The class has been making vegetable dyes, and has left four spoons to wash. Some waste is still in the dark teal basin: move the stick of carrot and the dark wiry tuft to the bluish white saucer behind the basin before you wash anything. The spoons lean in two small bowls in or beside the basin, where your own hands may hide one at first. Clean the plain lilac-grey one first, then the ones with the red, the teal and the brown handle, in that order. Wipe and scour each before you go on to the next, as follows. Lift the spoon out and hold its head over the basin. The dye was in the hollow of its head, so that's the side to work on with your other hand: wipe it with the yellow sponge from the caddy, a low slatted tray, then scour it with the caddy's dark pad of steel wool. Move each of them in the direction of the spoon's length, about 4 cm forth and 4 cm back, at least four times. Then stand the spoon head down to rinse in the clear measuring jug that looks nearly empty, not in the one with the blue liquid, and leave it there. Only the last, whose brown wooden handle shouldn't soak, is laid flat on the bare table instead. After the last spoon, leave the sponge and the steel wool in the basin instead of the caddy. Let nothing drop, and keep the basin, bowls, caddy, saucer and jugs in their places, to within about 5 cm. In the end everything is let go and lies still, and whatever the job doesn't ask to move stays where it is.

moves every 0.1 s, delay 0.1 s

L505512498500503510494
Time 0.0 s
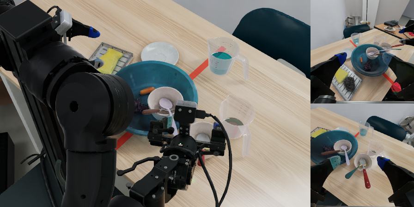C554 R524698383526544586597489476094e477659299 L471686428596522517518499402094e380658389

L508526496501506520494
L513530494502509525489
L514533494501510527492
L515533494501510527488e523519537
L515533495502510528492e531522535
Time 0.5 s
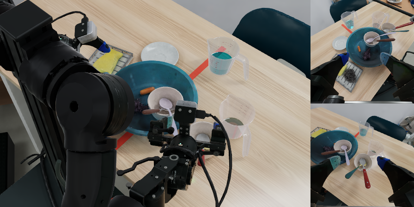C554 R524698383526544586597489476094e477659299 L477701425579561505503504400078e387665400

L513535495502510529488
L514535497502509528492
L515536495501509528488
L514536495501509529492
L513533496501509527490
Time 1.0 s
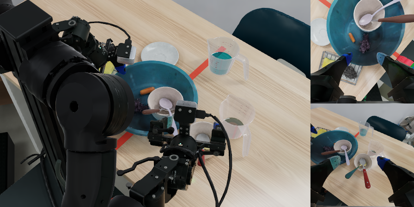C554 R524698383526544586597489476094e477659299 L481718422543590497486504401062e405674412

L511532497501508525494
L505520500501504515500
L501508500500501506500e509497507
L498503502e499497507
L498502503
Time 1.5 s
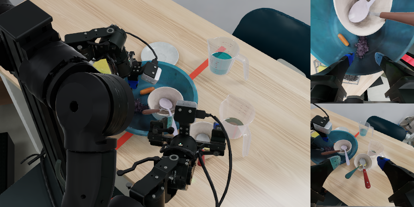C554 R524698383526544586597489476094e477659299 L486727420518598494477499403054e423677415

L498502502
L498501501
L498501501
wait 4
L501511500500502499500
L503522500500503497500
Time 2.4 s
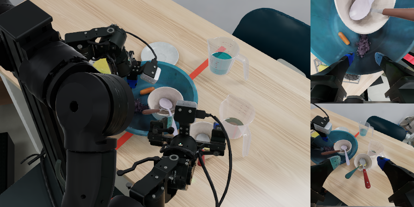C554 R524698383526544586597489476094e477659299 L486728421519598495477499403054e423676416

L501526500500503498500
L500525498500503499500
L500521498
L499517497e504498504
L501509497499501501460e503498504
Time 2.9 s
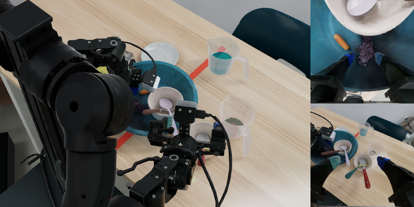C554 R524698383526544586597489476094e477659299 L486739422520598495474501404054e423676416

L501502499500501500460
L501500500500500500460
L501500499500500500467
L501500499500501500468
L501500499500501500469
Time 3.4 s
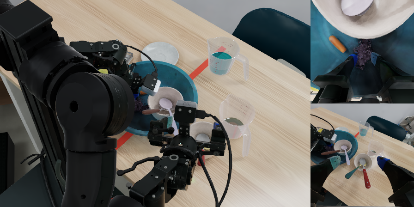C554 R524698383526544586597489476094e477659299 L486740421520598495473500404032e424676416

L500500499500500500469
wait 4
L498486501
L495473503
L507468518499488495490
L516471533498474492490
L522473542498468491490
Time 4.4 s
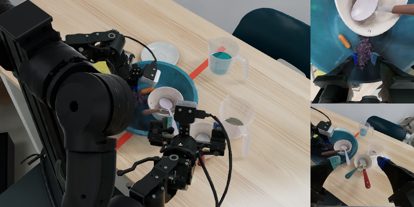C554 R524698383526544586597489476094e477659299 L487732424523597495482499402032e423675418

L525473544498467490490
L525475544497467490490
L524476543497467490490
L524476544497466490490
L524476544497467490490
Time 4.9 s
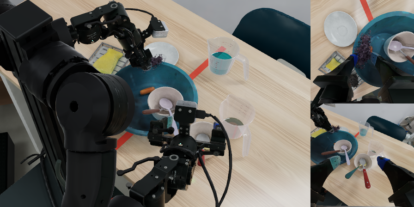C554 R524698383526544586597489476094e477659299 L499718448537592511544493410032e431673420

L522485542497467491490e524490507
L520494539497467491490
L514514529496467491490
L511528521496467491490
L505544512495472493490
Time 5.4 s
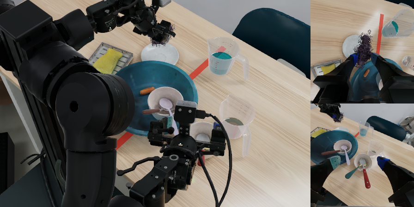C554 R524698383526544586597489476094e477659299 L510718467541585532583479448032e443670421

L502552507495478495490
L499542503496488498490
L498532498497496501490
L499515499499499500514
L499505498498499500514
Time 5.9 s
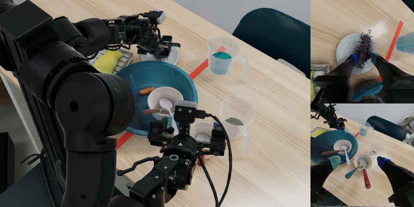C554 R524698383526544586597489476094e477659299 L510735469538585537591475466032e452665419

L501500499499499499512
hold
hold
hold
hold
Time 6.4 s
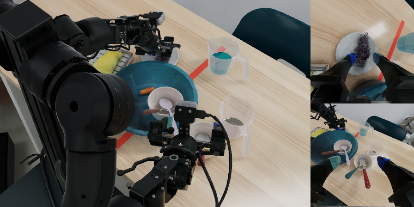C554 R524698383526544586597489476094e477659299 L510735469538585537591474467044e452665419

hold
hold
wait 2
L499483499
L499466497
L495457485501513503500
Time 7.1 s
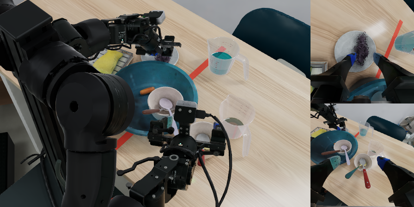C554 R524698383526544586597489476094e477659299 L511732467538586534591472468044e450667418

L487459473502525508500
L482474462502531512500
L483484458501532512500
L481502455500533512488e475503507
L479515456500532513488e478502505
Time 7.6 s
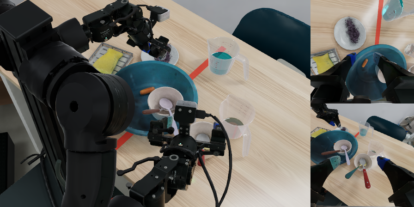C554 R524698383526544586597489476094e477659299 L503719449536592516567486428040e436674417

L478525458500529513485
L482525462499526511491
L489515479499515507495
L494506493500505503500
L497502500
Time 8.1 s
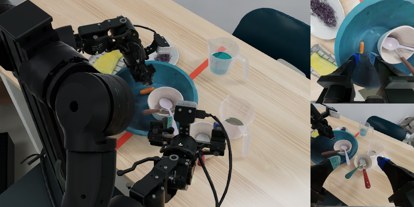C554 R524698383526544586597489476094e477659299 L497727434526597504541493409025e431675418

L498502501
L498501501
L498501500
L498501501
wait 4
L500510501501501500500
L501520502
L500525501501501501500
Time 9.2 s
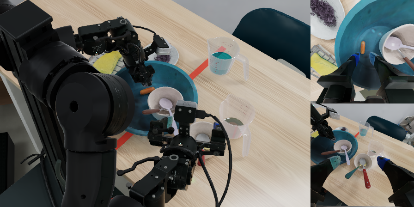C554 R524698383526544586597489476094e477659299 L496730435525597505540494409025e431675418

L500523500
L501518499
L500515500
L501508500501500500475
L502502500501500499475
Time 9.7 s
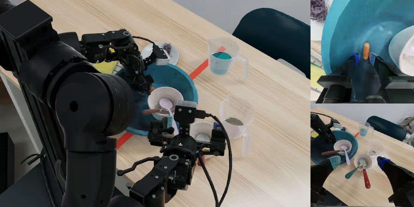C554 R524698383526544586597489476094e477659299 L495740435523597505540496408020e433675416

L502500500500500499487
L501500500500500500487
L501499500500500500487
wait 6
L501488502501501499490
L501476504
L504459515505505496490
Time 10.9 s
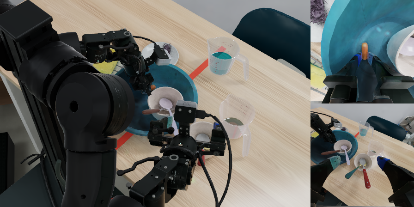C554 R524698383526544586597489476094e477659299 L497735435525597506537496407014e432674418

L503450527509507494490
L508454546512509491490
L510465556512511491490
L506493563512510493490
L505515563511509493490
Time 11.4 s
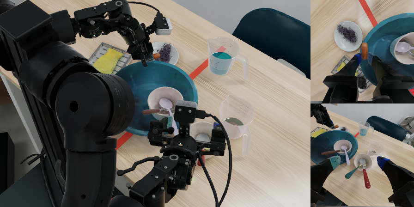C554 R524698383526544586597489476094e477659299 L501718456540590518521510403014e431670426

L499536546507506497490
L494548530504503500490
L495542512
L495531502
L496515502500500501514
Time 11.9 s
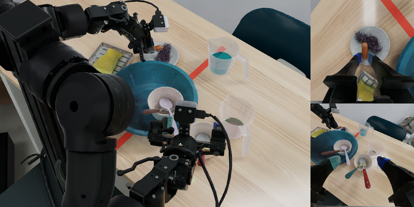C554 R524698383526544586597489476094e477659299 L501735471545586523516517403014e438665429

L497506501500500501511
L499501502500500501509
L500500501
hold
hold
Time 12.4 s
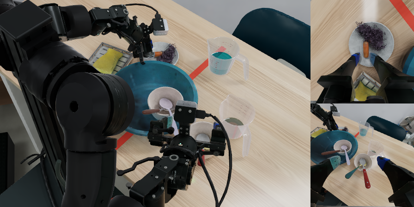C554 R524698383526544586597489476094e478659299 L500736471544587522516517403025e439665429

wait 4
R497506503495497503489 L497483499
R494512507491494506489 L496466498
R492514510489492508481 L482468493499487494511
R490516511488491509487 L466481487497474490511
R490516511487491509480e531504509 L450498477494469491519
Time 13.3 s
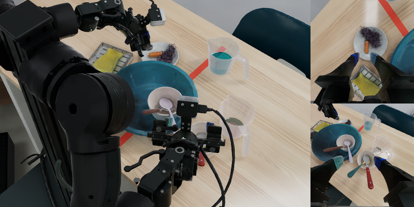C554 R521703385513559580599497486073e484661301 L493727468544585528532514406035e426668426

R491517510487491509486e533504511 L448499477494469491513
R491517509487491509480 L450497478494469490520
R492518509487491509487 L447498479494468490513
R492516510488492508482 L453499481495471491516
R493515509488493508488 L459499484496475493510
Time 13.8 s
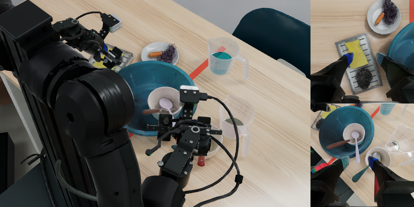C554 R516711390493574567599511499045e496664307 L470728458538583540574498433061e404673413

R496508505493495505493e516501512 L477498493497486496506
R499502503e509498503 L492498498499495498500
L501497502e502502495
L500498501
hold
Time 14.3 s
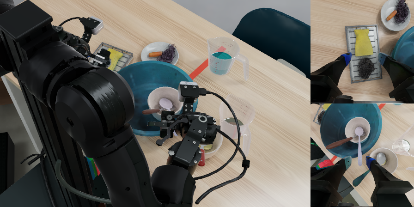C554 R514714391484579559598517504036e501666312 L462727456536582545584493447068e398673405

hold
hold
hold
hold
hold
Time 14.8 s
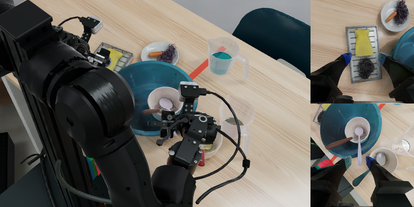C554 R514714391484579559598517504036e501666312 L462727456535582545584493447068e399673405

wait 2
R499507502501500500500 L503510504500500501500
R499514504502499500500 L507519509500499502500
R498515503 L508523512500499503500
R497512503 L509522510
R497510503e506498502 L506519508
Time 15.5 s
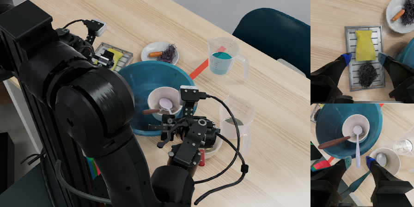C554 R515719392484578560599516504036e501667313 L464734460533583545586494449068e403675406

R497510502e507497501 L504515506
R499507499499499500464 L503508503500500501460
R500502500500500500464 L501504501500500501460
R500500500500500499478 L501501500500500501460
R500500500500500500489 L501501500500500501460
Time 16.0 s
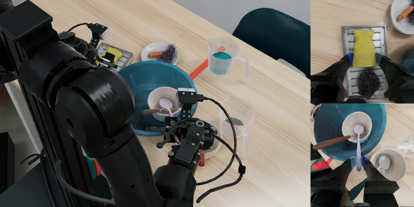C554 R513721393483578561598517506012e502666314 L465738462532583545586494449051e407676407

R500500500500500500489 L501500501500501500460
R500500500500500500489 L501500501501501500460
hold
hold
hold
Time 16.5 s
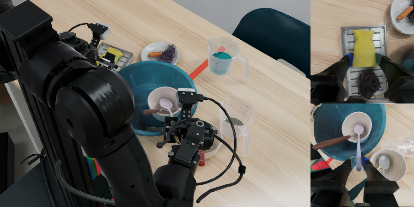C554 R513721393483578561598517506012e502666314 L465738462532583545586495449051e406676407

hold
R500494499 L500490500500501499490
R500487499500500499490 L500479500500503499490
R502480496505497492490 L503463501504511492490
R503476492509494485490 L502455500507518487490
R501478493510492483490 L506456496508522486490
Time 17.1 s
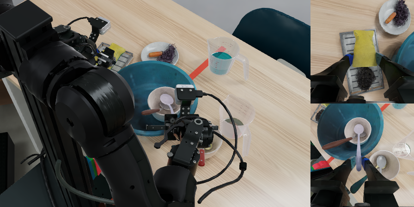C554 R514716392487576564599510509012e503664311 L467729460543580542579490439051e402674408

R498478498511492483490e502480482 L514458491508523485490
R496482505511492482490e501487488 L526465480508523484490
R493485509511491482490 L532471473508523484490
R489487514512491484490 L537475469507524484490
R489489516512492484490 L538479466507525485490
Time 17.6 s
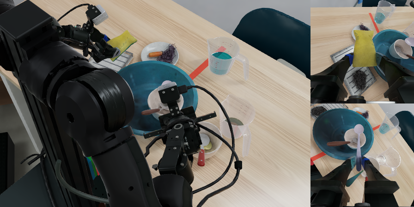C554 R515706394502563577593470522012e502658304 L479711450579557525541483410051e393669409

R489489517512493484490 L533482473507520487490
R489489517511493485490 L527486479505516489490
R492493510507495492490 L514492489503509494490
R495497504503498498490 L505496497501503498490
hold
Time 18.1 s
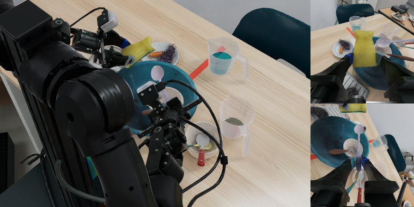C554 R511703399505552585583450526012e500659304 L489705441590544509516486402051e396670411

hold
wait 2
L506504489499498498490
L511510477497496495490
L512514474496497496490
L508515481497498499490
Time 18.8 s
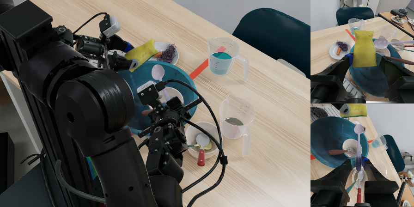C554 R511703400505552586582449525012e500659304 L492707436591540511518485403051e397672408

L507512493
L507512496
L508506486
L508500476
L509495467
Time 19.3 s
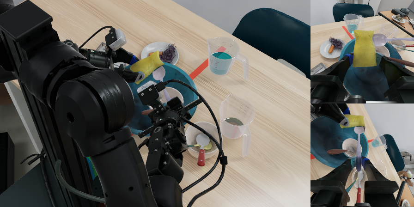C554 R511703399506552585582449525012e500660304 L496711431591539514521484404051e400674404

L508495464
L501499488
R499499501501499501490 L495503513
L491506528
L490507535
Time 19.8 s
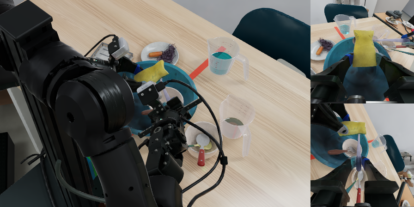C554 R511703400505551586582449525012e500660304 L498710424592538509517481403051e400675401

L495504512
R501499500501500500490 L502500488
R501500500 L506497472
R500501500501499500490 L508496465
L502500487
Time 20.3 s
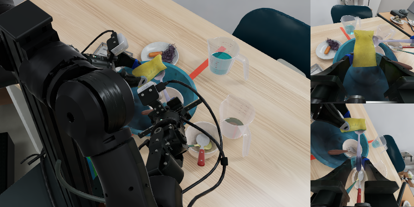C554 R511703400505551586582449525012e500660304 L498710424591539514521484404051e400675403

L495504512
L491506528
R500499500501499500490 L490507535
L496504512
L502500488
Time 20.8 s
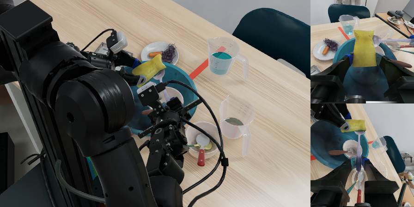C554 R510703400504550587582449525012e500660304 L497711430592538510518482403051e401675404

L505498472
R501500500501500501490 L508496465
L502500487
L495503512
L491506527e501499509
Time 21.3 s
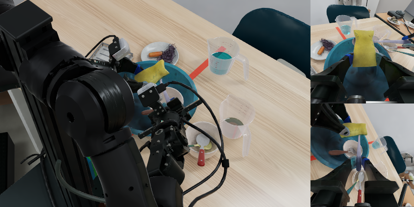C554 R510703400503549587583450526012e500659304 L498710423592538509517481403051e401675401

R500500500501499500490 L489507535e502499510
L495504513
L501501489
L506497472
R500500500501500500490 L509495464
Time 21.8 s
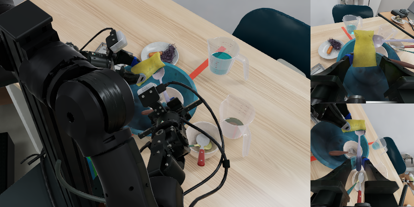C554 R510703400502548588583450526012e500659304 L497711429591539514521484404051e401675403

L502499487
L495504513
L490507528
R500501500501499501490 L489507535
L496503512
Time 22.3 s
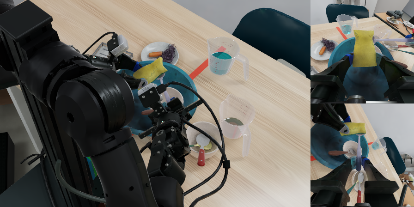C554 R511703400502547588583450525012e500659304 L497710427592538509517481403051e401675401

L502500488
R500499500 L507497472
L508496465
R499499500501499500490 L502499488
L495503512
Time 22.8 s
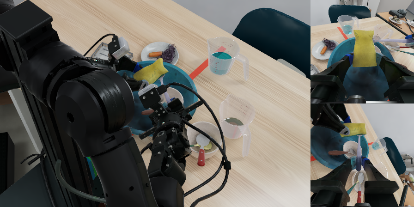C554 R511703400502547588583450525012e500659304 L498710423592538513520483404051e401675400

L491506528
L489507535
L486498530
L483489522
L489490511
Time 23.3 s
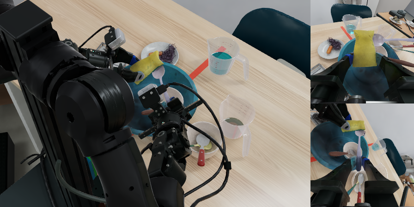C554 R510702400500545589583450525012e500659304 L494709434591539511520482404051e400674405

R502502499 L496495502
R501502499
R501502499
hold
hold
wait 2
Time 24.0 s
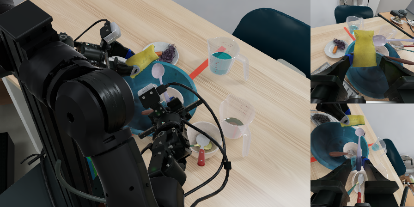C554 R510702400500545589583450525012e500659304 L492708435591539511519483403051e397673405

hold
R500500500501500500490 L488504511497492506490
L477508522494484512490
R500500501501499500490 L468510531493478516490
L464511534492476517490
L461513536492475519490
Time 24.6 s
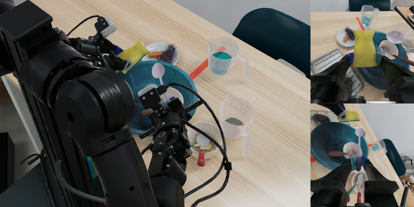C554 R510702400500545589582449525012e501659304 L481713446575559529549480415051e396672404

L460514537492474519490
R500500500500498499490 L466521532493477517490
L473527529495479514490
L483541517497488509490
L494547505498496503490
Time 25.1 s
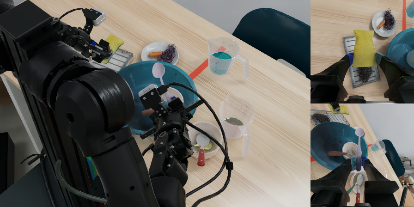C554 R511702400500544590582448526012e501659305 L465725461543579544580489441051e399674406

R500500501501498500490 L498540498
L499528499
L501511502501501501518
L501504501501501501518
L501501500501500500515
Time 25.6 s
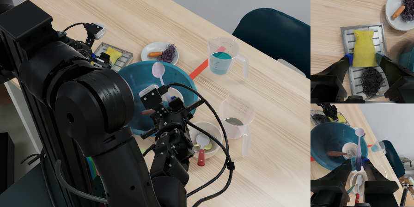C554 R511702401499544590581448526012e501659305 L465737461542580542580489441059e403676405

L498502501
L498502501
L499501501
L498502501
L498502500
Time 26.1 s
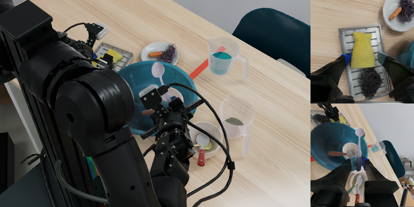C554 R511702401498544590581448527012e501659305 L465736461543579543580489441067e404676405

L498502500
hold
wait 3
L500486499
L499473499
L495470486502501500500
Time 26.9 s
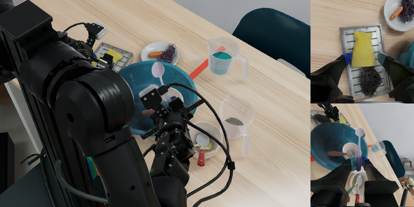C554 R511702401498544590581448527012e501659305 L465735460541581542581490442067e402675404

L490474474503501500500
L482488456503501503491
L479494451504501503491
L483497455503501502490
L488498462501501501495
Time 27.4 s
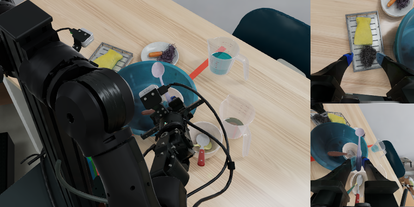C554 R511702401498544590581448527012e501659305 L454729445534581548582499442058e391670395

L497496480
L502496492
L505496499
L505496500
L505496499
L505496499
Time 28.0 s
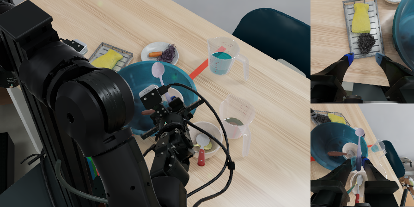C554 R511702401498544590581448527012e501659305 L451729438533581548582501442055e388667390

L504497500
L502499500
hold
hold
hold
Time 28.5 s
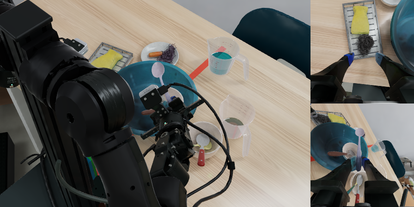C554 R511702401498544590581448527012e501659305 L452728438534581548581500442055e389668390

L506509505501502500500
L511518510501503500500
L511523513500503501500
L510523513500503501500
L507520510
L504517507
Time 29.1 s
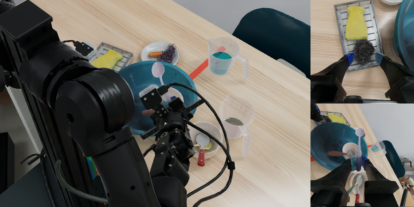C554 R511702401498544590581448527012e501659305 L458736443537580548578501438055e394672393

L501510503499500501460
L500504501499500501460
L499502500499500501460
L498502500500500501460
L498502500500500501460
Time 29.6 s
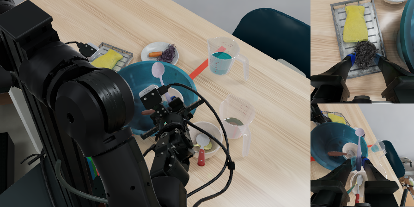C554 R511702401498544590581448527012e501659305 L459738444538579548578501438043e395673395

L498502499499500501460
L498502499
L498502499
L499502499
L499502499
L499502499
L498502499
L498502499
hold
L499491500
L499480500499502501490
L502462500496509503490
L505448503494515504490
L520443505493519505490
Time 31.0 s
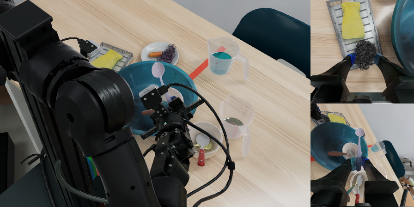C554 R511702401498544590581448527012e501659305 L457732440535586536573499431043e394671399

L535444505493522505490
L551452504493522504490
L556463499493521504490
L559469498492519504490
L557472497492519505490
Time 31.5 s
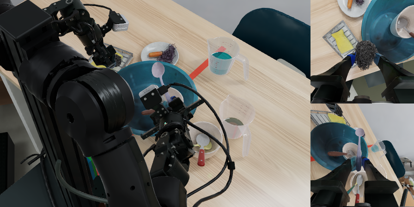C554 R511702401498544590581448527012e501659305 L476710439529596505542492410043e409670421

L548477500494515504490e548472545
L535482503496512504490e537469536
L518490505499505503490
L508495505
L504498501
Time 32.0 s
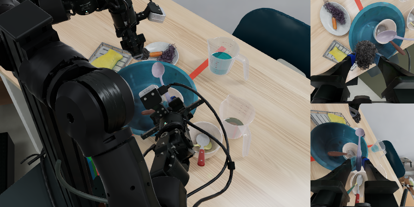C554 R511702401498544590581448527012e501659305 L490703438522597492527486405043e426662435

L503498500
L503498500
L503498500
L503498501
L502498500
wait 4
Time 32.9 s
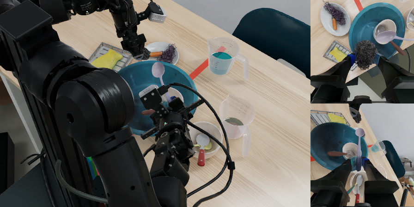C554 R511702401498544590581448527012e501659305 L491703438522597492526486405043e427662434

L507501491
L513502482501501500490
L514504480
L511506486e508493505
L507509494e505490508
L506510499
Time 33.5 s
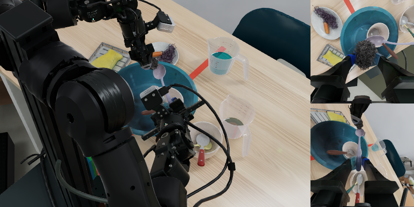C554 R511703400499545589581448527012e501659305 L497705430523597491525486404043e431663434

R498498501 L506507491
R498498501 L508503479
R499499500 L508498469e511495502
R499499500 L507494467e511492504
L501498494
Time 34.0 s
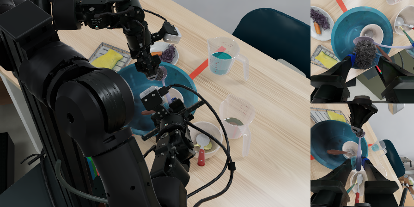C554 R511703400499545589581448527012e501659305 L500707423522597493527487405043e434661434

R499500500501499500490 L497504516
L493505528
L489504534e488487513
L497501510e498489509
R501500500501500500490 L505500490
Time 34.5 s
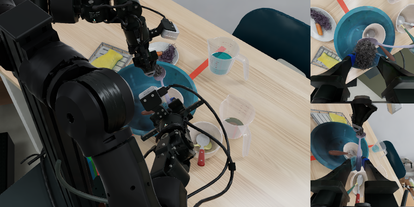C554 R510703400497544590581448528012e501659305 L498707428523597491525485404043e433658437

L508498471
L506494467
L501499492
L497505515
R500500500501499501490 L492506529
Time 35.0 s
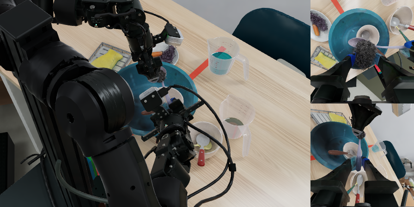C554 R511703400497544590581448528012e501659305 L500706422523597492523487404043e435657437

L488504534
L497501509e497493505
L505501486e508497500
L508498474
R500500500501500500490 L507494468
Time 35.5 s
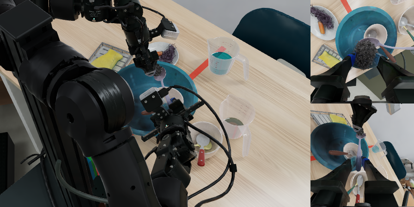C554 R511703400496543590581448528012e501659305 L499707424522597493527487405043e433656439

L501499492
L496505515
R499499501501499500490 L491505529
L489504534
R501500500501499500490 L498501510
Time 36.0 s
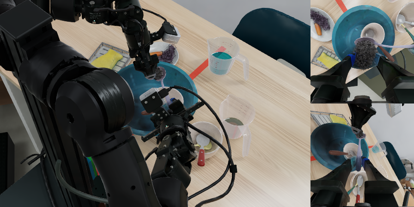C554 R510703400496542591581448528012e501659305 L498707427522597491523486404043e434656438

L506500487
L508497473
L507493468
R500501500501499501490 L500499492
R499500500 L496505514
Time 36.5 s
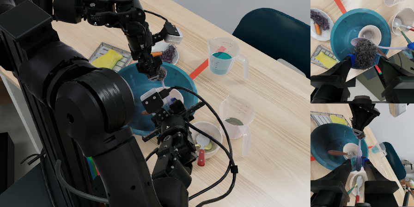C554 R511703400495541591581448528012e502659305 L501705421523597493525487404043e435656438

L492506528
L489505534
L497501509
L505500487
R500500500501500500490 L508497473
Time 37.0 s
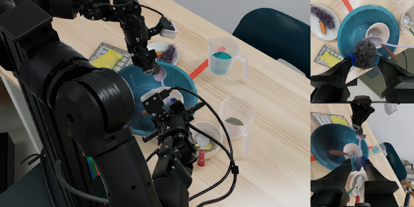C554 R511703400494540591581448528012e502659305 L498707428522597493527487405043e433655439

L507493468
R500501500501499500490 L500499492
R500500500 L497505514
L492506528
L489504534
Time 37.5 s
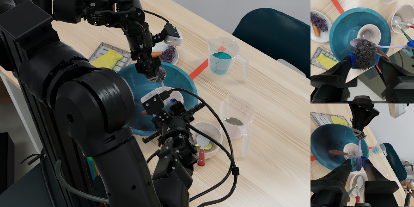C554 R510703400494539592581448528012e502659305 L499707425522597492523487404043e434655439

L487495527
L485488521
L491489512
R501502499 L499494503
R501502499
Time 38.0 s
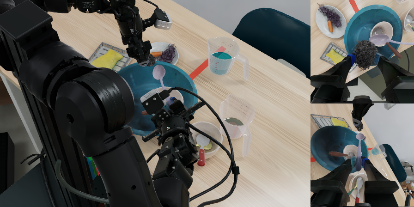C554 R510702401493538592581448528012e502659305 L494705434522597494526488404043e428653441

R501502499
R500502499
R501502499
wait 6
R514496494495504504490 L489504503503495498490
R528492489490508508490 L478509506506489495490
R547484483484513511490 L462517510509483492490
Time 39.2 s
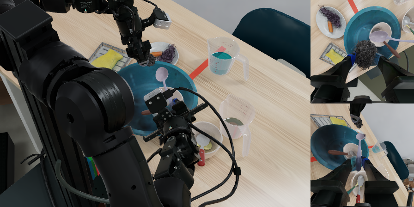C554 R513702399495543590584453527012e503658305 L493705434525597496529489405043e425653440

R557480479480516513490 L454521509511480491490
R562478477478517513490 L449522508512478490490
R562477477478517514490 L450521506512478490490
R561483479478517513490 L450524507512478491490
R560489481478518512490 L451527508512478491490e455515451
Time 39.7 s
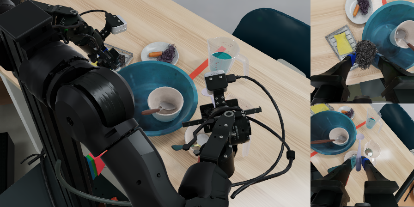C554 R540694388503573568599487510012e514648306 L472714441538588528561498421043e400655433

R536516493481511508490e519509531 L459538506508483493490
R518539506485503502490e511520534 L467548503505487496490
R500547509489499502490 L478548501501493501490e498520470
R498540507492499502490 L491539500e506520476
R500527504496500501490 L495527502
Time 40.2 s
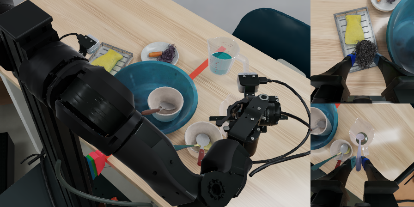C554 R553707386503590544600497500012e521653319 L460732443539580544576499435042e390663417

R500521503 L494521501
R499512502501500501514 L496511500501500501518
R499505501501499500514e503496500 L497505499501501501518
R499501501500499500511e503495499 L498501500501501501516
L498501500
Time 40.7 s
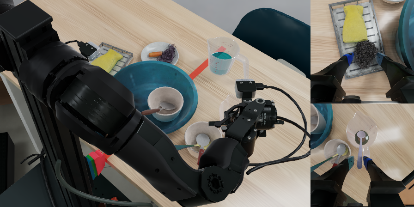C554 R552714387502591542600497502024e521656323 L459738444539580545577499436059e392667413

L498502499
L498501499
L498501500
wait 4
R501484499 L499492499
R501469499 L498483497
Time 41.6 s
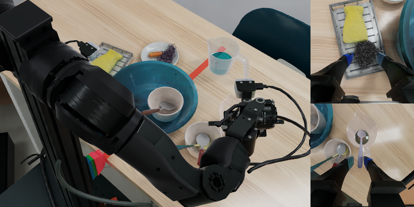C554 R553713387501591542600498501024e521654321 L459737444538580546577500436059e392666413

R486476493507503499506 L499475498
R470491485513506499505 L499473500
R453514472513506500510 L505481515501499497507e496499497
R447523471516506501507 L510490526501498495507e504507494
R453522474514505501508 L507498527501496496508
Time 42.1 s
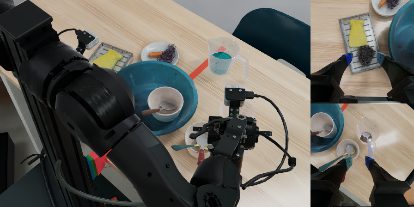C554 R542708381508581558599497490033e517645307 L459728447540579547576500435064e389663415

R460520476510505501505 L505500524501497498500
R478510488505503501500 L505499514
R490504495 L502499506
R499499501
R499498502
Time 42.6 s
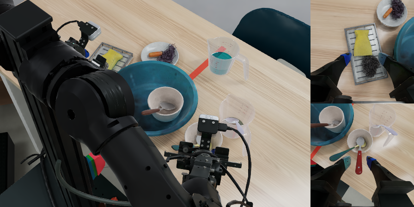C554 R530715372511575566599500483040e513639300 L461728455541577549578499437070e391665415

R499498501
hold
hold
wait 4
R500507500501502502500 L504509506499499500500
R500513499501504504500 L507517511
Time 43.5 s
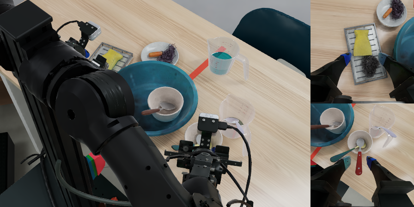C554 R530714373511574566599500483040e513639301 L461728455541577549578498438070e392665415

R500516497501504504500 L507520513499498499500
R499513497 L506520512
R498512498 L506518508
R498511498 L505514507
R497507499500500501460 L502508503500500501460
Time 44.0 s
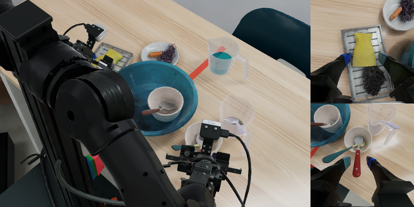C554 R531719372512573567598503479040e511644301 L465736461541577548580495440070e399670415

R498503499500500501460 L498504501500500501460
R498501500500500501474 L499501500500501501460
R498501500500500501486 L499501500500501501460
R498502500500500501486 L500500500501500500460
R499502500500500501486 L500500499501500500460
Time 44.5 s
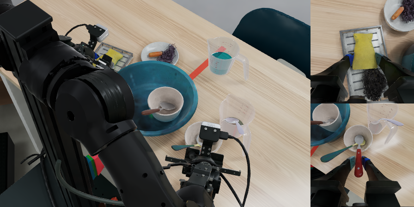C554 R530720372512573567598503479015e510645301 L465737462541578548580495440050e400671415

R499501500
hold
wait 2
R500491498500497498490 L500490500500501500490
R501481496501495495490 L500480500500502499490
R504470494505487488490 L501466501503508493490
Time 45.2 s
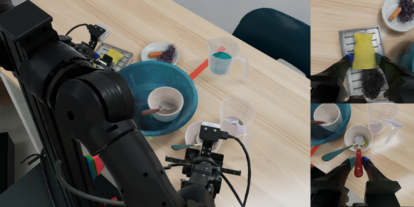C554 R530719372511573567598503481015e511644301 L466735461542577548579495439050e399670416

R506465493508480482490 L501458499504514488490
R491472513508480481490 L508455496506518484490
R474479537508482483490 L516456490507520483490
R462480554511484487490 L527465478506520483490
R463482556511485487490 L536471470505520483490
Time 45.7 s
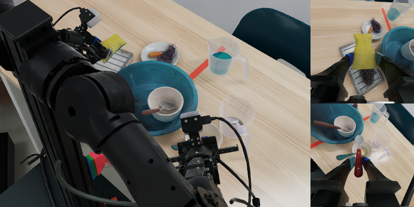C554 R525707378507562578596476511015e514636301 L470717458569562538557487419050e389661418

R464483556511485487490 L540476467505519483490
R464483556510486487490 L542479465505519484490
R470485546508488490490 L535483473504516486490
R476487537507490492490 L527487481503512489490
R489493519504495495490e494516510 L513494492502506495490
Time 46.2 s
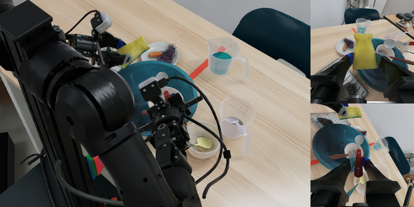C554 R508700404498548587583452528015e508656307 L488705442592537516523484404050e392664418

R496496507e495507503 L505497497
Le500503496
R503499501 Le500503496
R502499500
R502498501
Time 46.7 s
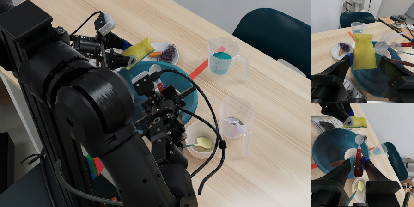C554 R506699406497547588582451529015e507659309 L490704440593534514520484404050e394665417

hold
hold
hold
hold
hold
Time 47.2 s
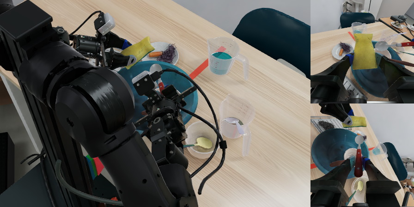C554 R506699406497547588582451529015e507659309 L490704441593534514521484404050e394666417

hold
L505506489499500498490
L511512479498500497490
L511514480497500497490
L509513486
L508512494
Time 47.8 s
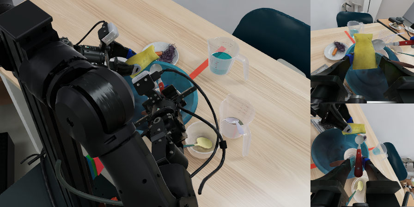C554 R506699406497547588582451529015e507659309 L493709435594532514521481404050e397669414

L508511495
L509504486
L509498475
L511493467
R498499500 L510495463
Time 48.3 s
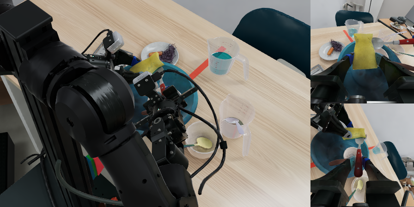C554 R507700406498548588582450529015e507659309 L497710430594531516523482404050e399672411

L503499487
R499499501502499501490 L496503511
R499499501 L492505526
L490508533
L496504513502498502490
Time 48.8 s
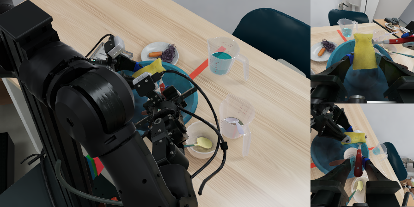C554 R507700406497547588582450529015e507659309 L497711429595530511518479404050e399672410

L504499489
R500500500 L508495473
R500500500501499501490 L510493465
L503498487
L496503510
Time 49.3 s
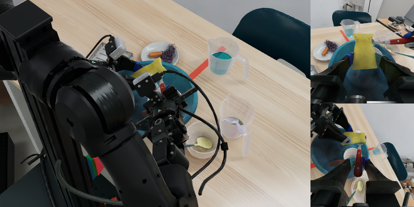C554 R507700406496546589582451529015e507659309 L499709424594531514521481404050e399672410

L492506526e500498507
L490507534
L496503514
R500500499501500500490 L503499489
L508496473
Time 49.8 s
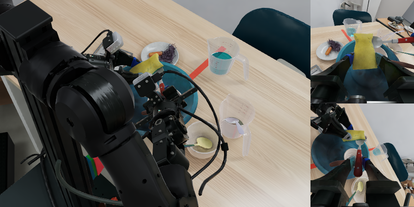C554 R506700406496545589582451529015e507659309 L496711431594531514521481404050e399672411

L510494465
R500499500501499500490 L503498487
L497502510
L493506526
L490507534
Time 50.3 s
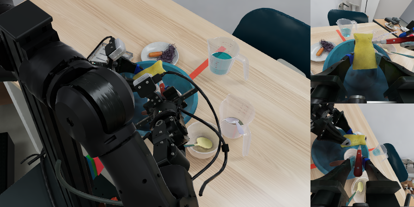C554 R506700406495544589582451529015e507659309 L498710425595530511518479404050e399673408

R500500500501499500490 L496504514
L503499489
L508495473
L510493465
R500500500501500501490 L506496480498504498490
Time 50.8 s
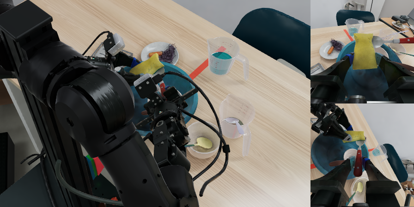C554 R507700406495544590582450529015e507659309 L498710426594531516523483404050e399672410

L497502510
L491506528
R500500501501499500490 L490507535
L496503513
L504499489
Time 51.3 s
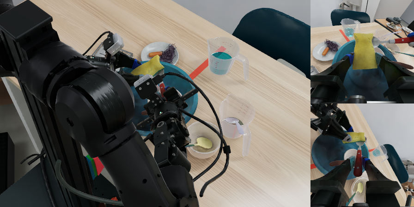C554 R507700406494543590582451529015e507659309 L496711432594531513520481404050e399672410

L508495473
R500501500501500501490 L510493465
L503498486e500503491
R499500500 L497502511e500500501
L492506529
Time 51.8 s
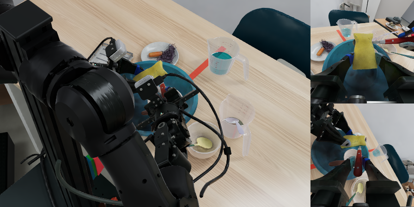C554 R507700406494542591582451529015e507659309 L499709423594530513519480404050e399673407

R500499500501499500490 L490507534
L486497531
L483488523
L490488513
R501502499 L498494501
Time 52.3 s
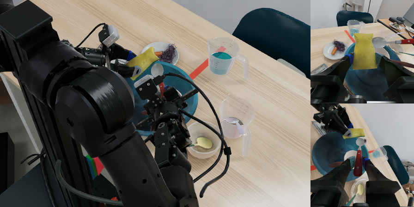C554 R506699406492540591582451529015e507659309 L492708437594532514521482404050e397671412

R501502499 L501498498
R501502499 L501498498
L501498498
L501498498
hold
hold
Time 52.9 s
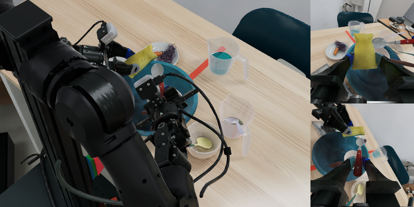C554 R506699406492540591582451529015e507659309 L492708436594532514520482404050e396669412

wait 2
L489505512497492506490
L478509523495484512490
R500500500501499499490 L469510532494478516490
L465510536494476518490
L463512538493474519490
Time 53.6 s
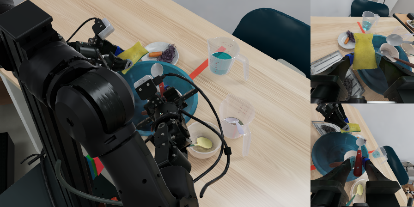C554 R506699406492540591582450529015e507659309 L484712445581550531546479413050e394669411

R500499500501499500490 L463513539493474519490
L468521534494477516490
R501500500501499499490 L475527530496480514490
L484539519498488509490
R501501500501498499490 L494544508500496503490
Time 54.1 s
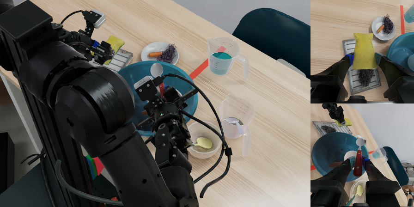C554 R506699406491539592581450529015e507659309 L467724462547573550579490440050e396670412

L498539500
L497528500
L500510503501500500519
L501503502501500500519
L501501501500500501516
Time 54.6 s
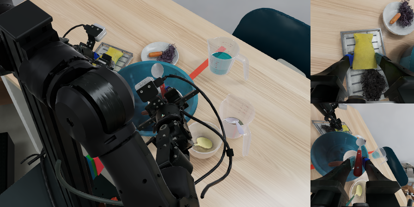C554 R506699406491538592581449529015e507659309 L466737462545574550581490442058e401673410

hold
L499500502
hold
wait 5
L499487500
L499473500
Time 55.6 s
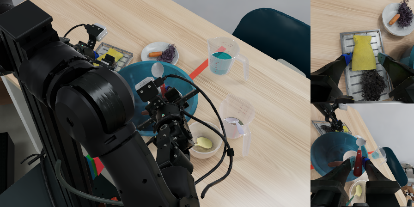C554 R507699406491538592581449529015e507659309 L467736462544575550581491442067e399672410

L494470485501504500500
L486477471501506502500
L478491454499509505493
L476496450499511506493
L478499455499509505493
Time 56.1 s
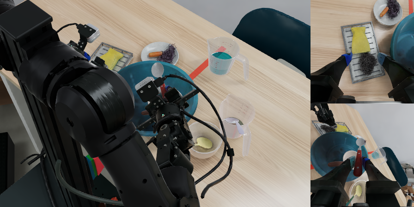C554 R507699406491538592581449529015e507659309 L458728447543578545575497434061e389666407

L483498464499507504500
L493498479499504502500e491494489
L499498492e497499492
L502498499
L501498500
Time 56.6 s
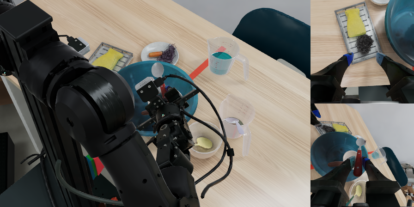C554 R507699406491538592581449529015e507659309 L453728439542580543571500429059e383662404

L501498499
L501498499
hold
hold
hold
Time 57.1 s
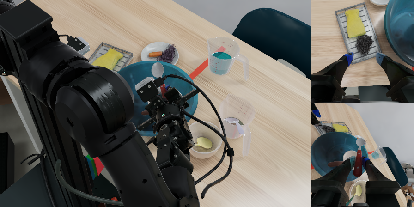C554 R507699406491538592581449529015e507659309 L454728439543580542571500429059e384662404

hold
L506510505500502500500
L511519510500504500500
L512524515500504501500
L511525512499504502500
L509520510
L507516508
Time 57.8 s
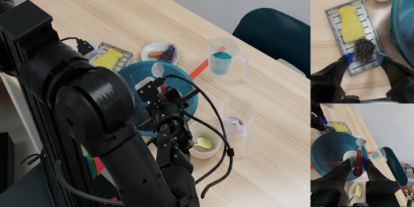C554 R507699406491538592581449529015e507659309 L458736443544581539567499426059e389667406

L504509504500500500460
L501504501500500500460
L499503498500500501460
L500503498499500501460
L500503498499501501460
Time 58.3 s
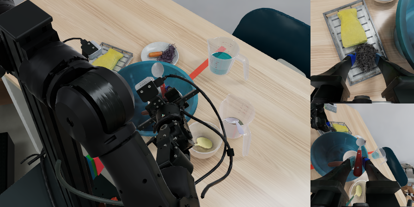C554 R507699406491538592581449529015e507659309 L460738446545579541567500426043e392669407

L499503498499501501460
L499503497
L498503497
L499502498
L499502498
L499502498
L499501499
hold
hold
L499501499
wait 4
L499488499499501501490
L499475499498503502490
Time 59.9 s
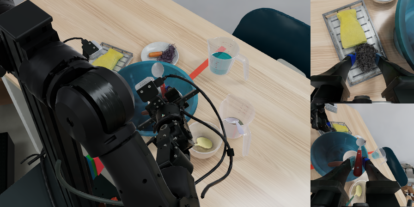C554 R507699406491538592581449529015e507659309 L460738445544581538566499425043e392668409

L505452500495510505490
L513435504493515507490
L539433508494518506490
L559443504493519506490
L570455497492518506490
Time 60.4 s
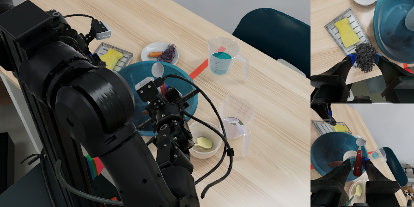C554 R507699406491538592581449529015e507659309 L464719442534593514549495413043e395663420

L570463497492517507490
L559471499493514505490
L549476501495510504490
L526487502498504502490e528485515
L510493506
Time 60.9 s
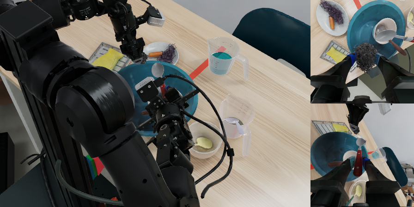C554 R507699406491538592581449529015e507659309 L492704437523597491525485404043e426665432

L503497504
L503498504
L503497503
L503497503
L502497502
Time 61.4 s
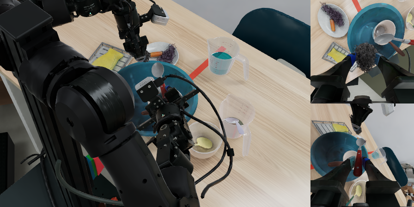C554 R507699406491538592581449529015e507659309 L492705438522597491525485404043e428663434

L503498501
L502498501
hold
hold
L506502492500501500490
L512504484
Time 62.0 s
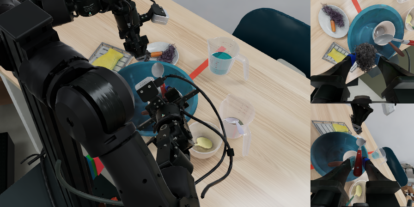C554 R507699406491538592581449529015e507659309 L492704438523597492526486405043e429663434

L513506484499501501490
L510508488e508493505
L507509496e504490508
L506509498
R498497501 L506506489
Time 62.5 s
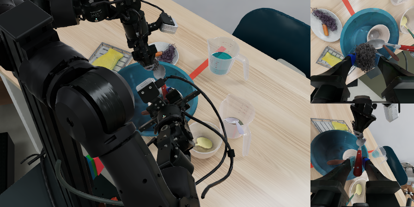C554 R508700406492539591580448530015e507659309 L498707432523597491525485404043e432662434

R498497501 L507503477
R498497501502499501490 L509497466e510496501
R497497501 L508494462499503500490e510493503
R499498501 L501499492
L498504515
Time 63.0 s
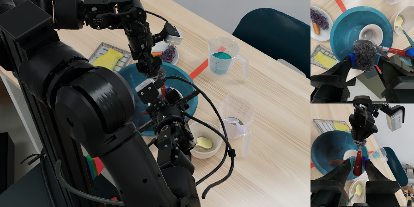C554 R507700406490539592580448531015e508659309 L500707423522597492526486404043e435660435

L493505528
R499500500501499501490 L489504534e488488512
L497502512e497490509
L505501490
L508498470
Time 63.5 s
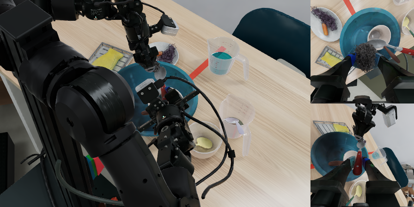C554 R507700406489537592580449530015e508659309 L499708431522597493527487405043e433657438

R501501500501500500490 L507493464
L501499490
L496506514
L491507529e490491509
R500500500501499500490 L489505533e488489510
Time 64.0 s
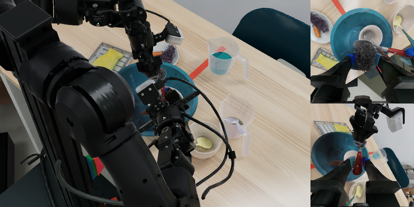C554 R506700406489537592580449530015e508659309 L500708425522597490523485404043e435658437

L498501511
L506500487
L508497469
L507493465
L501499491
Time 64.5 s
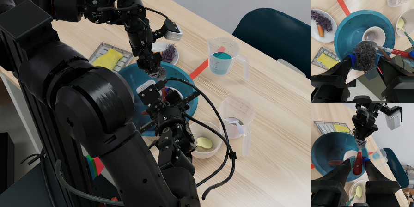C554 R507700406488536592580449530015e508659309 L501707423523597493527487405043e434656438

R500500500501499500490 L497505515
L491506529
L489504533
L497501510
R500499500501500501490 L506500487
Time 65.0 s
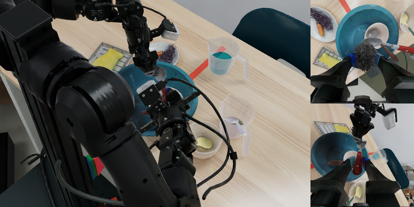C554 R507700406488535593580448530015e508659309 L497709431520598492526487404043e434656438

L510496471
R499501499501499501490 L510492465499502499490
L501499490
L496506514
L492506527
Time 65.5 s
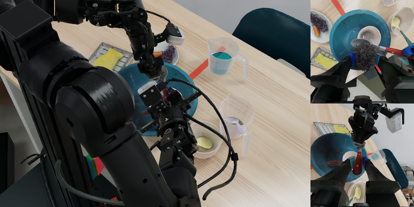C554 R507700406487534593580448530015e508659309 L501707423523597492524486404043e436656438

L489504533
R500499501501499500490 L497501511
L505500488
L510496471
L510492465499502498490
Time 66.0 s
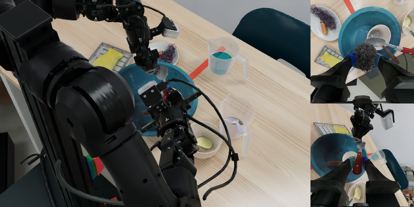C554 R507699406487533593580448529015e508659309 L499708428521597493527487405043e433656439

R499500500501499500490 L501499490
L496506514
L491507528
L488505533
L487496527
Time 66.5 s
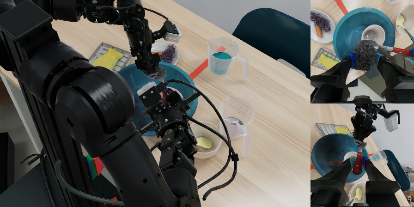C554 R506700406486533593580448531015e508659309 L498708429522597490523485404043e433656439

L487488522
L493489511
R502502499 L499493503
R502502499 L500498499
R501501499 L501499499
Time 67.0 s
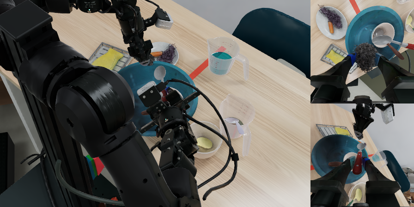C554 R506699406485532594580448531015e508659309 L495706436522597493526487404043e429654441

R501501500
hold
R514499495497506505490 L491502502502496498490
R526496491494512509490 L482506505504492496490
R541493486490517512490 L469513507508486494490
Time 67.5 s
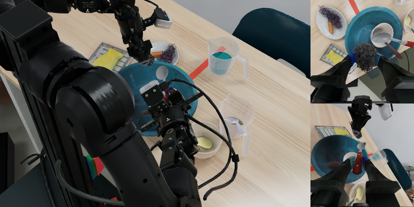C554 R509699406489533594584453527015e508658309 L493706436524597494528487405043e426654440

R546491483488520515490 L462516507510483492490
R550490482487521516490 L457516505510482491490
R549490482487521516490 L457516506510482491490
R550490482487521515490 L456517507510482491490
R549490483487521515490 L455518507510481491490
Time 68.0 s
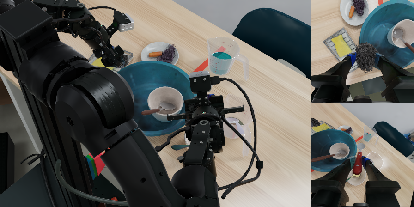C554 R533695397510553584599484498015e512650306 L475713441537590521555497417043e403655435

R546496487487520514490 L459523506510481492490e466504471
R544503490486519513490 L464527504509482492490e474512467
R529522500485511510490 L476537501504489496490
R515538509484504507490 L483545500501496501490
R504541510487500506490 L493538501
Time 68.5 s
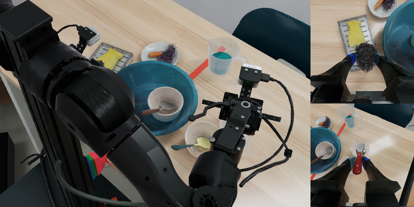C554 R552701393517578561596501471015e517652313 L460728445540581544575499434042e391658423

R502531508492499504490 L495530501
R501524503496500502490 L496522499e504513486
R501520500 L497517498e503512486
R498512500499500500514 L497510499499499501518
R499506498499500500514 L498505500500499501518
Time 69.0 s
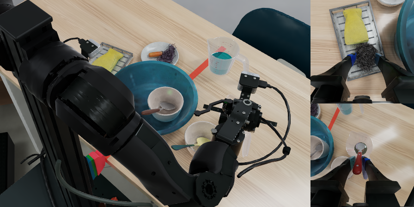C554 R553712395514582555596502471016e518659321 L459737445539580544575499434044e393664418

R499502499500499500511 L499502500500500500516
hold
L498501500
L498501500
hold
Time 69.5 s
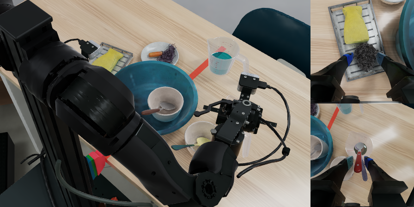C554 R553712395515582555596502472027e518659321 L459738445539581544575499434059e393664418

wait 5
R500485500 L499494499
R500470500 L499487498
R490469496499508501500 L499480497
R483477491497516501500 L499476497
R460497483496519502505 L502480505499498499500e494496498
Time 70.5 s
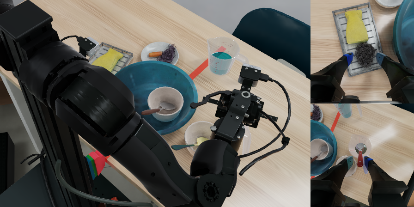C554 R551703394518583553593502464027e518657319 L458733445539581544575499434059e391663418

R446511476495521503505 L506484513498496499500e499501497
R440518473494524504507 L508490522498493498506
R441517474494527504505 L511495522497493498506
R447515480496523505505e449535498 L510496523498494498506
R455512485497518505500e432540503 L507497520498495499500
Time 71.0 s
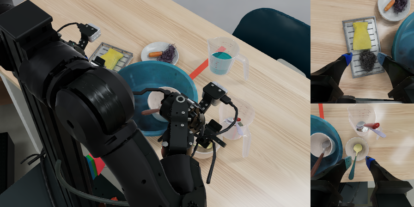C554 R528709382535588532570498428036e508660311 L460728452536582544580497441065e392662419

R476506492500511503500 L504499510
R490502498501504502500 L503499504e503505496
R501499499 L502499500e501504494
R502498500
hold
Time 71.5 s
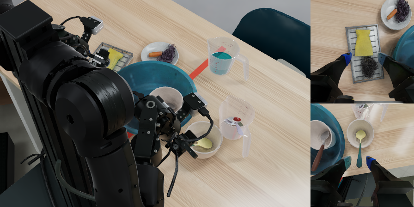C554 R518712378535590525560499420037e492669312 L461727456535582544583495444067e394665419

hold
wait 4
R499507499498498497500 L504509504501500499500
R497515498496496494500 L508519508501500498500
R495518497496496495500e480506502 L508522511502499498500
R494516497497497497500e475507502 L507521511
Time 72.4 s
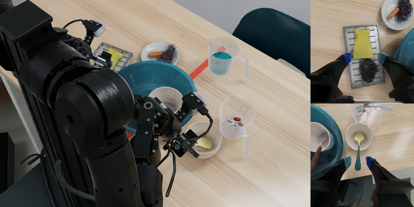C554 R519715379541588525563493423037e491670312 L464732459537581545583493444067e397667418

R495514497 L506517508
R498512497 L504513508
R499508497500500500462 L502506506501500500460e507505496
R498504498500500501462e489502501 L500503502500500500460e503504496
R499502499500500501476e490502502 L501500500499499499460
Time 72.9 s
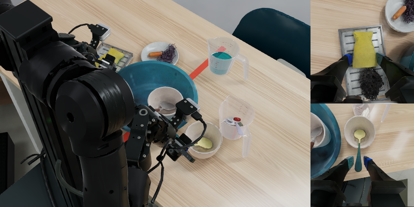C554 R518719378542587525564491424019e485671312 L467737461538580546582494443053e402670417

R499501500500501501487 L498501501500499500460
R499501499499500500487 L498501501500500500460
R499501499499500500487 L498501501500500500460
hold
hold
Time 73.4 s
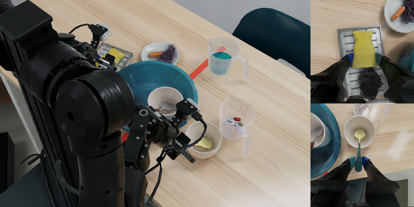C554 R518719378542587525564491423014e483671312 L467737461538580546582493443051e402671417

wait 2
R501492497500496499490 L499492500
R503482493501492498490 L499484499
R508475484502481494490e502475469 L503471500502507495490
R513472478503473489490e505459457 L505463501504512490490
R511474481504470488490 L505461499506516487490
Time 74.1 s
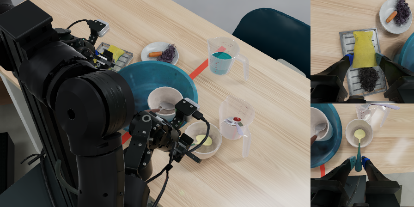C554 R519713373540585533576489436014e484666306 L466731460543579544579491439051e398668418

R507476491504469488490 L510460495506519485490
R495482514505470487490 L517464487506520486490
R486487532507471487490 L523467482506519486490
R478489544508469489490 L531473474505519485490
R480490545508469488490 L535478470506519485490
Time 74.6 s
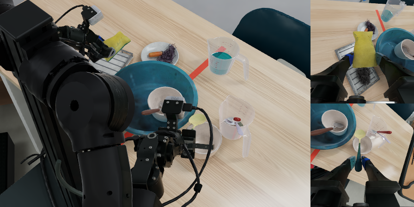C554 R518704379531572562595472484014e492653296 L474713454574559531550482415051e390660419

R481490546508470488490 L535481470506518486490e508511496
R480491545508470488490 L536482468504519486490
R482491541507473489490 L530484476504515488490
R483493536506476490490 L523487483504511491490
R491494522505486495490 L513493490502506495490
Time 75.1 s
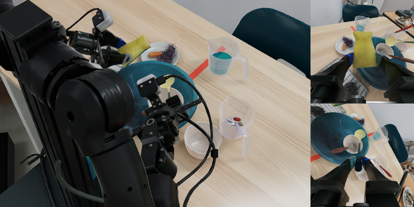C554 R510701398511560579586454522014e500659304 L487706443590542514523482404051e392663419

R496497509502495499490 L506496496500503498490
R499499501 L502498499
R499498501 L502498499
R499498501 L502498498
R499498501 L502498498
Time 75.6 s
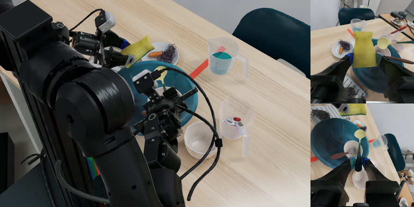C554 R509700402506558581583451528014e502661307 L489705441591539511519483403051e393664419

L502499499
hold
hold
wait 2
L508506488501500498490
L515513477501501497490
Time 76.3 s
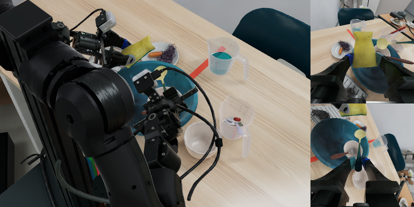C554 R509700402506558581583451528014e502661307 L490705440592538511518483403051e394665419

L516516476499501497490
L511514486
L509512496
L509512497
L508505488
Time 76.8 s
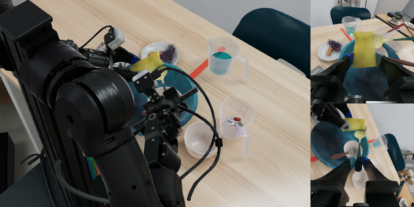C554 R509700402507558581583451528014e502661307 L497712432593536509516482403051e399670414

L507500477
R499499501502499500490 L509495468
L508496464
R498499501 L501500489
R498499501 L495503512
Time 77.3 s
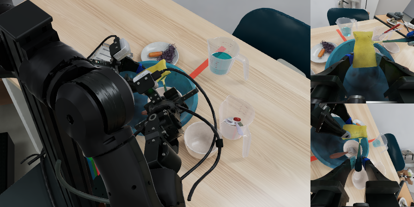C554 R509700402507558581582451528014e502661307 L500710422594534510517483403051e401672412

L492506527
R499499500501499501490 L490507535
L495504515502497502490
L502500490
R501501500501500500490 L506498473
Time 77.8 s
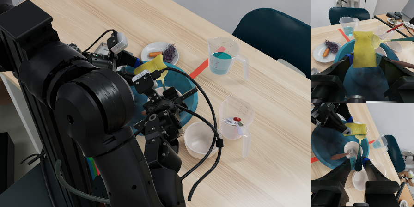C554 R508700402505556582582451529014e502661307 L498711430593535511518484403051e400672414

L508496466
L502500488
L495503512
L491505528
R500499500501500501490 L490507536e500497507
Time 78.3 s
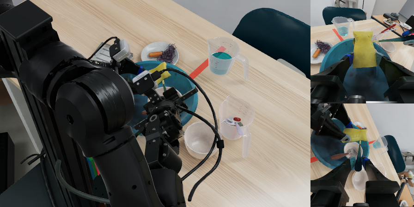C554 R508700402505556583582451529014e502661307 L500711423594534507514481403051e401673411

L496504515e501501498
L502500489
R500501499501499500490 L506498473
L508496466
L502500488
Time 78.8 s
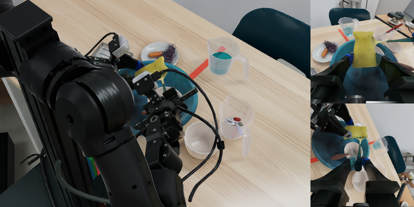C554 R508700402504555583582451529014e502660306 L500711426593535512518485403051e400673411

L495503512
L491505528
L490507536
R500500501501499500490 L496504515
L502500489
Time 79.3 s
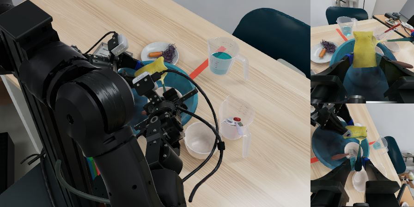C554 R508700402503554584582451529014e502660306 L498711429594534508515482403051e401672412

R501501499 L506497473
R500501499501500500490 L508495466
L502499488
L495503512
L492506528
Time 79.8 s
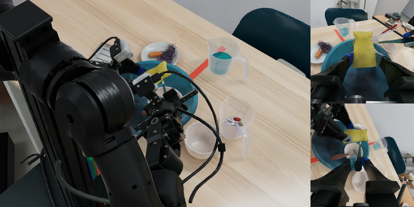C554 R508700402503554584582451529014e502660306 L500710422594534507514481403051e401673410

R500499500501499501490 L490508536
L495504515
L502500489
L506498473
L508496466e501507481
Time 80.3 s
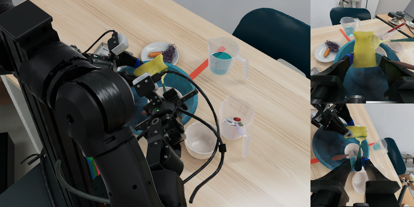C554 R508700402502553585582451529014e502660306 L499711428593535512518484403051e400672412

L501500488e500503490
R500500501501499501490 L495503512
L491506530
L489507537
L486498532
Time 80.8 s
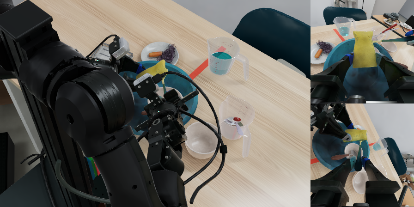C554 R508700402501552585583452529014e502660306 L499712428594534507514481403051e400673410

L483487524
L489488512
L496494503
hold
hold
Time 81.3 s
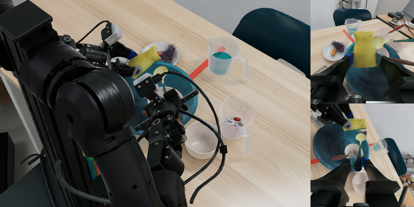C554 R508700402501552586583452529014e502660306 L494709435593535510516484403051e397669414

hold
R500500500 L488504511496492505490
R499499500501499500490 L476508522494484511490
L467510531493477516490
R500499500501499499490 L463510535492474518490
R500499500 L461510537492474519490
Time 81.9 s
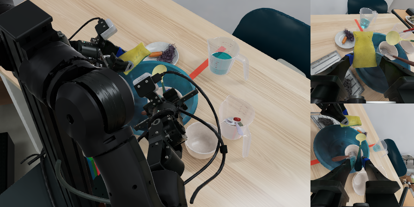C554 R507699403500551586583452529014e502660306 L485713444581553526542479412051e394668412

R499499500500498499490 L461511537492474519490
R499499499 L465519533493476517490
R499499499501498500490 L472526529494478515490
R499498500 L483538519497487509490
R499498500501498499490 L494546508499496503490
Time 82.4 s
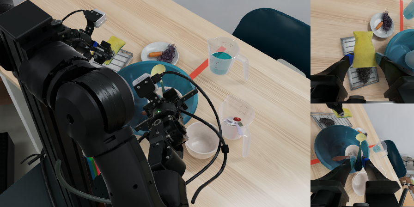C554 R507698403498550587582451530014e503659306 L467725461545577546580488441051e396669413

L496541499
R499499500 L496530499
L500511503501499500518
L500504502501500500518
L500501501501500500515
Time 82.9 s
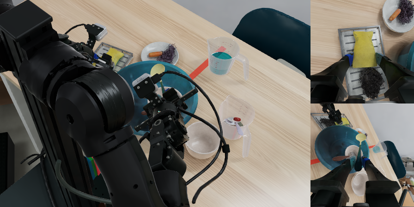C554 R507698402497550587581450531014e503659306 L466737461544578545580488441059e401672412

hold
hold
hold
hold
hold
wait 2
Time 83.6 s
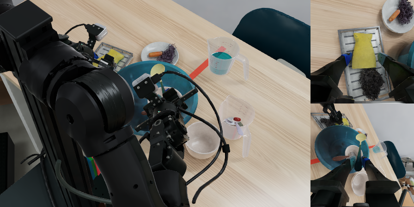C554 R507698402497550587581450531014e503659306 L466737461545577545580488441067e400672411

hold
L499487499
L499473499
L494470486501502501500
L486476475502503502500
L478489458501505505492
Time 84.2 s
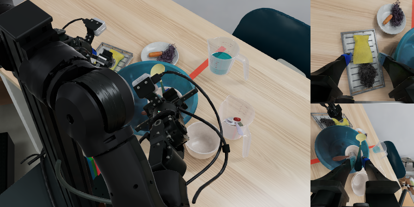C554 R507698402497550587581450531014e503659306 L464729455543578545579491440067e395669410

L475495453502506506492
L478497458502505505492
L483498465501504503500e484491477
L492498481e492497483
L498498493
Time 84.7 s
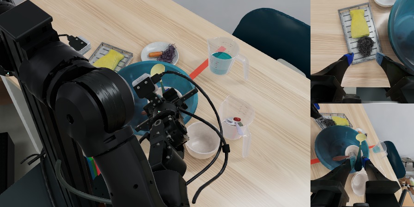C554 R507698402497550587581450531014e503659306 L453729437539581544575500434057e385663403

L502496502
L501496502
L501497502
L502497502
L501498501
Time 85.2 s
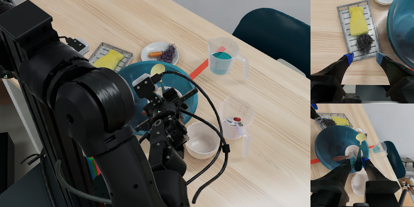C554 R507698402497550587581450531014e503659306 L453728438539581544575499434057e384663402

hold
hold
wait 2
L505510505501501500500
L510520510
L510525513501501501500
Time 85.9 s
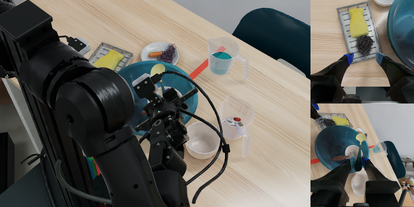C554 R507698402497550587581450531014e503659306 L455730441540580545575500434057e386665402

L510525510500502501500
L507520509
L505516507
L503510503500501501460
L501505500499501501460
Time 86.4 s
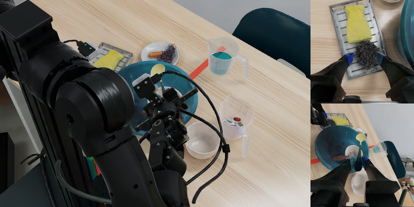C554 R507698402497550587581450531014e503659306 L459738446541579546574500433046e392670404

L500503498499501501460
L499503497499500501460
L499503497499500501460
L499502497499500501460
L499502497
L499502498
L499502498
L499502498
L499502498
L499502498
hold
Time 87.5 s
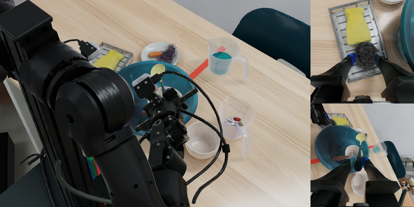C554 R507698402497550587581450531014e503659306 L459738446541579545574501433042e392669405

hold
L499490499500501500490
L499480499499502501490
L502462500496508503490
L505448505495513504490
L522443506494518505490
L538444504492521506490
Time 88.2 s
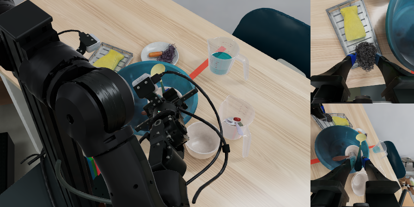C554 R507698402497550587581450531014e503659306 L457727441536589529565499424042e390665411

L553452503493520504490
L557464499493518505490
L559472496492517505490
L558473498492516505490
L547477501494513504490
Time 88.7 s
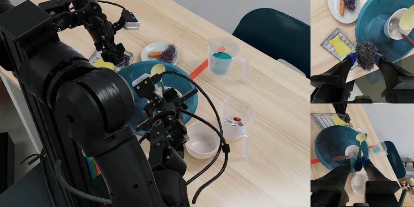C554 R507698402497550587581450531014e503659306 L483709438527596499535489407042e413667428

L538482501495510503490e544482520
L520490502498505502490e521485514
L507495507
L502498504
L502498503
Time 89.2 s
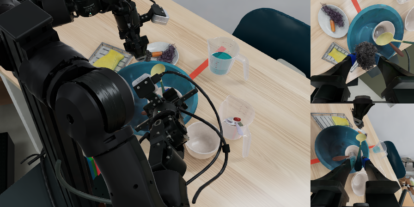C554 R507698402497550587581450531014e503659306 L492704437523597491526485404042e428663434

L502498503
L502498503
L502498502
L501498502
hold
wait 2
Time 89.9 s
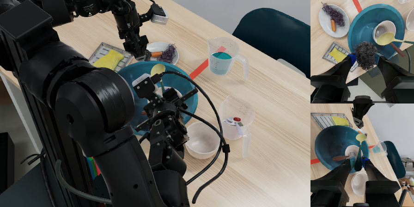C554 R507698402497550587581450531014e503659306 L492704438522597492526486404042e428663434

hold
L506502490
L511503481500501499490
L511506481
L509508485499502499490e504495504
L507509493e503491508
R499499501 L506509496
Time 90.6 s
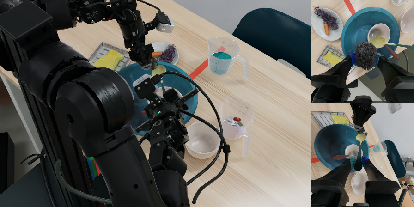C554 R507699402498551586581450532014e503659305 L496706432525597492524486404042e430664433

R498498502 L508506487
R498498501501499501490 L508503475
R498498501 L509497466e510497501
R498498501 L508494462498503500490e510494503
R500498501502499501490 L502499491
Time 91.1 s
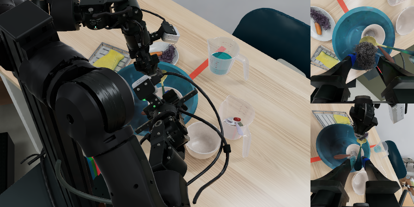C554 R507699402496551586580451533014e503658305 L499708422523597492526486404042e433662434

L499504516
L494505528
L490503533e488487512
L497501512e496490509
L505500491503498500490
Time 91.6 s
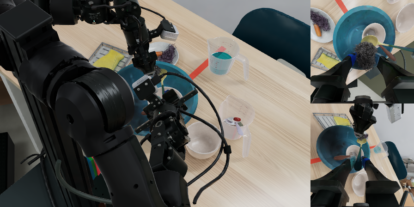C554 R507699402495550587581451532014e503658305 L498708429524597490524484404042e432659436

R500501500501499500490 L509497470
L508493462
L501500489
L497506514
L492507527e490491509
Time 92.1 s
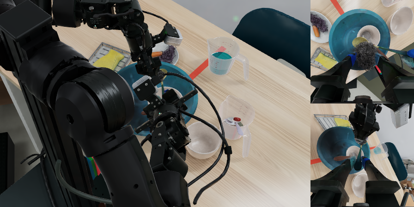C554 R506699402494549587581451533014e503659305 L500707422525597492523486404042e434659436

L489505532e488488511
R501500500501500500490 L497501512
L505501487
L509497469
R499500500501499501490 L509492463
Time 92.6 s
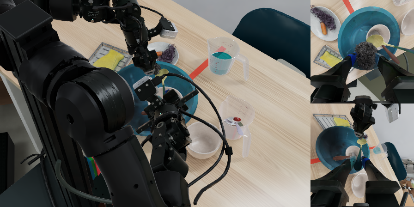C554 R507699402495548587580450532014e503658305 L499708428524597493527487404042e432656439

L502498491
L497505515
L492506528
L490504532
R500499500501499501490 L498501509
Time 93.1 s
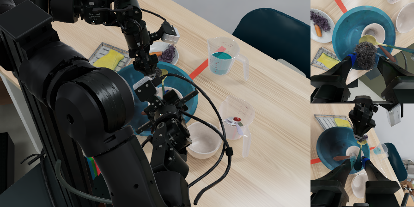C554 R507699402494548588580451533014e503658305 L498709428523597490522485404042e433657438

L506500487
L510496471
R499500500501500500490 L509492464
L501499490
L496505514
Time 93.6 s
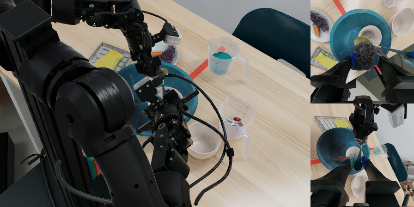C554 R507699402493546588580450533014e504658305 L501706421525597493524486404042e433657438

R500500500501499500490 L493506527
L490504532
L497501510
L505500488
L510496470
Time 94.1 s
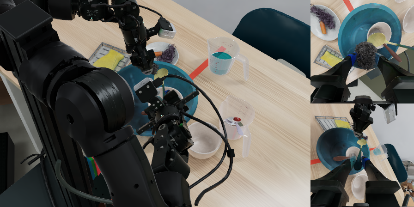C554 R507699402493546589580450532014e504658305 L497709430523597493526487404042e431656439

R499500500501499501490 L509492464
L502499490
L496506514
L492506527
L489504532
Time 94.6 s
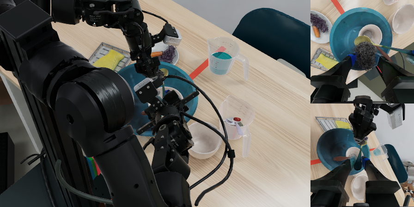C554 R506699402491545589580450533014e504658305 L499708426524597491522486404042e433656438

L488495527
L486488522
L493489511
L500494502
L501499499
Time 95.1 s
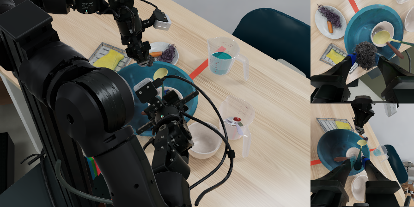C554 R506699402491544589580451533014e504658305 L494706435523597493525487404042e427654441

L501498499
L501498499
L502499499
L502499499
hold
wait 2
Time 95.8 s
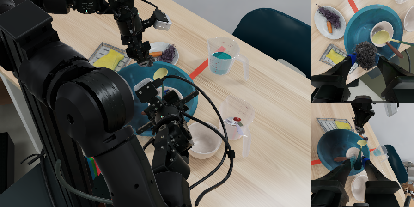C554 R506698402491544589580451533014e503658305 L494706434524597492524486404042e426654440

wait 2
R512497497499512505490 L491503503503495498490
R524495494498524510490 L482507505505491496490
R529493493497529513490 L467514507508486494490
R529492493497530513490 L460517508509483492490
R530491493497531513490 L456517507510482492490
R528491493498531513490 L456517507511482492490
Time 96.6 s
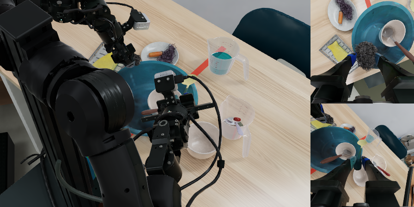C554 R521696399525552582595470491014e498661305 L481711439535593513547494412042e409655437

R529490493498530513490 L455518507510482491490
R529490493498530513490 L453519507510481492490
R530490495498531512490 L457524506509481493490e467504471
R527494496498530512490 L463528504509482493490e474514464
R525509501495522512490 L474537503505489497490
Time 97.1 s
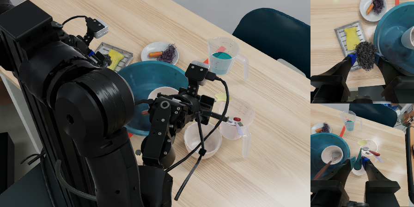C554 R533695394547565559584488446014e494668312 L464719444541582540571499429042e392655428

R525523505492514513490 L483545500501496501490
R519532506492507511490 L492537502
R511532507494502508490 L494530500
R504529504496500504490 L496522499e504513486
R501523503 L497517498e503511486
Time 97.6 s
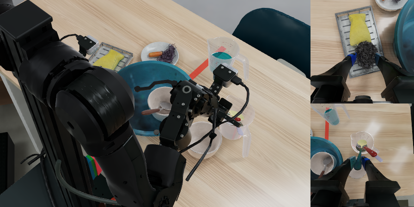C554 R542707396545579541573494432014e498674325 L459735446540579546575500434042e392663419

R499513501500499500514 L496510499499500501518
R499505501500499500514 L496505500500500501518
R500501501500499500511 L498502499500500501516
L498501499
L498501499
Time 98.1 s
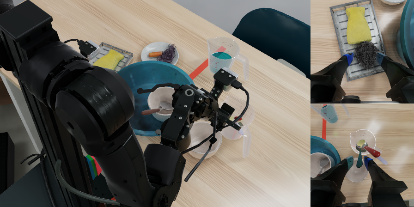C554 R543710396545579542573494432026e497674326 L459738445540580545575500434059e392665416

L498501499
hold
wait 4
R500484500 L499494499
R500468500 L499488498
R481472505499498499500 L499481497
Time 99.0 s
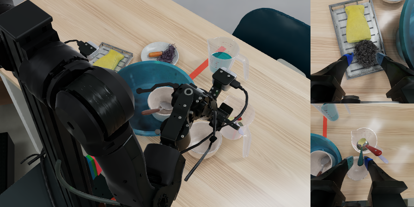C554 R540706396542581541575495434026e497675326 L458736444539580545575500434059e392664416

R464485509497496499500 L498477498
R443504513495493502508 L502480505499498497500e492495496
R435513514494492503508 L506484512499496494500e496500493
R432518514493492503508 L507490521499493493508
R433518514494492503500 L509497521497493492508
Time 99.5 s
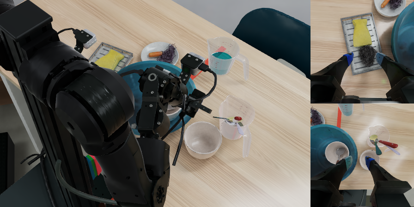C554 R518705402540583538580488441035e493677330 L459728448541579546578496438062e389662416

R444515511495494503505e463509514 L508500521498493493507
R455514507495495502500e463506512 L506498520499494495500
R475508503497498502500 L504499511500497497500
R491504500 L502499506e502505495
L502500501e501504495
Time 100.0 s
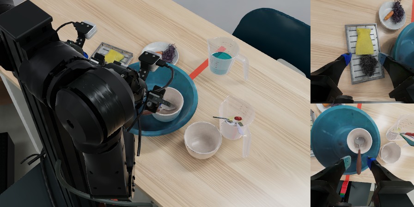C554 R500710406535586537584488448040e482679335 L461727455544576548582489444068e391664416

hold
hold
hold
R499508496496500502500 L504509504499500500500
R499516494492500505500 L509518507498500501500
R499517494493500505500 L511520510
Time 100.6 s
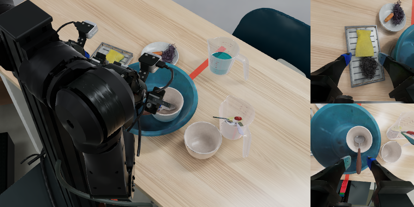C554 R499712405533588533585488448040e482679335 L462730456543577548582488445068e392666415

R500513496496500503500 L511520509
R499511496 L508517508
R500510496 L507512507
R500506498500500500460 L504506505500501500460
R501503497499500500460 L501504500499501501460
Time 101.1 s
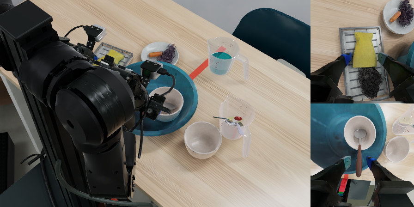C554 R499718403530591529585488449033e481679335 L466737461543576548582488445062e400670415

R501500499500500499474 L500503498499500501460
R501500499500501499487e496500500 L500503497499500501460
R501501499500500500487 L500503497499501500460
R501501499500500500487 L500502497499501500460
L500502497
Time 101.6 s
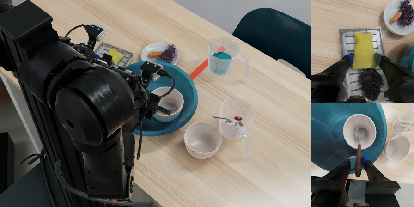C554 R499718403530591529585488449014e481679335 L466737462543576548582488444050e400670416

L500501498
L500501498
L500501498
L500501498
L500501498
L500501498
L500501498
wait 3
R501491497501497499490 L500491499
R503481495502494498490 L500481499500502499490
R507473487506484493490 L501465502504509493490
R510469483510476490490 L502452509508515487490
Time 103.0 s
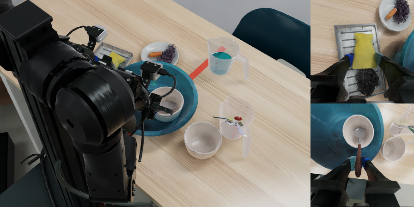C554 R500714401531590532588486455014e483678331 L467735457546578542579485441050e398668416

R510474486511472488490 L508448507510518484490
R510477496513472488490 L516450502511519482490
R507485503513473489490 L527458489510520482490
R506490507512474488490e520477477 L535463482510520482490
R505493511512474488490 L540467479510520481490
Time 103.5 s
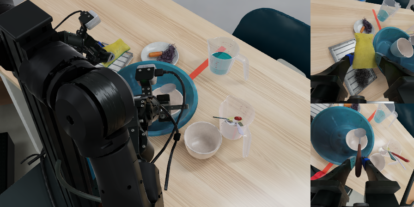C554 R505704398525573563596472494014e495668312 L473716452576559528550475417050e389660419

R506495511512474488490 L542471476510520481490
R507496512512474488490 L535476483509515485490
R507496512511474488490 L528480488507512488490
R506497508507485493490 L517485499505506492490
R503500502502495497490 L508490506504501496490e504505498
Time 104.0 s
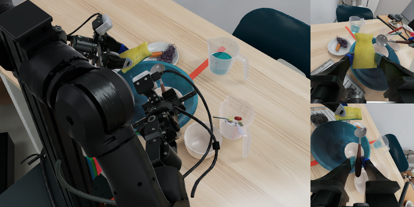C554 R509702404504554584583451527014e504660308 L489706439593536506516475404050e393664419

L502493509504498498490e501503497
R497498501 L502492509503498497490
R498498501 L502493508503498498490
R498498501 L502492509504499498490
R498499501 L501494507503499498490
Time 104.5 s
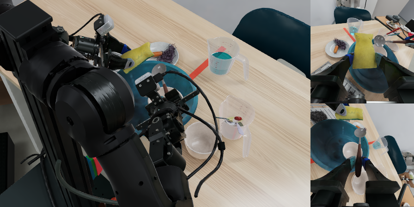C554 R509702404504554584583451527014e505660308 L489706439593536506516476404050e394665419

L501496504
L501497502
hold
hold
L508501492502498501490
L516503483503496503490
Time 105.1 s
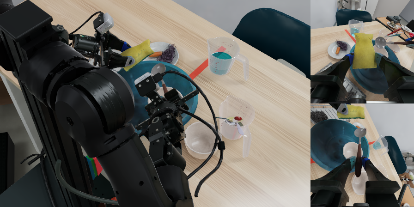C554 R509702404504554584582451528014e505660308 L490705441593534511518480404050e395665418

L517504480
L513507484
L508512492
L507513497
L507508485
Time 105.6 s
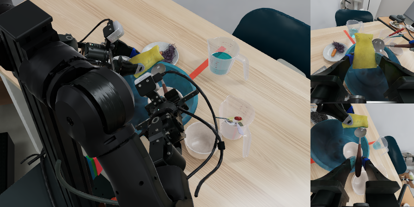C554 R509702404504554584582451528014e505660308 L496708436593535513520481404050e398669416

L507503474
L509498465
L511496456497504500490
R499499501501500501490 L507497471496506499490
R498498502 L503498486494509497490
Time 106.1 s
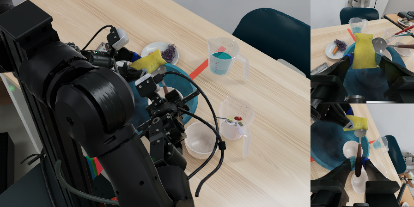C554 R510703403504555583582450529014e506659308 L497710434589539524531487406050e399671413

R498497502502499502490 L500499498494510496490
R498497502502499502490 L498500508497508497490
R499498502 L502500494498504499490
L506499479
R501501499501500500490 L510496466
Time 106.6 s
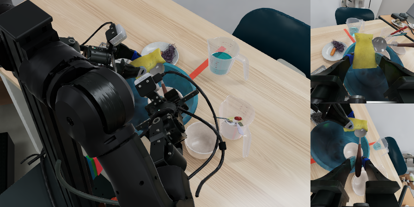C554 R509702404503553585582451528014e506659308 L497709435591537517525483405050e399670415

L510496456497504499490
L507497471496507498490
R499498502 L504497486495510496490
R499497502 L501498498495511496490e500499504
R499498502 L498500508496507497490e501499504
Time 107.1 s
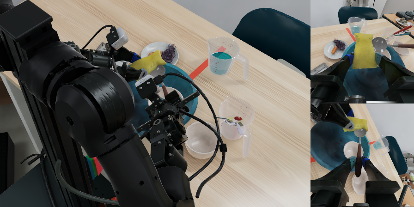C554 R509703403502554584582451529014e506659308 L497710434591538516524484404050e399671413

R499498502502499500490 L502499494497503498490
L506499479
L509496467
L510496457498504499490
R501501499501499500490 L507497472497507498490
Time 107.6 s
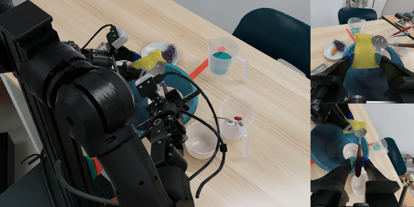C554 R509702404502551586582451528014e506659308 L497709433590538521528485405050e399672412

L503497490495508497490
R502502498 L496500517498503498490
R501503499 L492504529
R501502499 L497501511
R500500499501500501490 L504499485
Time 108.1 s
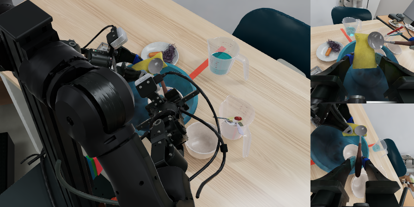C554 R509701404501550587582450528014e506659308 L497709434592537513521482404050e400671413

L509496468
L509498463
L503499485498502499490
R501501500500499500490 L497500510
L493502525
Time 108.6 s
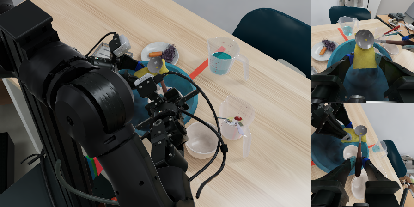C554 R508701405500549587582450528014e506659308 L499709425593536510519479404050e400672411

R501501499501500501490 L491504533
L498500510
L504499484
R498498501 L509497468
R499499501 L509498463
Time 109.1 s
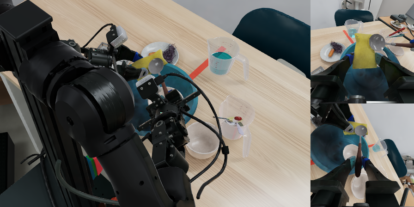C554 R509702404500549587582451528014e506659308 L498708432592536515523483404050e399671413

R499500501501499500490 L503499485498503500490
R500500500 L497501510
L493503526e500498506
L491504534e500498506
L487495526
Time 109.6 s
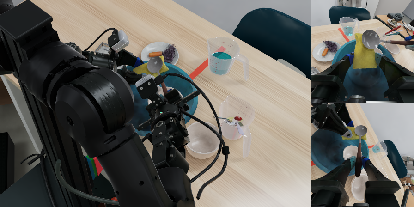C554 R509701405499547588582451528014e506659308 L498709430593536511519480404050e399672412

L483487519
L490488509
L497496499
L499501496
L499501496
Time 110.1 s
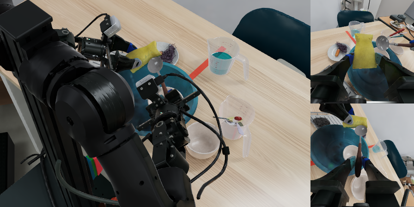C554 R509701405499548588582451528014e506659308 L494705438593536512520482404050e396669415

L500502497
L500502497
L500501498
L500501499
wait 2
R500500499492503497490 L493498506498499494490
R500500498482506493490 L485496512496499487490
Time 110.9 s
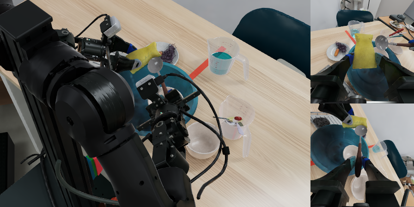C554 R509702404501551586582451528014e506659308 L494705437593534511519480404050e396669415

R496494502489503495490 L486501512497499492490
R494492505 L492504509
R497498502 L499500503
R498500501 L500499503
R498500501 L500499503
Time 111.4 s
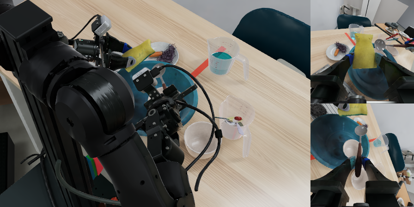C554 R509702403507561579581450531014e506660309 L490705440596527510517474405050e395668414

R498499501 L500499503
L500499502
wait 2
L506501490501499503490
L512503478502499507490
L514503476502500505490
L512506480500501502490
L509510490
L508512493
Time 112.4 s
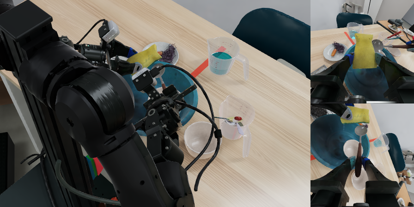C554 R509702403507561579581450531014e506661309 L494706434594531514521479405050e396670412

L508507485
R500500501501499500490 L509501474
L510496466
L509496462
L502500487
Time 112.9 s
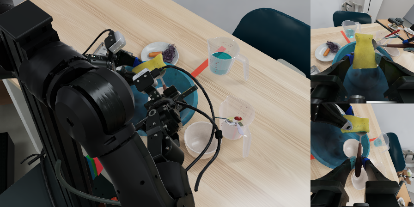C554 R509702403507561579581450532014e506661309 L499707425594532515522480405050e399672409

R499499500501499501490 L496503510
L491506526
L490507533
R500499500501500500490 L496505512501499503490
L503501487
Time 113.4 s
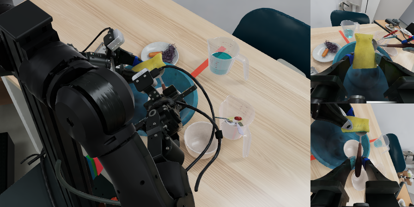C554 R509702404506561579581450532014e506660309 L497708431594531512520478405050e399672409

R500500500501499500490 L507499472
L508498464
L502501485
R499499501501499501490 L496504508e500499501
L492507525e500498506
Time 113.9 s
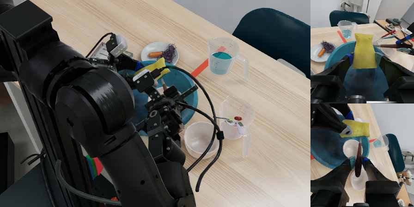C554 R509702404505560580580450532014e506660309 L499707424594531511518477404050e399673407

L490508533
R499501500501500501490 L495505512502498502490
R500501499 L502501487
L506499472
L509498464
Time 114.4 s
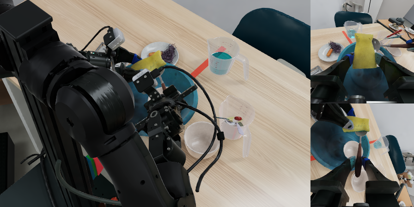C554 R509702404504559581580450532014e506660309 L498707429593532516523481405050e399673408

R500500500501499500490 L503501485
L496503508
R499499501 L491506525
R500499500501500500490 L490508533
L496505511
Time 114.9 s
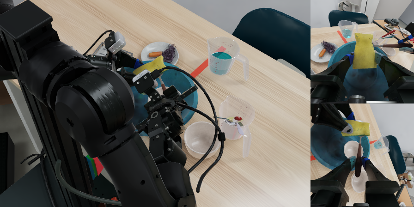C554 R509702404503559581580450533014e507660309 L498707428595531511518477404050e399673407

L503501487
R500500500501499500490 L507499471
L509497464
L503500484498502500490
L496503508
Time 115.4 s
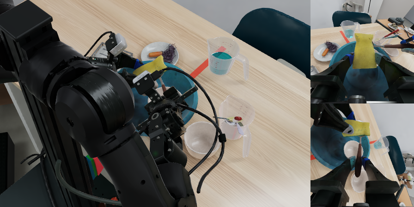C554 R509702403503558581580450533014e507659309 L500706424594531514521479405050e399673407

R499500501501499501490 L491506525
L489508533
L496505511
L503501487
R501500500501500501490 L507498471
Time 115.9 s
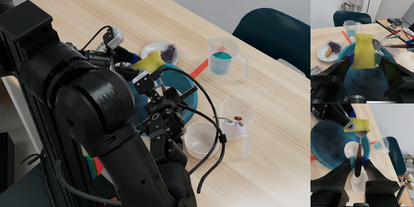C554 R508702404502557582580450533014e507659309 L497708431594532514522479405050e399672409

L509496463
L503500484498503500490
L496504508498502501490
L491507526
R500500500501499500490 L490507533
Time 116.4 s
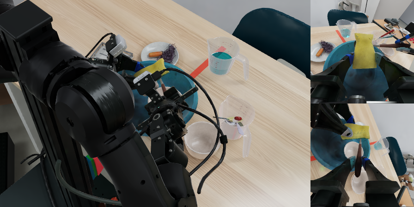C554 R508702404501557582580450533014e507659309 L498707426594531511519477405050e398673407

L486498529
L483489522
L488490511e491494500
R501502499 L497496500e497500496
R501501499 L500501496
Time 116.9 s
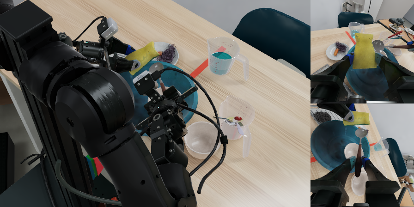C554 R508701404500555583580451533014e507659309 L493705437593533514522479405050e396670411

L500500497
L500500498
L500500498
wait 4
R503499490 L497506494502496511490
R505497480 L495511488503492522490
R509495469 L496510483503490525490
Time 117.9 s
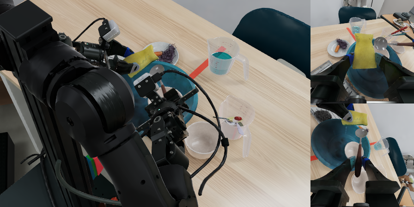C554 R509702401500556583580450533014e507656307 L491708436588544519528484405050e396671410

R510493463500500499490 L497510480503490525490
R510495465 L497511483503490526490
R507496472499499498490 L500509487504490525490
R503497485 L501521491504490524490
R500499495 L501535491503490524490
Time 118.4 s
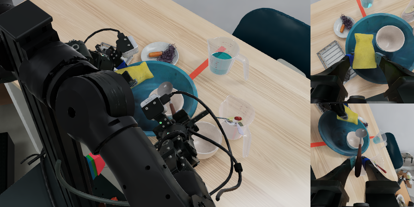C554 R514699385502557582579449534014e512638300 L488717429549578539549512413050e406676406

R499498501 L499542495501493517490e530511482
R500499502 L501538498500498508490e516507480
R500499502 L497530501500499503490
L497522501
L498512500500499501516
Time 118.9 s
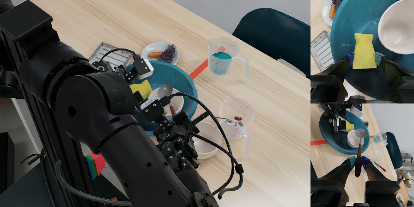C554 R513699385502557582579449534014e513636300 L488732427534584542550522416050e416680401

L498505500499499501516
L500501500499499500514
hold
hold
hold
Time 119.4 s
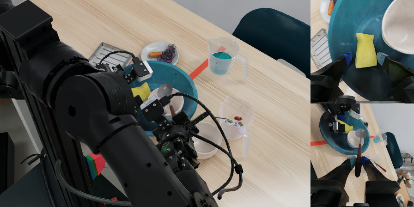C554 R513699385502557582579449533014e513637300 L488733427533584542551522417065e416680401

hold
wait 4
L500485500
L500469500
L493455504500495494500
L482452508499489490500
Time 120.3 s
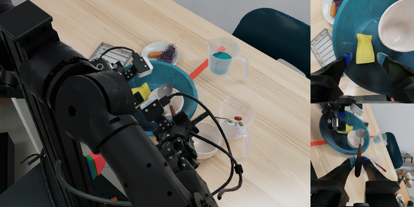C554 R513699385502557582579449533014e513637300 L487727427533585541552519417065e414679400

L460473513498486490500e460491480
L446494516497487490500e449484472
L437516516496488493494
L440523517498488494494
L451524514499490495493
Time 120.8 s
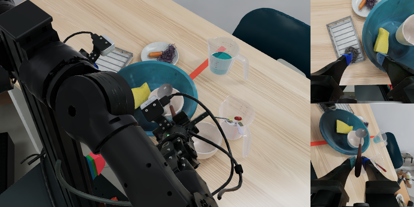C554 R513699385502557582579449533014e513637300 L466721434538581544572504431062e396673394

L458524511498492497500
L477514506499496499500
L490505503e499498494
hold
hold
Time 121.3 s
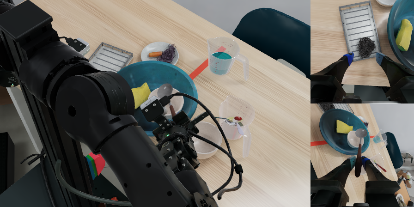C554 R513699385502557582579449533014e513637300 L453728439537580547578500438057e389668389

hold
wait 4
L504509499496504500500
L508518499492507499500
L509523505494504500500
L508523510
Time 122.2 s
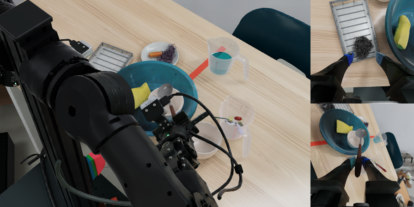C554 R513699385502557582579449533014e513637300 L455733439540583539575495433057e391670391

L507520508
L507517504
L504509501500501500460
L502504500500501500460
L501503498499500500460
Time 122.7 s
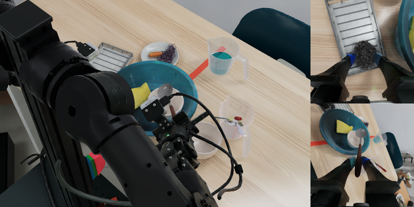C554 R513699385502557582579449533014e513637300 L458738442540582541574496433044e395673394

L501503497499500500460
L500503497499500500460
L500503497499500501460
L500502497
L500503497
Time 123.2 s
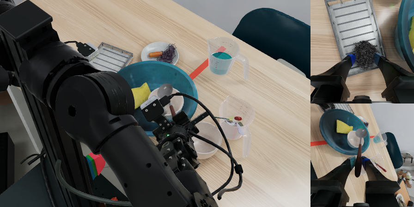C554 R513699385502557582579449533014e513637300 L458738442540582541574497433043e395673394

L499502497
L499502497
L500502497
L500502498
L500502498
L500502498
L499502497
L499502497
L500502498
L500502498
L499502497
R499500504 L499492497498501501490
R498501508 L500481497498502501490
R497501512 L501462500496508503490
R496502514 L503449503495514505490
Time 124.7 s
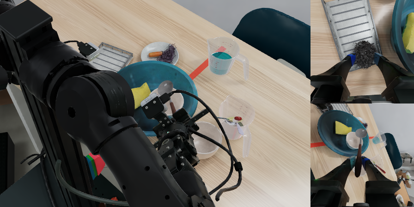C554 R513699388502556583579449533014e512640300 L458735439539586534572494431043e395672396

R496502517 L519443509496519506490
R495503520 L536444508495521506490
R495503521 L550453508496520505490
R495503521 L556464505495519506490
R496503519 L557471504494517506490
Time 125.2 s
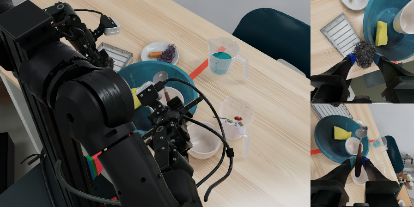C554 R510700397502556583580449533014e508651303 L469714438531595509548492412043e402671415

R496503516 L557473503494517506490e558473558
R497502513 L544479505496513506490
R497502511 L532483510499509506490
R499501506 L517491507500504503490
R500501502 L507496505
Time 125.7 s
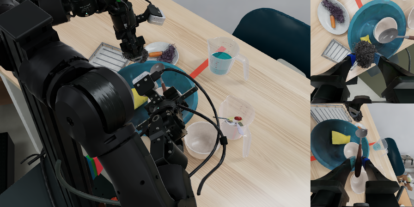C554 R508701404501555583580449532014e506659308 L491703438521598492526487404043e426663434

L502499502
L502499501
L502498501
L502498501
L501498501
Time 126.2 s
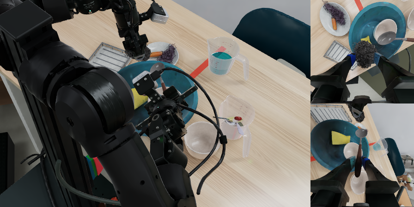C554 R508701404502555583580449532014e506659308 L491704438520598492526487404043e428661435

L501498501
hold
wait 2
L506500491
L513501482
L515503480
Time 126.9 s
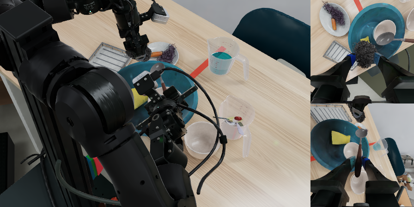C554 R508701404502556583580449533014e506659308 L493704435520598492527486405043e429661435

L512504486e508494504
L508507494e505491507
L506509498
L506507490
L509502478
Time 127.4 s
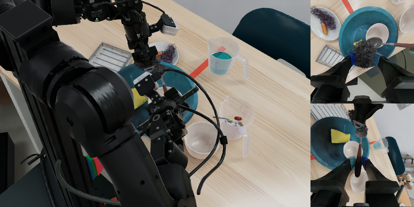C554 R509702403503557582580449533014e506659308 L498706430521598492526486404043e433660435

R499498501502499501490 L509497468e511495502
R499498501 L507494468e510491504
L502498495
R498499501 L498504515
L493505529
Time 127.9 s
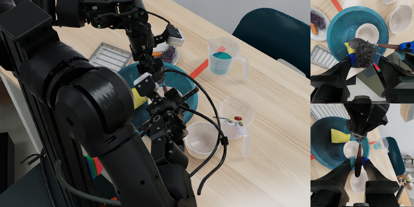C554 R509702403502557582579449534014e506659308 L500706420520597490523485404043e436658436

R499499500502499501490 L489504536e487487512
L498501511e497489508
R501501499 L507500491
L508498473
L508494467
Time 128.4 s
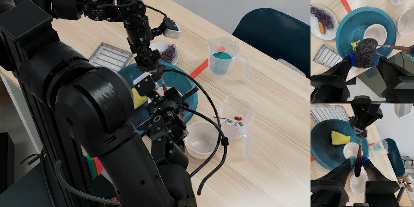C554 R509701404501555584579449533014e507659308 L499706426520598492527487405043e435656438

L501499492
R500500500501499501490 L497505514
L492506530
L489505535
L498501510
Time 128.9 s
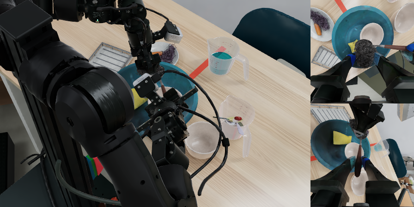C554 R508702404499555584580450534014e507659308 L499707426520598491524486404043e435656438

L506500487
L509497472
R500500500501499500490 L508493467e512499497
L501499492e502497502
L498504515
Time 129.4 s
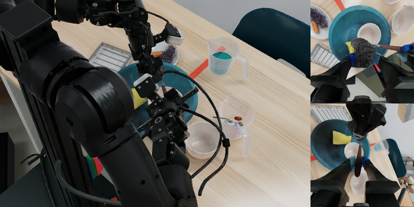C554 R508702404498554584579450534014e507659308 L501705419521597491525486404043e436656438

L493506531
R500500500501500500490 L489504536
L498501511
L508499488
R501500500501500500490 L510496473
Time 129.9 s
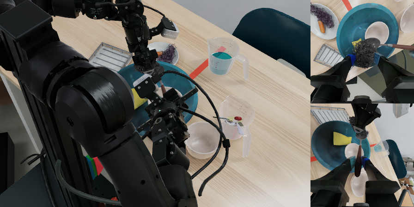C554 R508702404498553585580450534014e507659308 L499707427520598492527487405043e434655439

L508492468
R500500500501499501490 L502498492
L497505514
L491507531
L488505536
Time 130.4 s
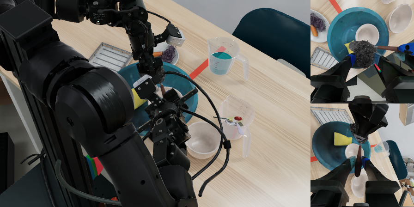C554 R508702404497553585580450534014e507659308 L500706422520597490523486404043e437655438

L498501511
R499501500501499500490 L507499486
L510496472
L508493468
L502499492
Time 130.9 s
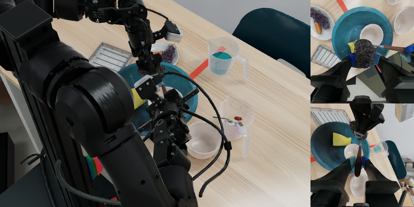C554 R508702404497551586580449533014e507659308 L500706423520598492527487405043e436655439

R499500500501499501490 L497504514
L492506531
L489505536
L489495528
L487488522
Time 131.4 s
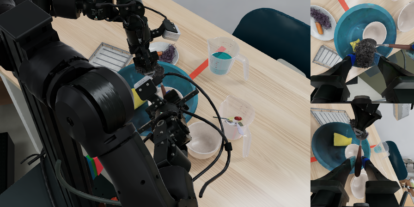C554 R508702404496551586580450534014e507658308 L497707430519598491525486404043e433654440

L493489513
L499495503
R501501499
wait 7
R501500483501507503490 L499502494500498499490
R502500465503513506490 L497505487500496499490
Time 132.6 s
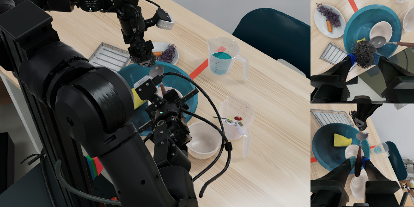C554 R508701403497550587580450532014e507656307 L495704433520598492526487404043e430653441

R502502445503520509490 L494511477501493499490
R506500435504524511490 L492515471502490500490
R513501431503526512490 L490517465502489500490
R521502433503526512490 L489518462502489499490
R532505438503526511490 L490518460501490499490
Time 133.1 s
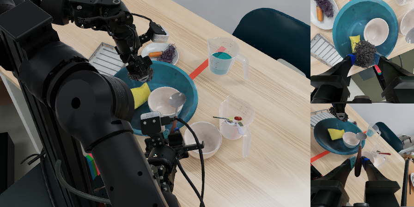C554 R514700372527543586594467487014e503639294 L492710421524597502543491410043e427661434

R539510440502527511490 L490519457499488499490
R545523452503528511490e476509491 L493524466498486499490
R547536462504530512490e472531495 L494529475498486499490
R547547477505530511490 L497532491501486500490
R542554487505527511490 L497535496501486500490
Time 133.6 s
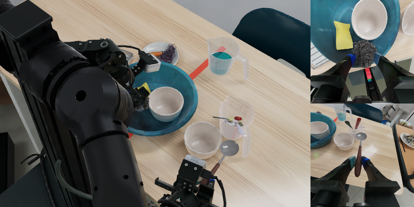C554 R534710352555547570582485445014e496638292 L491719408526596508558490419043e424677413

R525553495503516507490 L497533498501491501490e497508466
R512550498501506502490 L496530499500495502490e499505471
R501540499 L497523499
R499529499 L496518500
R499522500 L496515500
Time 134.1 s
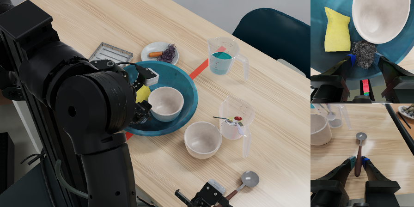C554 R543734349564549559571493430014e491660301 L491732408526596512567491426043e423681399

R499522501 L497514499e501501486
R498515500500500501516 L497509499500500501514e501501487
R495510498498500503516 L497505498500500501511
R496504500499500502513 L497503500501500501509
R496502500 L498503500
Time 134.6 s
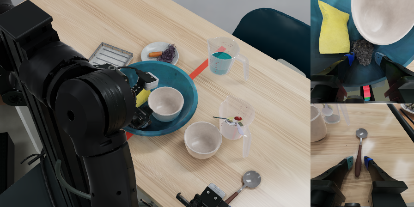C554 R544738349564548560571493429028e491664305 L491735408526596511567491426053e423681396

R497502500 L498503499
R497502500 L497502499
R498502501 L498502499
R498501501
hold
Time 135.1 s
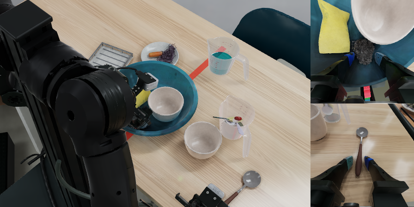C554 R544739349564549560571493430029e491664305 L491736407525596512567491426053e423681396

hold
hold
R500487500 L500488500
R500473500 L500475500
R501459501 L502460502503499496500
R503452501 L501453504507498494500
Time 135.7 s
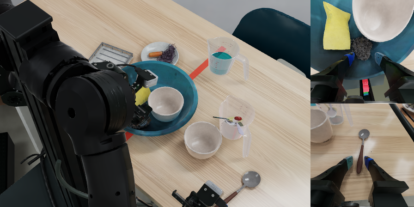C554 R542731349563550559571494430029e491657300 L490728407525596513568492427053e422681395

R496447498501499499526 L494450510510497492517e488500486
R491445493500499499526 L487452515512497491517e482499479
R488454491500499500540 L482463514509496492520
R488462493501498500528 L486469513508498493511
R493479496500499500516 L491484509504499496506e491498490
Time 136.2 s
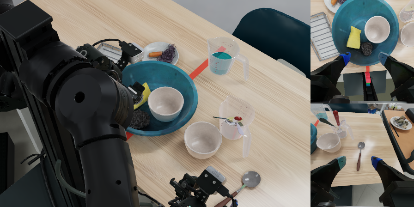C554 R538709345563550560571494430078e493638290 L485708414536588532571497429079e416680392

R499492499e495494498 L498494503e498499489
R501497501e494501499
R501499500
R501499502
hold
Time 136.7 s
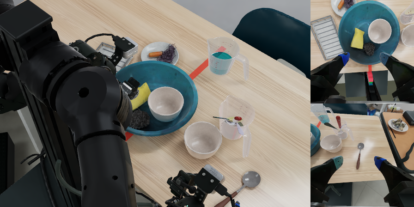C554 R538707344564550559570493429080e492634289 L484707415536588532571497429079e414680390

hold
hold
hold
hold
hold
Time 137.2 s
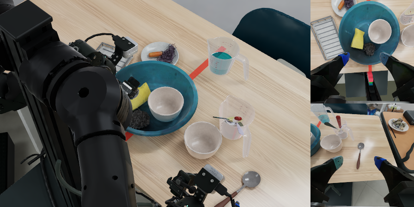C554 R538707344563550559571493429080e492634289 L484707415536587532571497429079e414680390

hold
hold
hold
hold
hold
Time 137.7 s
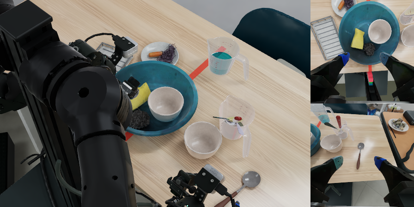C554 R538707344563550559571493430080e492634289 L484707415536587532571497429079e414680390

done
